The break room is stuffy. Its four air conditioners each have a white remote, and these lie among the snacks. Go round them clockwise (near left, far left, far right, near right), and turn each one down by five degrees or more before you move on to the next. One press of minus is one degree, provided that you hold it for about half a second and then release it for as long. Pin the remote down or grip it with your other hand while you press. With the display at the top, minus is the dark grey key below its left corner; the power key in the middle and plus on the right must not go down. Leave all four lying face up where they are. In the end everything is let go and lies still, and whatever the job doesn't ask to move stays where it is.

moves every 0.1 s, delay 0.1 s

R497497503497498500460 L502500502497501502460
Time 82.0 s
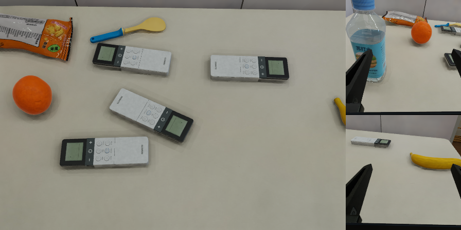C565 R582633269496494600600492503099 L416633271497497600599490503098

R495495506494496500460 L504500504495503504460
R490490511491492500460 L507501508491506506460
R485486515489489500460 L510502511489508508460
R480485520487488500460 L513502513487510510460
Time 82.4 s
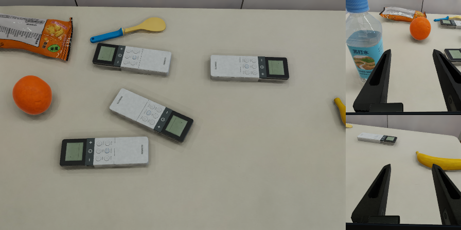C565 R579630272489502599599492511044 L418632273501504600600496499044

R478485524487487499465 L514502515486510511464
R490491517491495499481 L510502510491508506479
R486493517492494499500 L507503510492505505500
R478491520492491498500 L516502511491511508500
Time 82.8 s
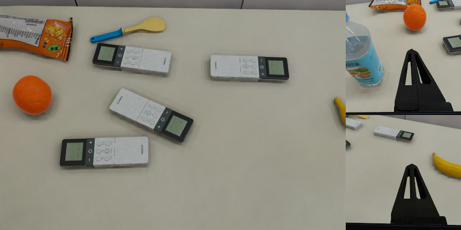C565 R573625279477516596597494524000 L421633278509519598599507489000

R474493519492488498500 L511502511492507507500
R476495519492491498500 L511503511492507507500
R476496522492493498500 L513503511492509508500
R472497522493491498500 L514503511492509508500
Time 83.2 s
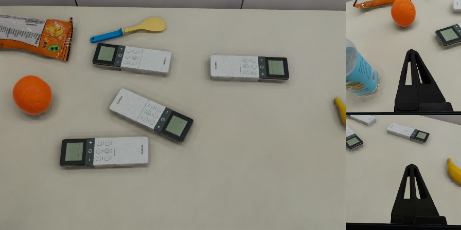C565 R562622287464528589592495539000 L426633282518530593596517476000

R471499521493492498500 L513504511493508507500
R469500521493492498500 L515505511493510508500
R466501521493491498500 L515505512493509508500
R480501513496495498500 L510504508495505504500
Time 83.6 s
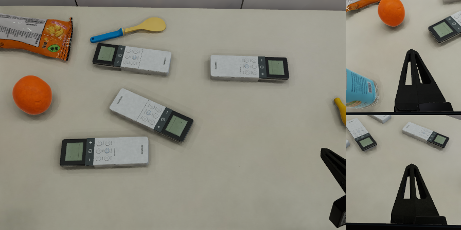C565 R551621296456537582587496548000 L431634286524541588590524465000

R479503512497495498500 L511504507496506504500
R472503514496493498500 L512504509496508506500
R465507517494492498500 L515505511495509507500
R477506511496495499500 L510504507496505504500
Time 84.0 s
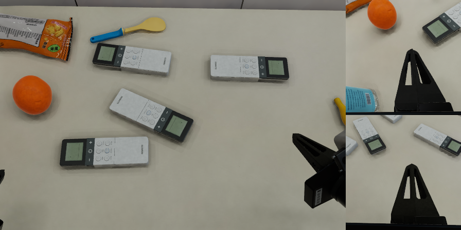C565 R543622300452541577584496554000 L434635289527546585586528457000

R477506509497495498500 L511505506497506504500
R470507510497494498500 L513505508497507506500
R463510513496493498500 L515507509495508507500
R477509508496495498500 L511505506497506504500
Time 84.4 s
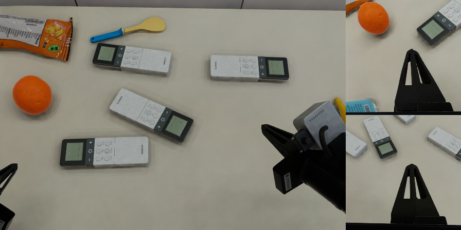C565 R533624304447545571579497561000 L438636292530551580580531450000

R477508506497496498500 L511506506497505504500
R470509507497495499500 L513506507497507505500
R463515508496493498500 L516508508496509506500
R477512505497496498500 L511506505497505504500
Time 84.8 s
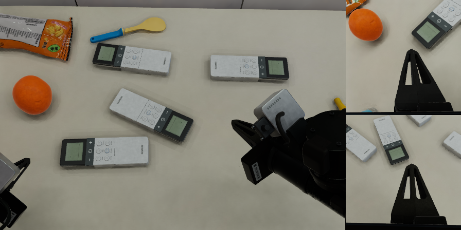C565 R522627307443549566575498566000 L442638295533556576574535443000

R477511504498496498500 L511507505497505503500
R470511504498495499500 L514507506498507504500
R464517504497494498500 L516509507497508505500
R477513502498496498500 L511507504498505504500
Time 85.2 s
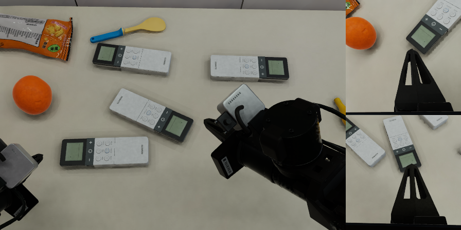C565 R512631309440553561571499571000 L446640297535560572568537437000

R477513501498496499500 L511507504498505503500
R471514500498495499500 L514508505498507504500
R465520500498494498500 L516510507497508505500
R478515499498496498500 L512508504498505503500
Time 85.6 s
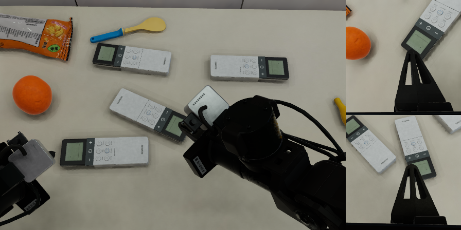C565 R500638310437556555565499576000 L451643299537564567560539430000

R478515499498497498500 L511509504498505503500
R473516498498496499500 L514510504498507504500
R469522496498495498500 L515512505498507505500
R479518497499497498500 L511509503498505503500
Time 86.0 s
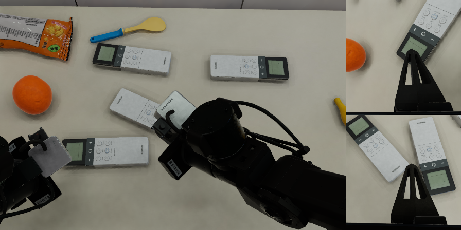C565 R492642310436558551562500578000 L454646301538567564555540426000

R483514498499497499500 L509510502498504502500
R485512498 L509509502499504502500
R486513498499498500500 L509510501499504502500
R488513497 L507509501499503502500
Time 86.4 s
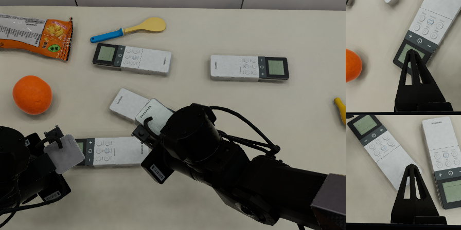C565 R485648309435559547559500581000 L457649303539568562550541424000

R491510499500499499500 L506508500499502501500
R492507498 L505507500499502501500
R492506498500498500500 L504506500499503501500
R493506499 L504506500
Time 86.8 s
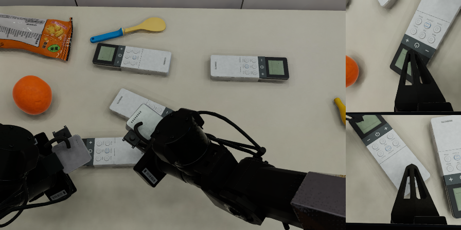C565 R483651308434560546558500582000 L459651303539569561548541422000

R493507499 L504506500499502501500
R493507498 L504506499
R495505498 L504504499
R497503499 L503503499
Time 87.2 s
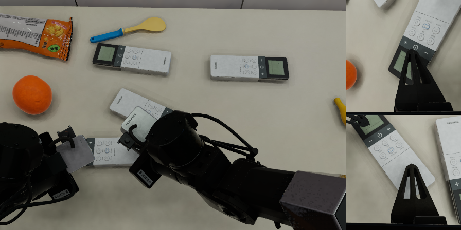C565 R481653308434560546557500582000 L459652304539570560547541422000

R498501499 L502502499
L502502498
R499501499 L501502499
L502502499
L501501499
hold
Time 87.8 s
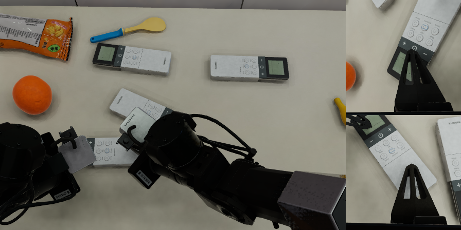C565 R480653308434559546557500582000 L460652304539570559546541421000

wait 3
R500512500 L502503496
R500523500 L503507493
R505535496 L502509494
R508536495 L501509498
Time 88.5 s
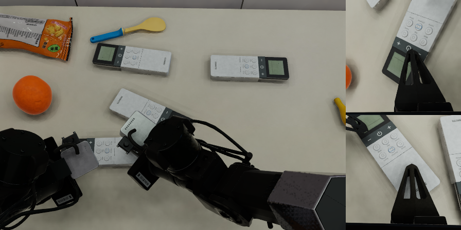C565 R479657308433558546557500582000 L461654302540570559546541421000

R506523496 L500508500
R507522495496500495500 L500507500
R507522495495500494500 L498513497
R507522495495500494500 L496520495
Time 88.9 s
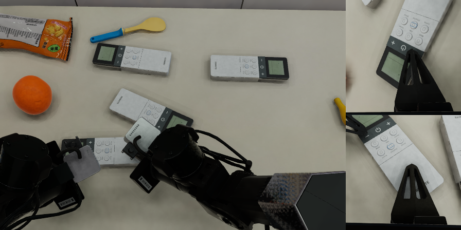C565 R479659308430554548557500582000 L461657302540570559546541421000

R508522495496500494500 L495518495
R508522495496500493500 L495514495497500502500
R507522495495499493500 L495514494495500504500
R507522495495499494500 L495514494495499504500
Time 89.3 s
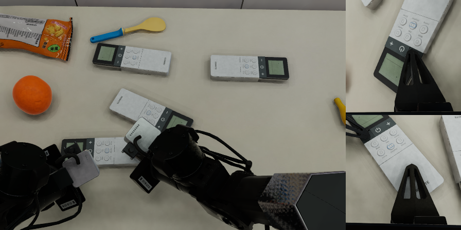C565 R479659308430554548557500582000 L461658302542566562547543423000

R508522496496500494500 L497504497495499503500
R508522496496500494500 L499494500495500503500
R508522496496500494500 L499491500496500503500
R508522496496500494500 L500488501
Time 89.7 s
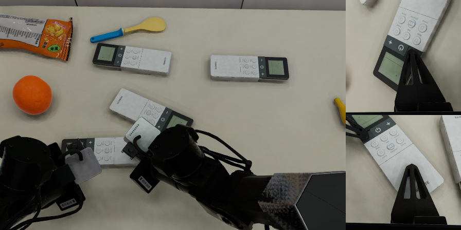C565 R479659308430554548557500582000 L461658301540571559545541421000

R508522496496500493500 L500492501
R508522496495500493500 L500495501
R508522495495500494500 L499502501
R508522496496500494500 L500506501
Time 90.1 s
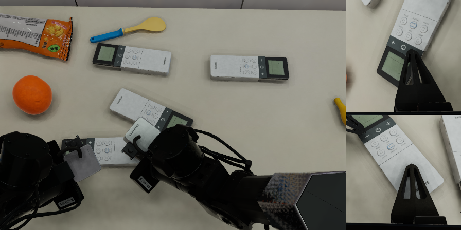C565 R479659308431554548557500582000 L461656301540571558545541420000

R508522496496500494500 L498515498
R508522496495500494500 L495520495
R508522496495500494500 L495516495
R508522496496500493500 L495513495
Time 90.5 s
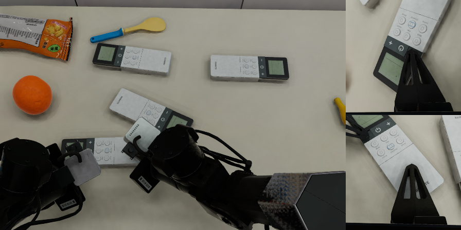C565 R479659308430554548557500582000 L461658302542567561546543422000

R508522496496500493500 L495514494496499502500
R508522496495500494500 L495514494496499502500
R508522495495500494500 L495514494496499503500
R508522496496500494500 L496509496495499504500
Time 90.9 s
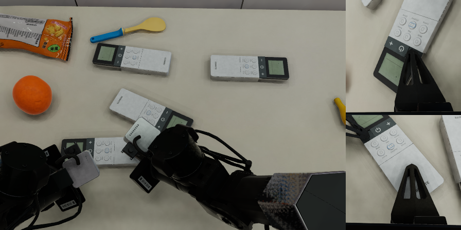C565 R479659308430554548557500582000 L461658302542566562547543423000

R508522496496500494500 L497505497495500504500
R508522496495500494500 L498502498495500503500
R508522496495500493500 L498499499497499502500
R508522496496500493500 L498497500
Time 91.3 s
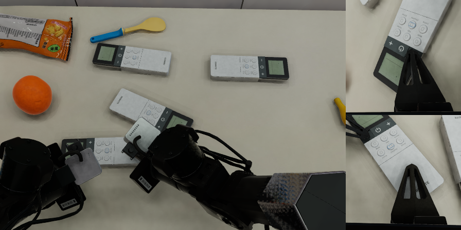C565 R479659308430554548557500582000 L461658302540569560546542421000

R508522496496500494500 L499496501
R508522495495500494500 L499494501
R508522496495500494500 L500493500
R508522496496500493500 L500492501
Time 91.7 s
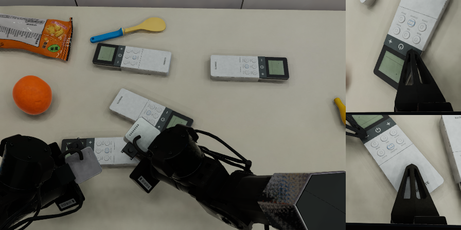C565 R479659308430554548557500582000 L461657301539571559545541421000

R508522496496500493500 L500495501
R508522495495500494500 L500497501
R508522495495500494500
R508522496496500494500
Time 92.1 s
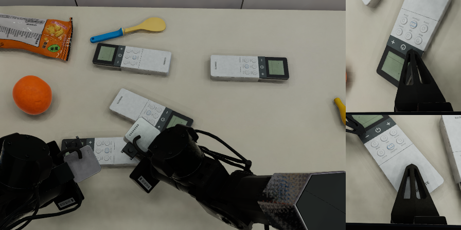C565 R479659308430554548557500582000 L461656301539571559545541421000

R508522496496500494500
R508522496495500494500
R508522496495500493500
R508522496496500493500
R508522496496500494500
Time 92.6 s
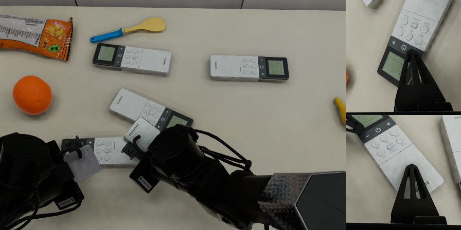C565 R479659308431554548557500582000 L461656302539570559545541421000

R508522495495500494500
R508522495495500494500 L500503501
R509522496496500494500 L500506503
R508522496496500494500 L498515499
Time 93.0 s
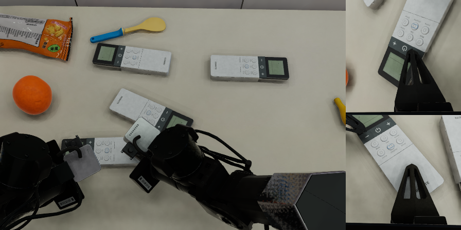C565 R479659308430554548557500582000 L461655302540570560546542421000

R508522496495500493500 L495524495
R508522495495500493500 L495520494
R508522496495500494500 L496514495497500502500
R509522496496500494500 L495514494495500503500
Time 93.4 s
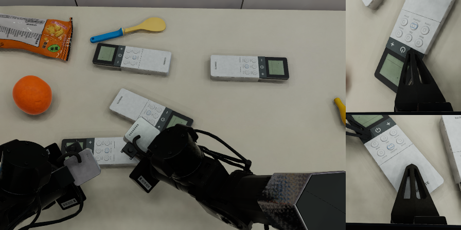C565 R479659308431554548557500582000 L461658302541566562547543423000

R509522496496500494500 L495514494495500503500
R508522495495500494500 L497504497495500503500
R508522495495500493500 L499494500495500503500
R509522496495500493500 L499491500497500502500
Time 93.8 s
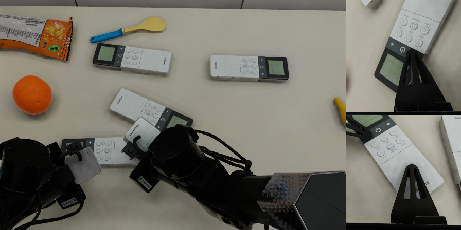C565 R479659308430553548557500582000 L461658302540569560546542422000

R509522496495500493500 L500489501
R509522495496500494500 L500493500
R508522495496500494500 L500497500
R508522496495500494500 L500503500
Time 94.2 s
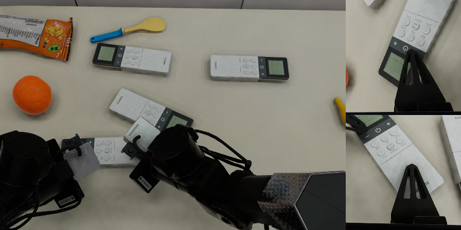C565 R479659308430553548557500582000 L461655302539570559546541421000

R508522495495500493500 L500507500
R509522496495500493500 L498516497
R509522495495500494500 L495524494
R509522496496500494500 L496520494
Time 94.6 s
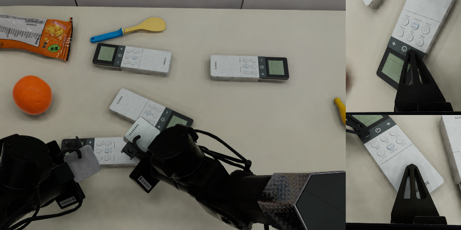C565 R479659308430554548557500582000 L461658302540568561546542422000

R508522495496500494500 L496514495497500502500
R509522496495500493500 L495514494495500503500
R508522495495500493500 L495514493495500503500
R509522496495500493500 L497504497495500503500
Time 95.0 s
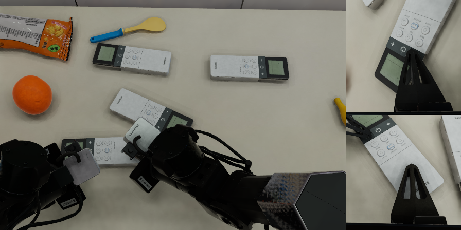C565 R479659308430554548557500582000 L461658303542566562547543423000

R509522495495500494500 L499495500495500504500
R509522495495500494500 L499491499497500503500
R508522495496500494500 L500489500
R508522496496500494500 L501493500
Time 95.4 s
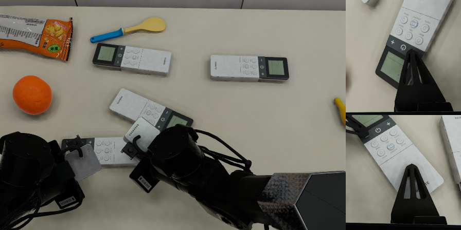C565 R479659308430553548557500582000 L461656302539571559546540421000

R509522496495500493500 L501497501
R508522495495500493500 L500503500
R509522496495500493500 L500507500
R509522496496500494500 L498516497
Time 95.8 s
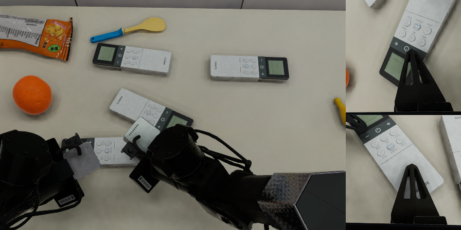C565 R479659308430554548557500582000 L461655303539570560546541421000

R509522495495500494500 L496522494
R508522495495500494500 L496518494
R509522496495500493500 L497514495
R509522496495500493500 L496514494496500502500
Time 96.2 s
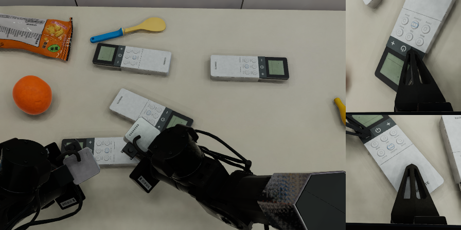C565 R479659308430554548557500582000 L461658303541567562547543423000

R508522495495500494500 L496514493496500503500
R508522495496500494500 L495514493495500503500
R509522496496500494500 L498504496495501503500
R509522495495500494500 L500494500495500503500
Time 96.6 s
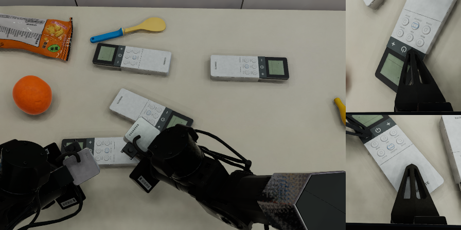C565 R479659308430554548557500582000 L461658303541567562547543423000

R509522496495500493500 L500492499497500502500
R509522496495500493500 L500490500
R509522495495500493500 L500494500
R508522495495500494500 L501497500
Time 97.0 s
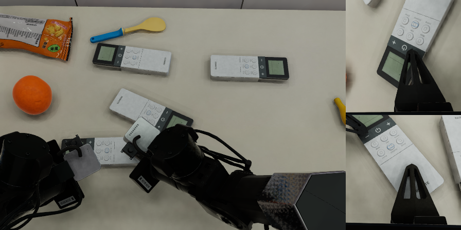C565 R479659308430554548557500582000 L461656302539570559546541421000

R509522496496500494500
R509522496496500494500
R509522496495500494500
R509522495495500493500
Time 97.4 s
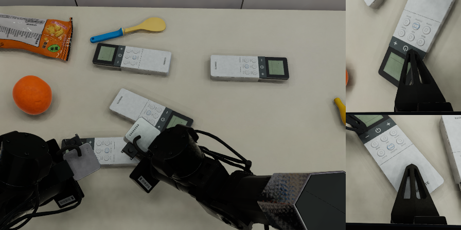C565 R479659308430553548557500582000 L461656302539570559546541421000

R508522495495500493500
R508522495495500493500
R509522495495500493500
R509522495496500494500
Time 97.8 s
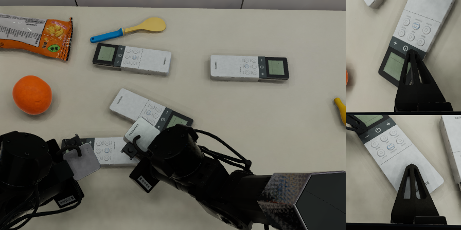C565 R479659308430554548557500582000 L461656302539570559546541421000

R504508497496500494500 L500497500
R499494498495500494500 L499493500
R497490499496500495500 L500492501
R501482507499502498500 L502484507
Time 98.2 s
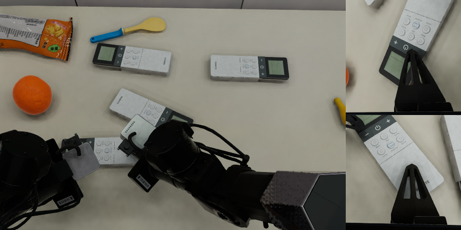C565 R479658308434560545557500582000 L461654302539570559546541421000

R507475515499504499500 L503476513501501499500
R509476527499506499500 L506475526502502498500
R510482537500507499500 L507483533502501498500
R510489539499507499500 L508491536501500498500
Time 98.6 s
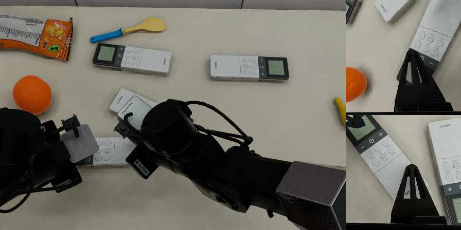C565 R480651314437562547560500580000 L463646308542568559544542421000

R510496538498507498500 L507498536500501499500
R510497539499508498500 L506501538501501499500
R510498538499507498500 L505503538
R510500536498507499500 L504505539501501499500
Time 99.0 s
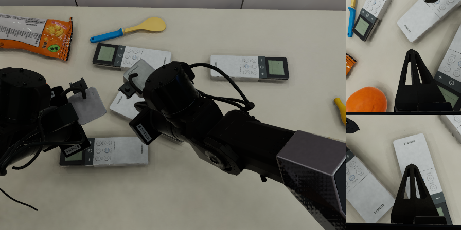C565 R484649329444565552568500573000 L466643324545566560544543421000

R512501536498507499500 L503508539
R512502535498506498500 L502511539501501499500
R512504535499506498500 L503513539
R511505535499506499500 L502515538501500499500
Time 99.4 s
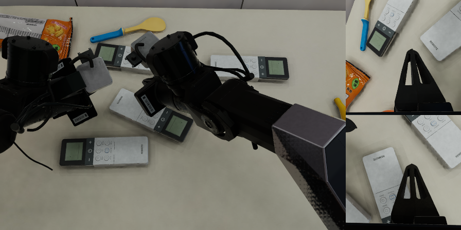C565 R487650342450567555574500567000 L467645339548564561543544421000

R510506531498505499500 L501516534
R508504522499503499500 L500513523500500500500
R505505517500502500500 L502512518
R503506515500502500500 L504511516501501500500
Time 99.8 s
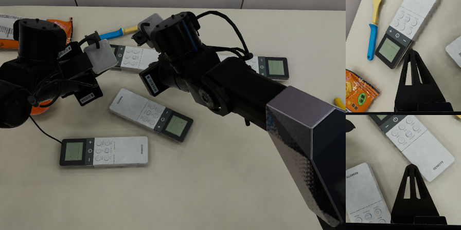C565 R489652351453568556577500564000 L468649348548563561543544421000

R503507515 L504511516
R504507512499502499500 L502511513
R504505510 L502509511
R503502509 L502507509
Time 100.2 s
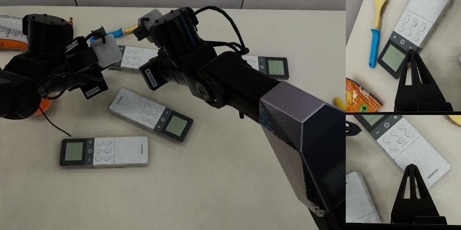C565 R489654355455569557578500562000 L469652353548562561542545421000

R503502508 L501506508
R504503508499501500500 L501505508
R504503508 L501505508501500499500
R504503508 L501505508
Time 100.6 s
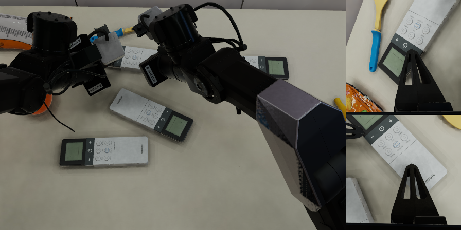C565 R489655358455569557579500562000 L470653356549562562542545421000

R503502505 L500504505
R503501503 L500503503
R503500502
R503499502
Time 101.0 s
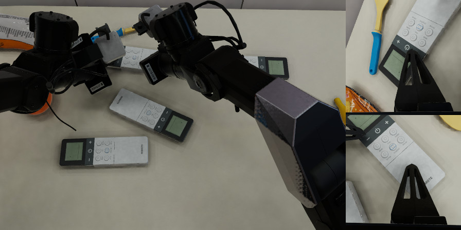C565 R489656358456569557579500561000 L470654357549562562542545421000

R503500502
R503500502
R503500501
hold
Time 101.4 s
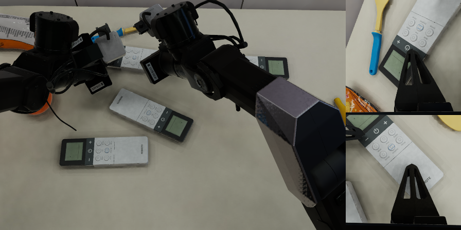C565 R490656359456569557579500561000 L470655357549562562542545421000

hold
hold
R502510501 L500501501
R504520502 L501502502
R506530499 L501502502
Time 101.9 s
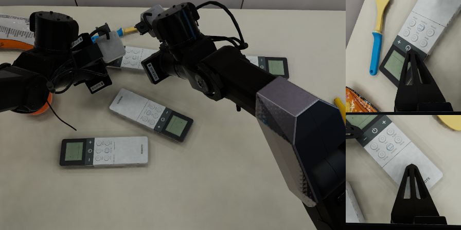C565 R490658359455569557579500561000 L470655357549561562542545422000

R506534496 L501503501
R506531493497501497500 L500504500
R506530492494501495500 L500505499
R506530492493501495500 L499516496
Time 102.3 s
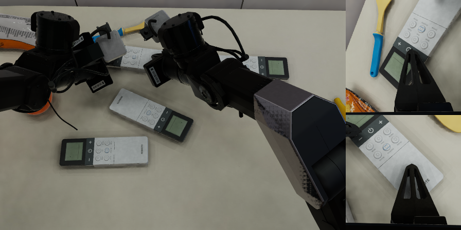C565 R490659360452563561579500562000 L471655358549561562543546422000

R506530492493501495500 L498526494
R505530491493500495500 L498524493
R506530491493500495500 L498518494497500501500
R506530492493500495500 L498518494495500502500
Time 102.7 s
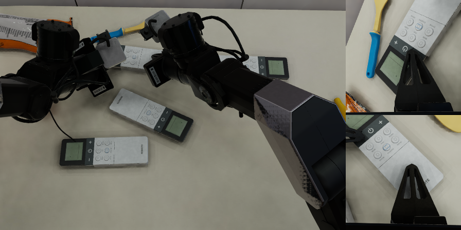C565 R490659360452563561579500561000 L471658358550557565543548424000

R506530492493501495500 L498518494495500502500
R506530492493501494500 L499505496495500502500
R506530492493500494500 L501492499495500502500
R505530491493500495500 L501489499496500502500
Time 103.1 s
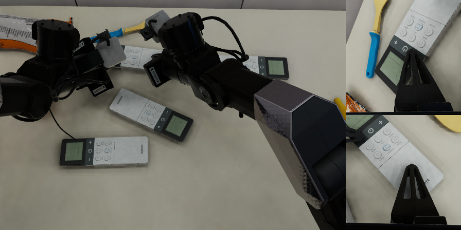C565 R490659360452563561579501561000 L471658358550559563543547423000

R505530491493500495500 L501488500
R506530492493500495500 L500492500
R506530492493500495500 L500496499
R506530492493501494500 L501503498
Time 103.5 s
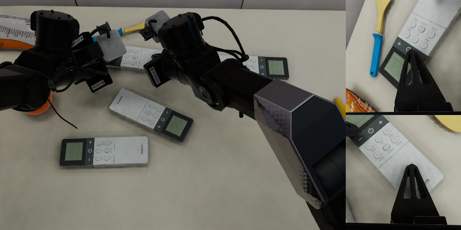C565 R490659360452563561579500561000 L471655358549561562542545421000

R506530492493501494500 L501506499
R505530491493500495500 L499517496
R505530492493500495500 L498526494
R506530492493500495500 L498523493
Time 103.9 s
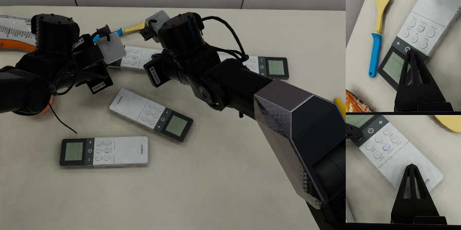C565 R490659360452563561579500561000 L470658358550559563543547423000

R506530492493501494500 L498517494
R506530492493501494500 L498518494496500502500
R506530492493500495500 L498518494495500502500
R506530492493500495500 L498518494495500502500
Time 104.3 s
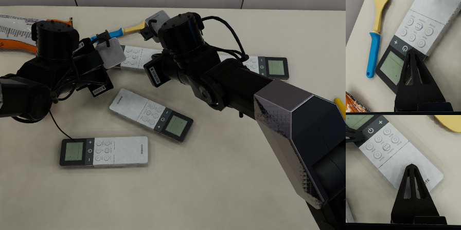C565 R490659360452563561579500561000 L471658358550557565543548424000

R506530492493500495500 L499511495495500502500
R506530492493501495500 L500506496495500502500
R506530492493501494500 L500502497496500502500
R506530492493500494500 L500500498497500502500
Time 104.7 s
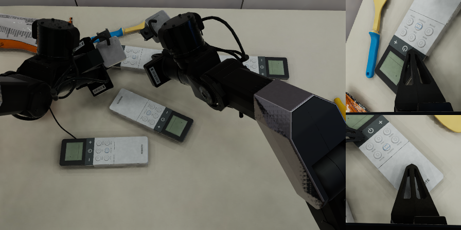C565 R490659360452563561579500561000 L471658358550559563543547423000

R505530491493500495500 L500497499
R506530492493500495500 L501495499
R506530492493500495500 L501496499
R506530492493501495500 L501494499
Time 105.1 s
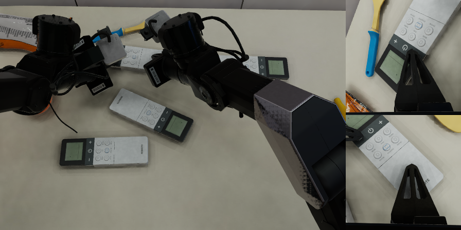C565 R490659360452563561579500561000 L470657358549562562542545421000

R506530492493501494500 L500492499
R506530492493500495500 L500492500
R505530491493500495500 L501495500
R506530492493501495500 L501498499
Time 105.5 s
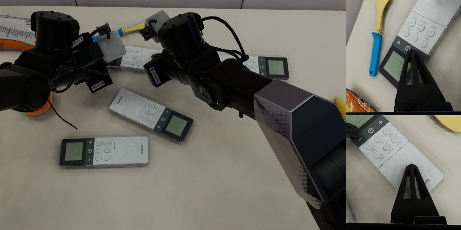C565 R490659360452563561579500561000 L470655358549561562542545421000

R506530492493500494500
R505530491493500495500
R506530492493500495500
R506530492493500495500
R506530492493501494500
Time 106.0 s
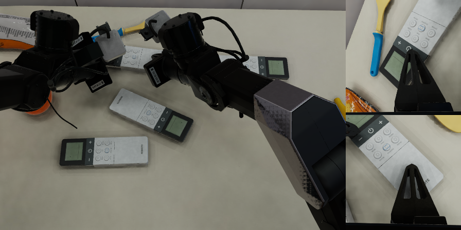C565 R490659360452563561579500561000 L470655358549561562542545422000

R506530492493501494500
R505530491493500495500
R506530492493500495500 L501503499
R505530492493500495500 L501506499
R506530492493501494500 L499517497
R506530492493501494500 L498527495
R505530491493500495500 L497525495
R505530492493500495500 L498518496
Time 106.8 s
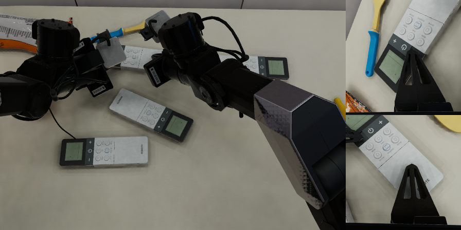C565 R490659360452563561579500561000 L470658358550559564543548423000

R505530491493500495500 L498518496496500501500
R506530492493501495500 L498518496495500501500
R506530492493501494500 L499505498495500501500
R505530491493500494500 L500493501495500501500
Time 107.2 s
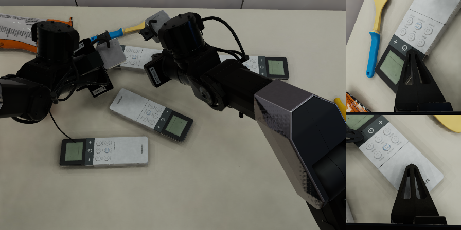C565 R490659360452563561579500561000 L470658358550558564543548423000

R505530491493500495500 L500489501497500501500
R506530492493500495500 L500488501
R505530492493500495500 L500492501
R506530492493501494500 L499496501
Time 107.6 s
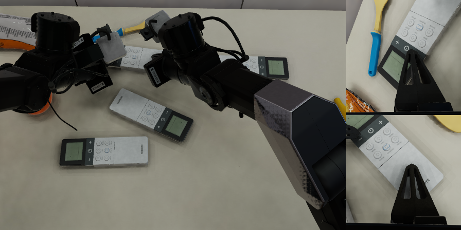C565 R490659360452563561579500561000 L470655358549561562542545421000

R506530492493501494500 L499503501
R505530491493500495500 L500507501
R505530491493500495500 L499517498
R505530491493500495500 L497529495
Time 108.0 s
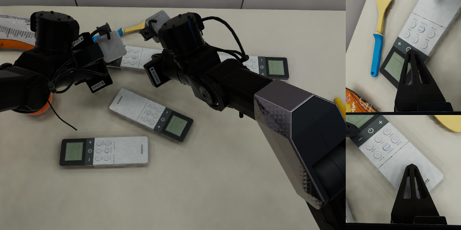C565 R490659360452563561579500561000 L471655358549560563542546422000

R505530492493500494500 L497525495
R506530492493500494500 L497518496497500501500
R505530491493500495500 L497518495495500501500
R505530491493500495500 L497518495495500501500
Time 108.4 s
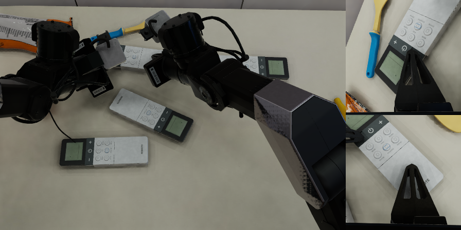C565 R490659360452563561579500561000 L471658358550557565542549424000

R506530492493500495500 L499505498495499502500
R506530492493501495500 L500493501495499502500
R506530492493501495500 L500489501497500501500
R505530491493500495500 L500488501
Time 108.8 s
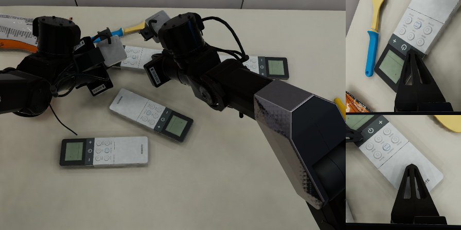C565 R490659360452563561579500561000 L470657358549562562542546421000

R505530492493500495500 L500492501
R506530492493500494500 L500496501
R506530492493500494500 L500503501
R506530492493501495500 L499507500
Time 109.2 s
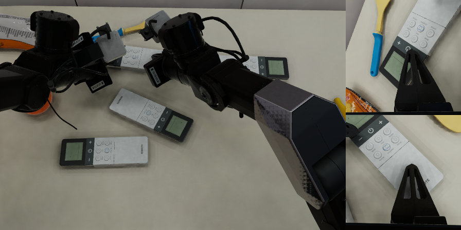C565 R490659360452563561579500561000 L470655358549561562542546422000

R505530491493501495500 L498517498
R505530491493500495500 L497526496
R505530491493500494500 L497523496
R505530491493500494500 L498517496
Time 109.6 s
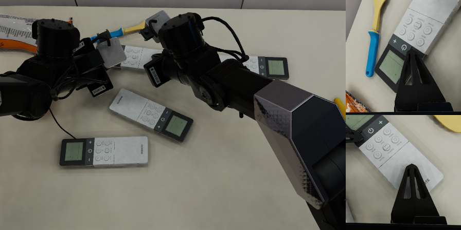C565 R490659360452563561579500561000 L470658358550558564542548423000

R505530491493500495500 L498518495496500501500
R506530492493500495500 L498518495495500501500
R505530492493500495500 L497518496495499501500
R506530492493501494500 L499505499495499502500
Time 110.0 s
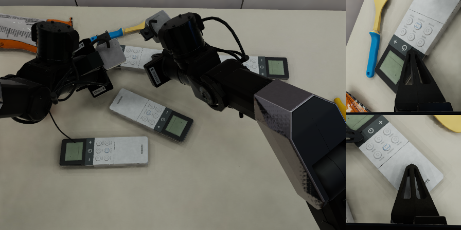C565 R490659360452563561579500561000 L470658358550557565543549424000

R506530492493501494500 L500492501495500502500
R505530491493500495500 L500490501497500501500
R505530491493500495500 L500489501
R505530491493500494500 L500493501
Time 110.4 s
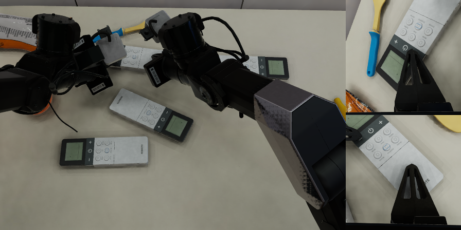C565 R490659360452563561579500561000 L470656358549562562542546421000

R506530492493500494500 L500496501
R505530492493500495500
R505530491493500495500
R506530492493501495500
R506530492493501495500
R505530491493500495500
R505530491493500494500
R502516494493500494500 L500497500
R497501496493500495500 L500494500
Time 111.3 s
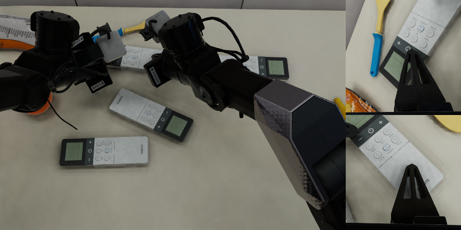C565 R490659360452563561579500561000 L470655358549561562542546422000

R496497498495500496500 L500493500
R507489503499499497500 L508487502498498498500
R517480506503497497500 L516482503497497496500
R529480510505497497500 L526483504497497495500
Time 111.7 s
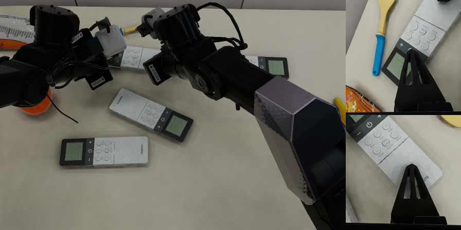C565 R491658360456570557578498563000 L472651358549562562545543421000

R536482512506497497500 L530490503496496495500
R538489510505497496500 L532496503495496495500
R524494506503498497500 L522501501496499497500
R525497504503498497500 L523503500496498497500
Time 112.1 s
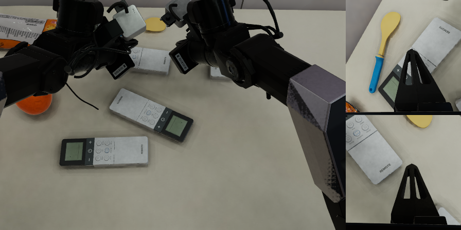C565 R506652365457568560574489566000 L483646360551561561552535422000

R530497503505496496500 L527503500495496495500
R538496504505496496500 L535503499495497495500
R527496504503499498500 L524505499496498497500
R527498501504499497500 L524506498497498497500
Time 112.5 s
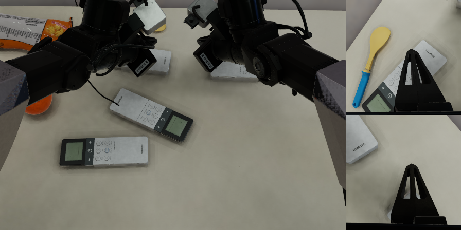C565 R517651366458567561570481569000 L494645360552561561559527423000

R530500498505496495500 L529506497495496495500
R538501497505496495500 L537506496495496494500
R528499500504498497500 L526507496497498497500
R526501496504498497500 L525510494496498497500
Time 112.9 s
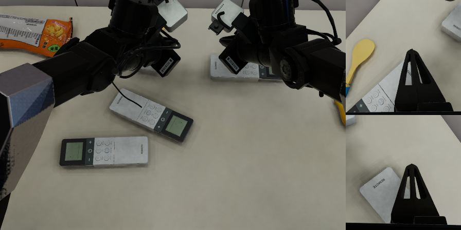C565 R527652366458565563564472572000 L503646360552560561565518426000

R529503493506496495500 L529510494494495495500
R534504492505497495500 L535510493495496495500
R526502495503499497500 L527511493496499497500
R518504495503499498500 L520513495497499498500
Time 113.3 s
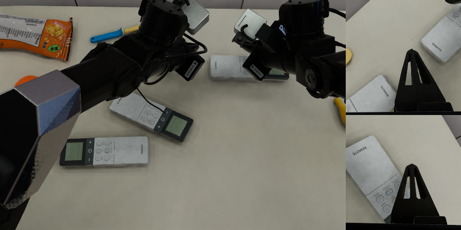C565 R538653364459564565558463573000 L514647358553560560570509429000

R514506495503498498500 L516513497497498498500
R514507495502499498500 L516512496498498498500
R512505496502499498500 L515511496498499498500
R509503497 L512509497
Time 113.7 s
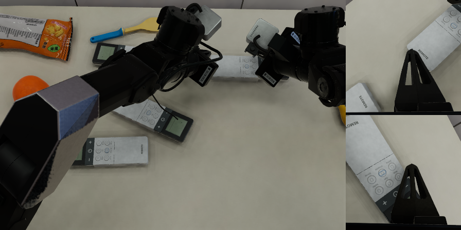C565 R544656362459563566554458573000 L520652356553560559572504431000

R507502498502500499500 L509507498499499499500
R506502498 L508506498
R506502497502499499500 L509506498499499499500
R506502498 L508506498
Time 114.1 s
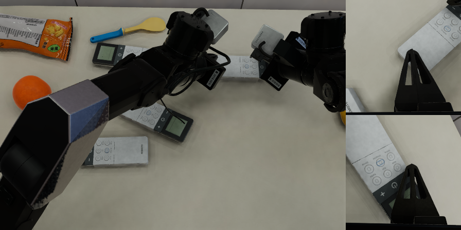C565 R547657361459562567553456573000 L523653356554560560574502432000

R506502498501500499500 L508507498499500499500
R503500499 L506505498
L503504499
L502502499
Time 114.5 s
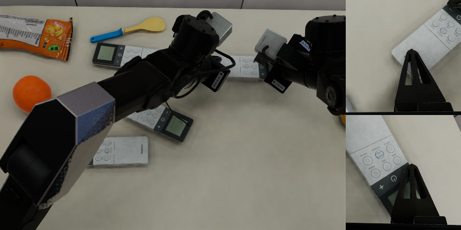C565 R548658360459562567552456573000 L525654356554560559574501432000

hold
L501502499
L501502499
L501501500
hold
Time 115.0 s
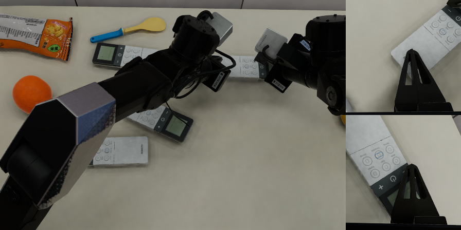C565 R548657361459562567552455572000 L525654356554559559574501432000

hold
hold
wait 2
R500499500 L501507499
R500497501 L502514499
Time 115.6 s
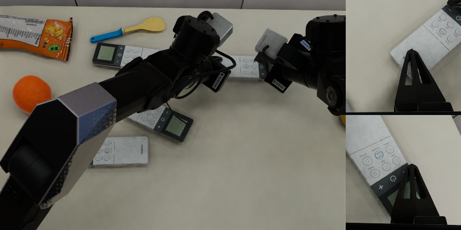C565 R548657361459561568552455572000 L525654356554559560574500432000

R500498501 L499527496
L496536495
R500502500 L495527496
R500504500 L494525495496499504500
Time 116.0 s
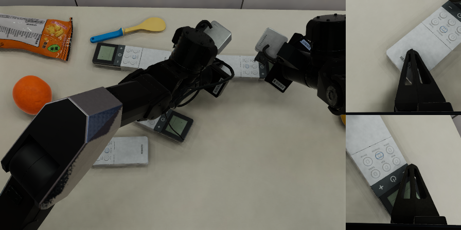C565 R548657361459561568552455572000 L526658356557554562573500432000

R501515498 L494525495495499505500
R502526495 L494525495495500505500
R502525494 L494525495495500505500
R502519494497500499500 L494525495495500505500
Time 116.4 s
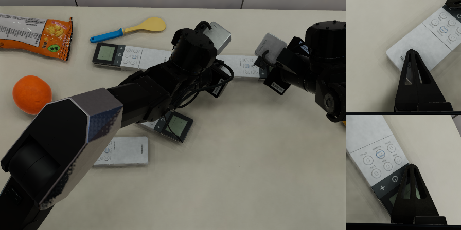C565 R548659361459558570553453570000 L526658356557554562574500433000

R501519494495500499500 L494525495495500505500
R501518494494500499500 L494524495495500505500
R500506497494500499500 L494524495495500505500
R499493500494500499500 L494524495495500505500
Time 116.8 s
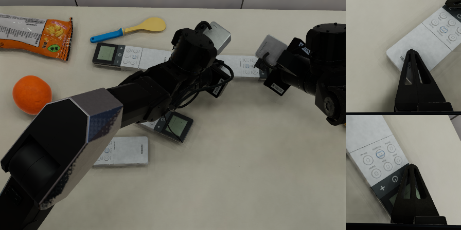C565 R548659361458557570553452570000 L526658356557554562574500433000

R499490500496500499500 L494524495495500505500
R499489501 L494524495495500505500
R499493501 L494525495495500505500
R499497501 L494525495495500505500
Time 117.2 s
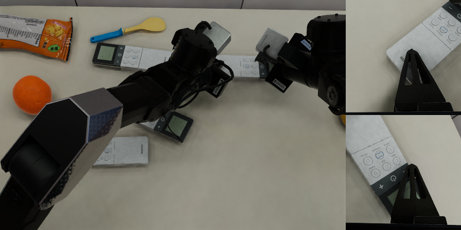C565 R548656361459561568552455573000 L526658356557554562574500433000

R499503500 L494524495495499505500
R499507500 L494524495495499505500
R500518497 L494524495495500505500
R501526494 L494524495495500505500
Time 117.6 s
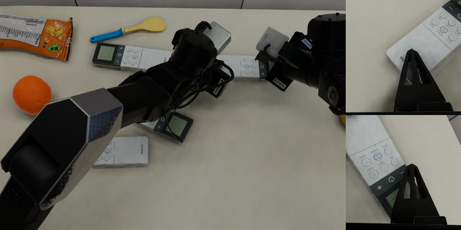C565 R548657361459560569552454571000 L526658356557554563574500433000

R501525494 L494524495495500505500
R500518495497500499500 L494524495495500505500
R501519494495500499500 L494525495494500505500
R501519495495500499500 L494524495494500505500
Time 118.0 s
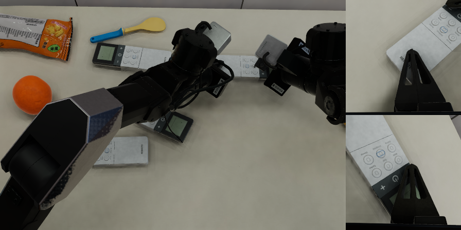C565 R548659361458557571553452570000 L526658356557554563574500433000

R501518495495500499500 L494525495495500505500
R500512496494500499500 L494524495495500505500
R500507497494500499500 L494524495495500505500
R500503498495500499500 L494524495495500505500
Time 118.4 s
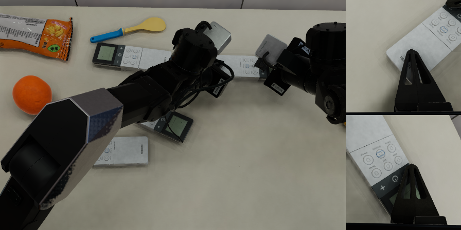C565 R548659361458558570552452571000 L526658356556554562574500433000

R500501499497500499500 L494524495495500505500
R499498500 L494524495495500505500
R499496500 L494524495495500505500
R499497500 L494524495495500505500
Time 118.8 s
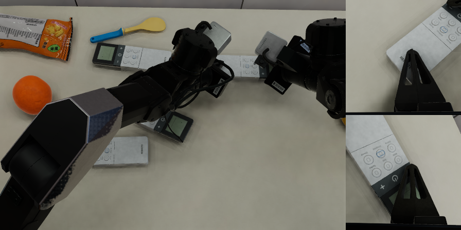C565 R548658361459561568552454572000 L526658356556554562574500433000

R499496501 L494524495495500505500
R499493501 L494524495495500504500
R499493500 L494524495495500504500
R499496500 L494524495495500505500
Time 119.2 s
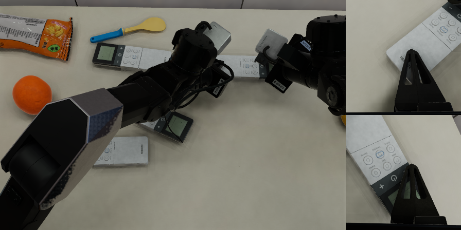C565 R548657361459561568552455573000 L526658356557554563574500433000

L494524495495500505500
L494524495495500505500
L494524495494500505500
L494525495494500505500
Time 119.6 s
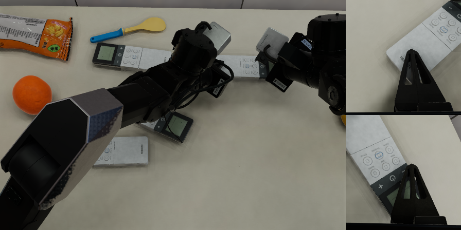C565 R548656361459561568552455572000 L526658356557554563574500433000

L494524495495500505500
L494524495495500505500
L494524495495500505500
R500503501 L494524495495500505500
R500506501 L494524495495500505500
R501517498 L494525495495500505500
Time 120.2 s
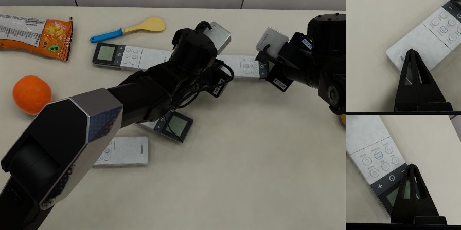C565 R548656361459561568552454572000 L526658356556554562574500433000

R502527495 L494524495495500505500
R501525494 L494524495495500505500
R501519494496500500500 L494524495495500505500
R501519493495500500500 L494525495495500505500
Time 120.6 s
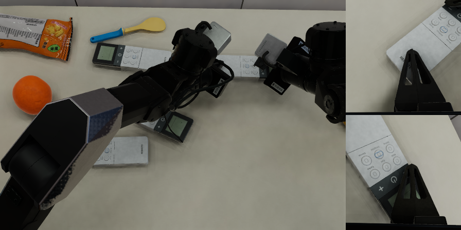C565 R548659361459557571552451570000 L526658356556554562574500433000

R501518493495500499500 L494524495495500504500
R500506497494500499500 L494524495495500504500
R499493499494500499500 L494524495495500505500
R500490500496500500500 L494524495494500505500
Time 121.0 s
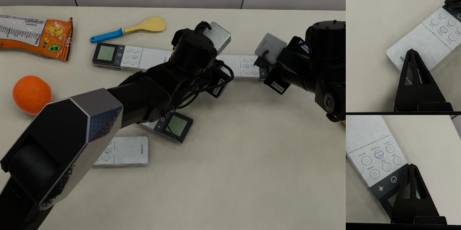C565 R548659361459560569552453571000 L526658356557554563574500433000

R500488500 L494524495494500505500
R499492500 L494524495495500505500
R499496500 L494524495495500505500
R500503500 L494525495495500505500
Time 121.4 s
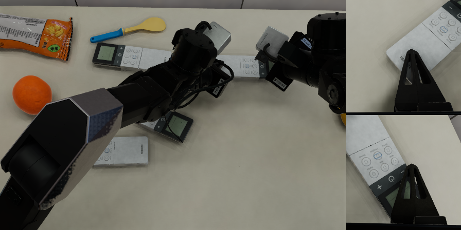C565 R548656361459561568552455572000 L526658356556554562574500433000

R500507500 L494524495495500505500
R501517497 L494524495495500505500
R501528494 L494525495495500505500
R501525493 L494524495495500505500
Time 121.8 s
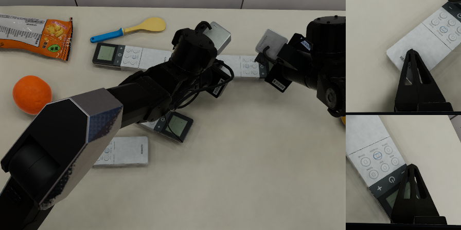C565 R548658361459559569552453571000 L526658356556554562574500433000

R501519494497500499500 L494525495495500505500
R501519493495500499500 L494524495495500505500
R501518493494500499500 L494524496495500505500
R501506496494500499500 L494524495495500504500
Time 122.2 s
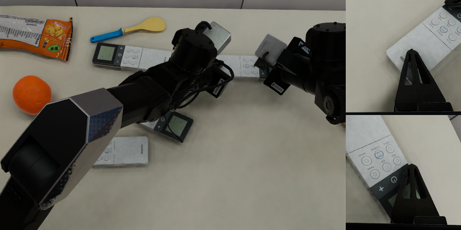C565 R548659361458557571553451570000 L526658356556554562574500433000

R500493499494500499500 L494524495495500504500
R500490499496500499500 L494524495495500505500
R499488501 L494525495494500505500
R500492501 L494524495494500505500
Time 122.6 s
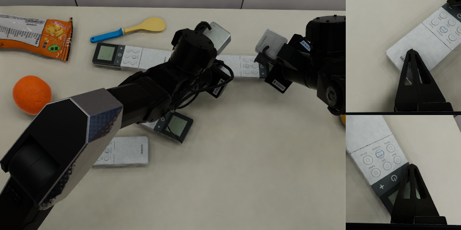C565 R548657361459562567552455573000 L526658356557554563574500433000

R500496501 L494524495495500505500
R500503500 L494524495495500505500
R500507500 L494524495495500505500
R501518497 L494525495495500505500
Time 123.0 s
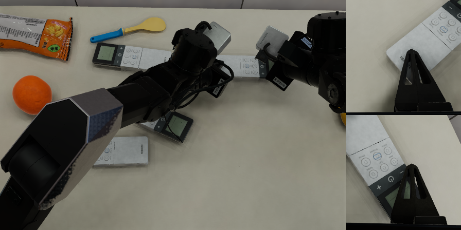C565 R548656361459561568552454572000 L526658356556554562574500433000

R502527494 L494525495495500505500
R502524494 L494524495495500505500
R501518494497500500500 L494524495495500505500
R501519494495500500500 L494525495495500505500
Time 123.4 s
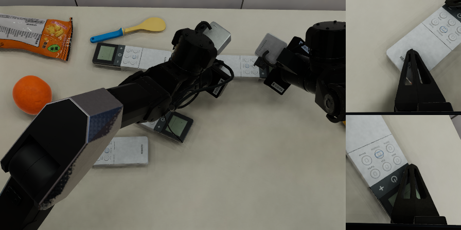C565 R548659361459557571553452570000 L526658356556554563574500433000

R501518494495500499500 L494524495495500505500
R501518494495500499500 L494524495495500505500
R500506497495500499500 L494524495495500505500
R499493500494500499500 L494524495495500505500
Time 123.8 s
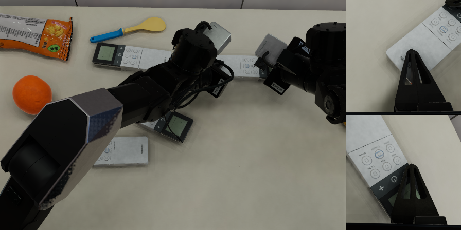C565 R548659361459558571553452570000 L526658356556554563574500433000

R500491500496500499500 L494524495495500505500
R500489500 L494524495495500505500
R500493500 L494525495495500505500
R500496500 L494524496495500505500
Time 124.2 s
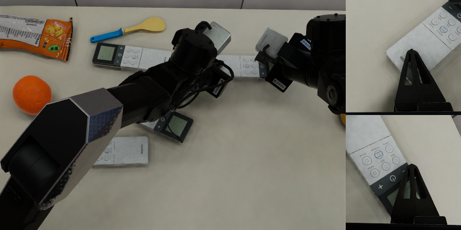C565 R548657361459562568552455572000 L526658356556554563574500433000

L494524495495500505500
L494524495495500505500
L494524495495500505500
L494524495495500505500
L494524495495500505500
L494525495495500505500
L494524495495500505500
L494524495495500504500
R500497500 L498510497495500505500
R500494500 L502496498495500505500
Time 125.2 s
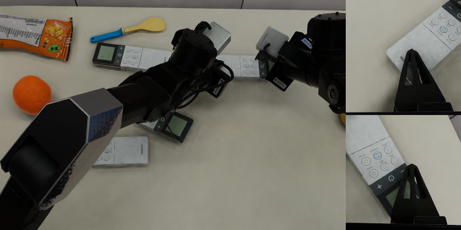C565 R548656361459562568552455572000 L526658356556555562574500433000

R500493501 L504489500496500503500
R493488494499500500500 L494481497
R487484487 L482472495500501500500
R487485491 L484472498
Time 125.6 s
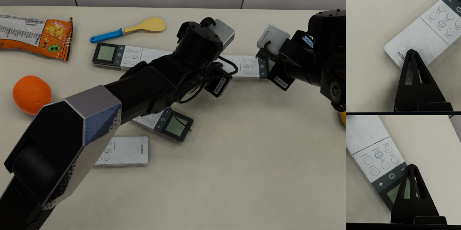C565 R548654359460563567553456573000 L525658353553563557573500432000

R481490489499499500500 L478471501503499498500
R475497485496500500500 L471476498502500499500
R466496481496499500500 L464477496501500500500
R476494487 L475475501503500499500
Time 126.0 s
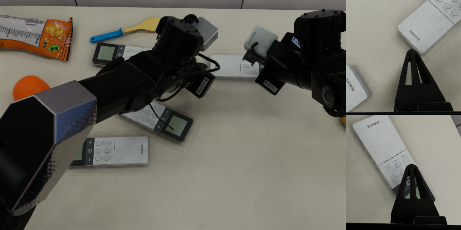C565 R539650353461566565554459574000 L513653350551566555573501432000

R476497486499499499500 L476477498503500499500
R473500483 L470483494
R465500478498499499500 L463484492501501499500
R475500484 L474481498
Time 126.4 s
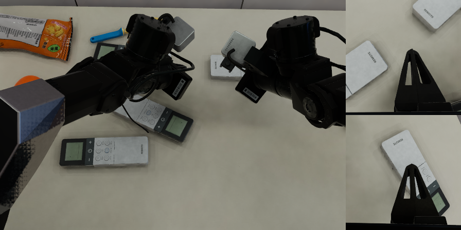C565 R531649348463567564554459574000 L504651347551567554572501430000

R475501484498499499500 L475482496503499499500
R473502482 L472488490502501499500
R465501477498499499500 L466490487501501499500
R476501483 L475487495
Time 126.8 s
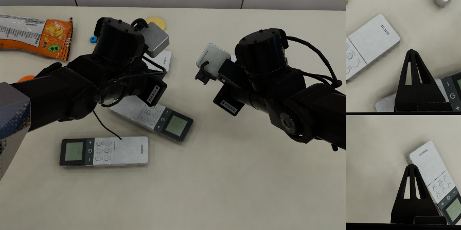C565 R521650342464569563554461574000 L493651343551569552571501429000

R476501484 L477488492503499499500
R474503482500500499500 L475493487502501499500
R468504478 L471495486
R475504482499499499500 L478492492
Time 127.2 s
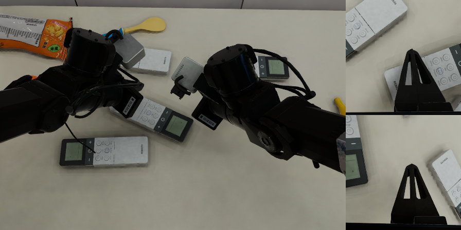C565 R512650335465570563554460574000 L483652337551570550570500429000

R480507490 L487494496502500499500
R482508495 L493497498
R483509495 L494499500
R485508496 L495499500
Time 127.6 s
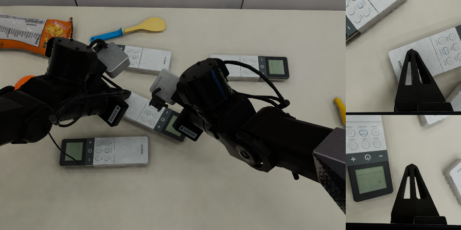C565 R504652331466571562554461574000 L478655334550571549570500429000

R488506497 L496496501503500498500
R490505498 L497495501503500498500
R490504498501500499500 L497495502503500499500
R490504498 L497495502
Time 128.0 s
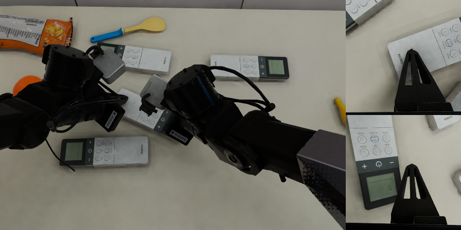C565 R501654330467571562554460574000 L477656333551571549570499428000

R490505497 L497495503503500498500
R492504498 L498494502
R494503499 L498493503
R496502499 L500491504
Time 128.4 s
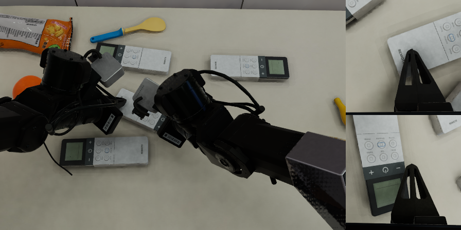C565 R498655329467571563554459574000 L476658332551571549570499428000

R498501500 L500491505
R498501500 L500491504
R498501499 L500491504
R498501499 L500493503
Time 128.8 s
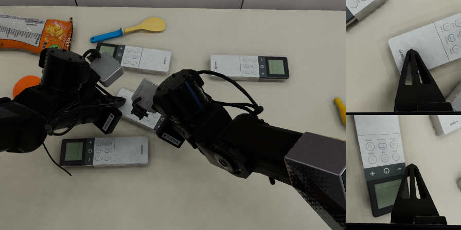C565 R498655329467571563554460574000 L475657333551570550570500428000

L500496502
L500498501
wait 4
R500502501 L501509501
R500504501 L502519503
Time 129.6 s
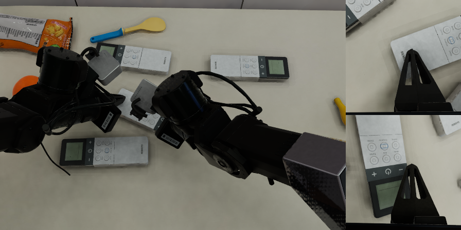C565 R498655329467570563553460574000 L476655334552568552570501428000

R500505500 L499530498
R501506500 L496534493497500502500
R502506500 L495528491495500503500
R502507499 L494526490493500504500
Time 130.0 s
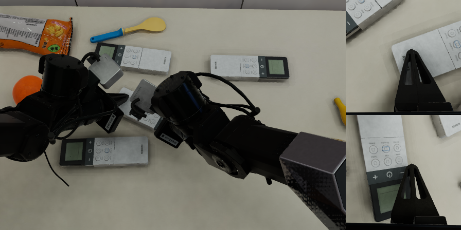C565 R497656330466570563554459574000 L477658335555563555569503428000

R503516497 L494526490492500504500
R505525495 L494526490492499504500
R506522494 L494526490492499505500
R506517494497500498500 L494526490492499505500
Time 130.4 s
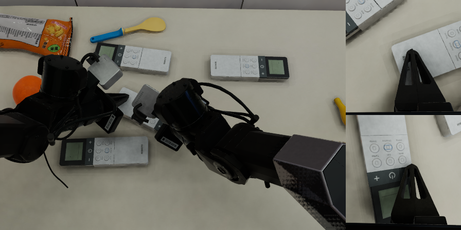C565 R497659330465567565555459573000 L477658335555563555569503428000

R506517495496500496500 L494526490492499505500
R507517495496500496500 L494526490492499505500
R504506497496500496500 L494526490492499505500
R502494500496500496500 L493526490492499505500
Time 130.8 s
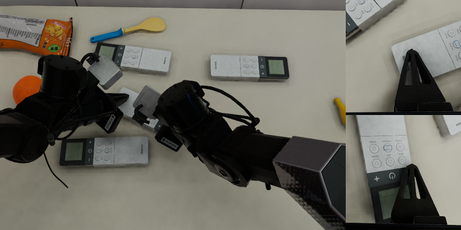C565 R497659330465567565555459573000 L477658335555563555569503428000

R502491500497500497500 L493526490492499505500
R501489501 L494526490492499505500
R501493500 L494526490492499505500
R501495501 L493526490492499505500
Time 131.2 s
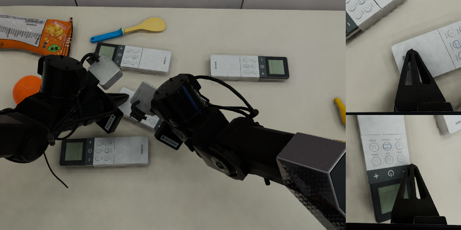C565 R497657330467570563554459574000 L477658335555563555569503428000

R502502501 L493526490492499505500
R502507500 L494526490492499505500
R504516497 L494526490492499505500
R506523495 L494526490492499505500
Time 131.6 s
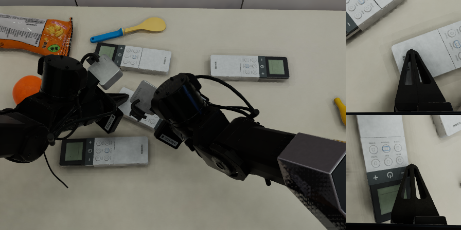C565 R497657330466569564554459573000 L477658335555563555569503428000

R506521495 L494526490492499505500
R505516496497500497500 L493526490492499505500
R506517495496500496500 L493527490492499505500
R506517495496500496500 L494526490492499505500
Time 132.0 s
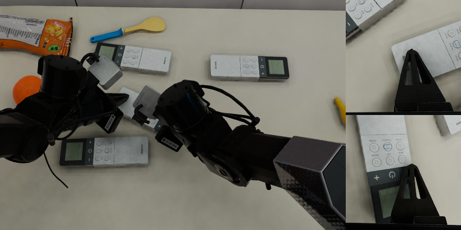C565 R497659330465567565555459572000 L477658335555562555569503428000

R506517496496500496500 L494526490492499505500
R505511497496500496500 L494526490492499505500
R504506498496500496500 L494526490492499505500
R503503499497500497500 L493526490492499505500
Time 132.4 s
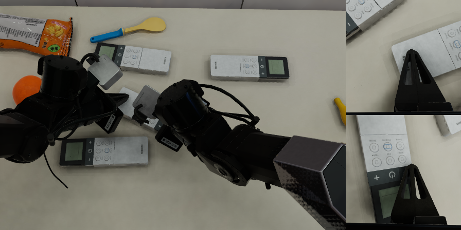C565 R497659330466568564555459573000 L477658335555562555569503428000

R502500499498500498500 L493526490492499505500
R502498500 L494526490492499505500
R502497500 L494526490492499505500
R501495500 L493526490492499505500
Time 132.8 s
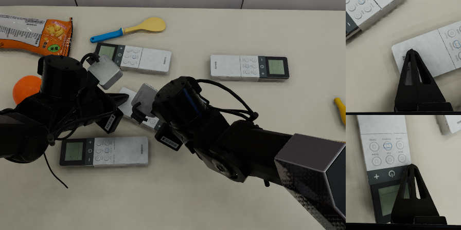C565 R498658329467570563554459574000 L477658335555562555569503428000

R501492501 L493526490492499505500
R501493501 L494526490492499505500
R501495500 L494526490492499505500
R501498500 L494526490492499505500
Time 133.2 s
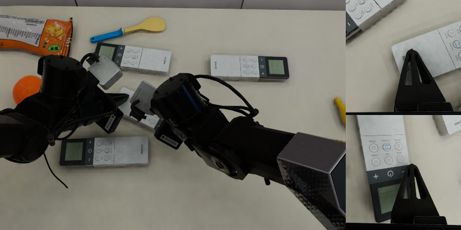C565 R497657330467570563554459574000 L477658335555562555569503428000

R502499500 L494526490492499505500
R502499500 L493526490492499505500
R502499500 L493526490492499505500
L494526490492499505500
L494526490492499505500
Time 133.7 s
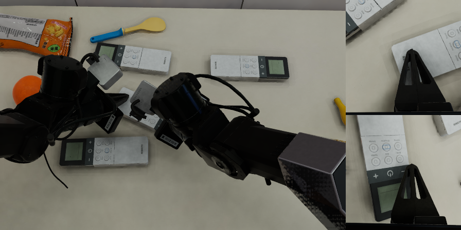C565 R497656329467570563554459574000 L477658335555562555569503428000

L494526490492499505500
L494526490492499505500
R501503500 L493526490492499505500
R501506500 L493526490492499505500
R503516498 L494526490492499505500
R504525496 L494526490492499505500
R504522496 L494526490492499505500
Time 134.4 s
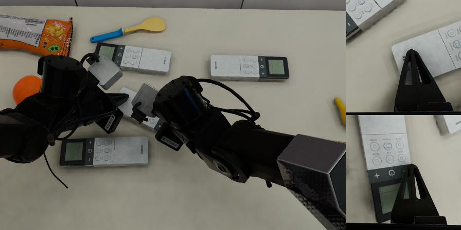C565 R498659329465568564555459573000 L477658335555562555569503428000

R504517496498500498500 L494526490492499505500
R505517496497500497500 L493526490492499505500
R505517496496500496500 L493526490492499505500
R503506499496500496500 L494526490492499505500
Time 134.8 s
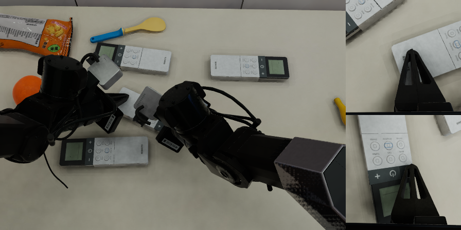C565 R498659329464567565555459572000 L477658335555562555569503428000

R500494501496500496500 L494526490492499505500
R500491501497500497500 L493526490492499505500
R499489502 L493526490492499505500
R500494502 L494526490492499505500
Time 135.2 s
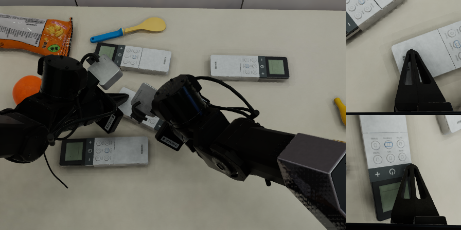C565 R498657329467571562553460574000 L477658335555562555569503428000

R500497502 L494526489492499505500
R501502501 L494526490492499505500
R501506501 L493526490492499505500
R503517499 L493526490492499505500
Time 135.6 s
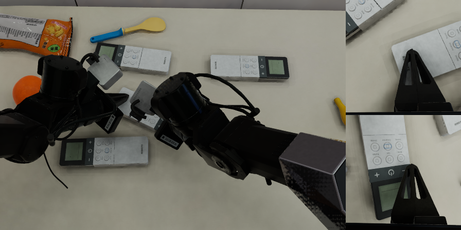C565 R497657329467571562553460574000 L477658335555562555569503428000

R505525497 L494526490492499505500
R505523496 L494526490492499505500
R505517496 L494526490492499505500
R505517496497500497500 L493526490492499505500
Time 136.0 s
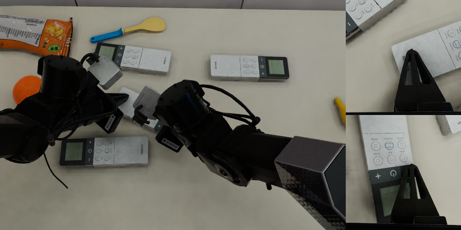C565 R497659329464567565555459573000 L477658335555562555569503428000

R505517496497500497500 L493526490492499505500
R503505499497500496500 L494526490492499505500
R501494501496500496500 L494526489492499505500
R500491501497500497500 L494526490492499505500
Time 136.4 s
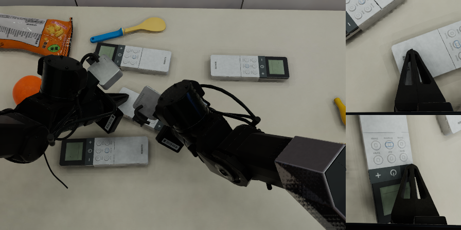C565 R498659329465569563554459574000 L477658335555562555569503428000

R499489503 L493526490492499505500
R500494502 L493526490491499505500
R501497502 L494526490491499505500
R501502502 L494526489492499505500
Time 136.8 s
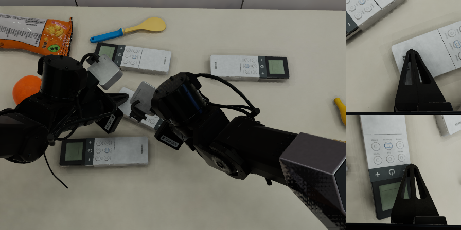C565 R497656329467571562553460575000 L477658335555562555569503428000

R501506502 L494526489492499505500
R503516499 L494526490492499505500
R505524497 L493526490492499505500
R505522497 L493526490492499505500
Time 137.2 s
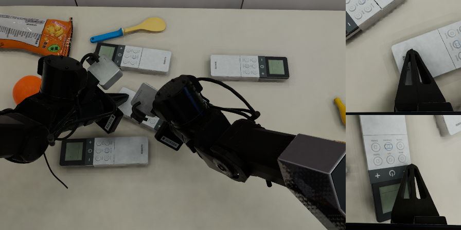C565 R497658329465569563554459574000 L477658335555562555569503428000

R504516497 L493526490492499505500
R505517496498501498500 L494526490492499505500
R505517496497501497500 L494526489491499505500
R505517496496500496500 L494526489492499505500
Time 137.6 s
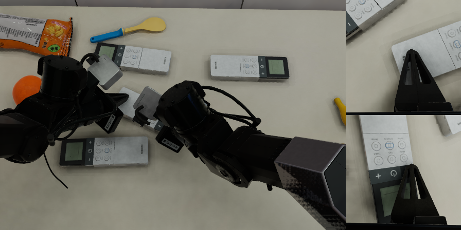C565 R497659329464567565555459573000 L477658335555562555569503428000

R503506499496500496500 L494526490492499505500
R501494502496501496500 L493526490492499505500
R501491502498500497500 L493526490492499505500
R499490502 L494526490491499505500
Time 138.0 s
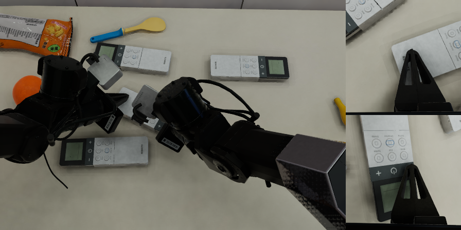C565 R497658329466571562553459574000 L477658335555562555569503428000

R501495501 L494526490491499505500
R501497502 L494526490492499505500
R501499502 L494526490492499505500
L493526490492499505500
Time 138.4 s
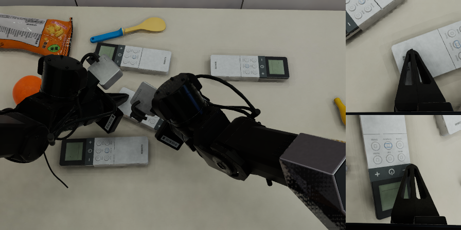C565 R498657329467571562553459574000 L477658335555563555569503428000

L493526490492499505500
L494526490492499505500
L494526489492499505500
L494526489492499505500
L493526490492499505500
L493526490492499505500
R500496500 L498512491492499505500
R500492500 L503498492492499505500
R499493500 L502499493493500504500
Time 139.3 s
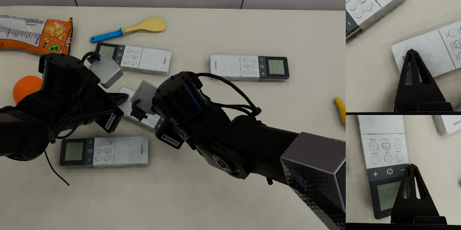C565 R498656329467571562553459574000 L477658335553565554570502428000

R501483498 L500487493497501501500
R503473494 L497475494
R505461489501500501540 L493462492501500499540
R506457485501500502540 L488458489501500499540
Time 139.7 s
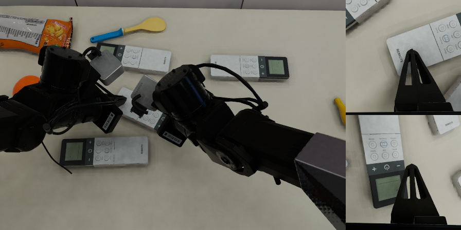C565 R499649328468572562553459575006 L476653331551570549569500428006

R508460480501500501540 L483460486501499500540
R508463477501500501540 L482461484502499500540
R507470478501500501540 L485468485501500499540
R506475482501499501537 L487473488501500499538
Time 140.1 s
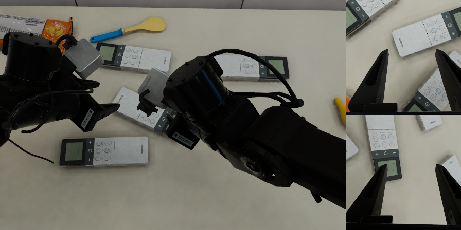C565 R504633320467571562554460574077 L469638325552570550569500428075

R502486489500499500521 L492485494501499500522
R499495495500500500508 L497495497500500500509
R498500498
R498501498
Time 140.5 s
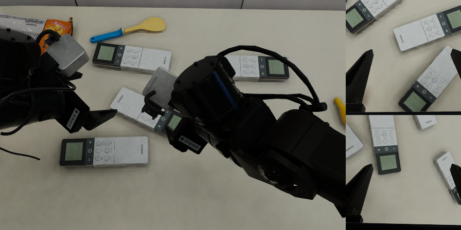C565 R505629318466570563554460574097 L467634323552569551569500428096

R498501498
R498501498
R499501499
hold
hold
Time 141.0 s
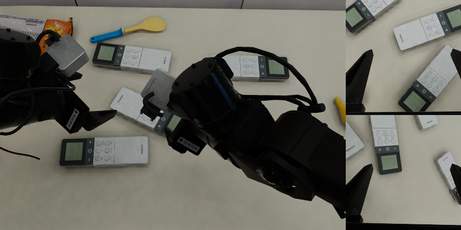C565 R504630317467571562554460574097 L467634323552569550569500428097

hold
hold
hold
hold
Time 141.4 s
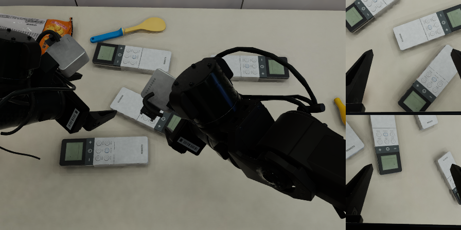C565 R504630317467571562554460574097 L467634323552569550569500428097

hold
hold
hold
hold
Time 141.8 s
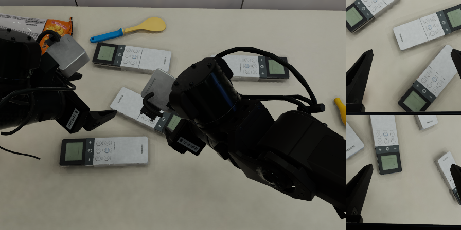C565 R504630317467571562554460574097 L467634323552569550569500428097

hold
hold
hold
hold
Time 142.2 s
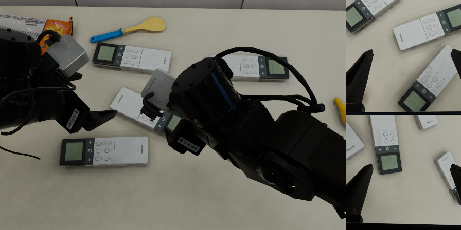C565 R504630317467571562554460574097 L467634323552569550569500428097

done
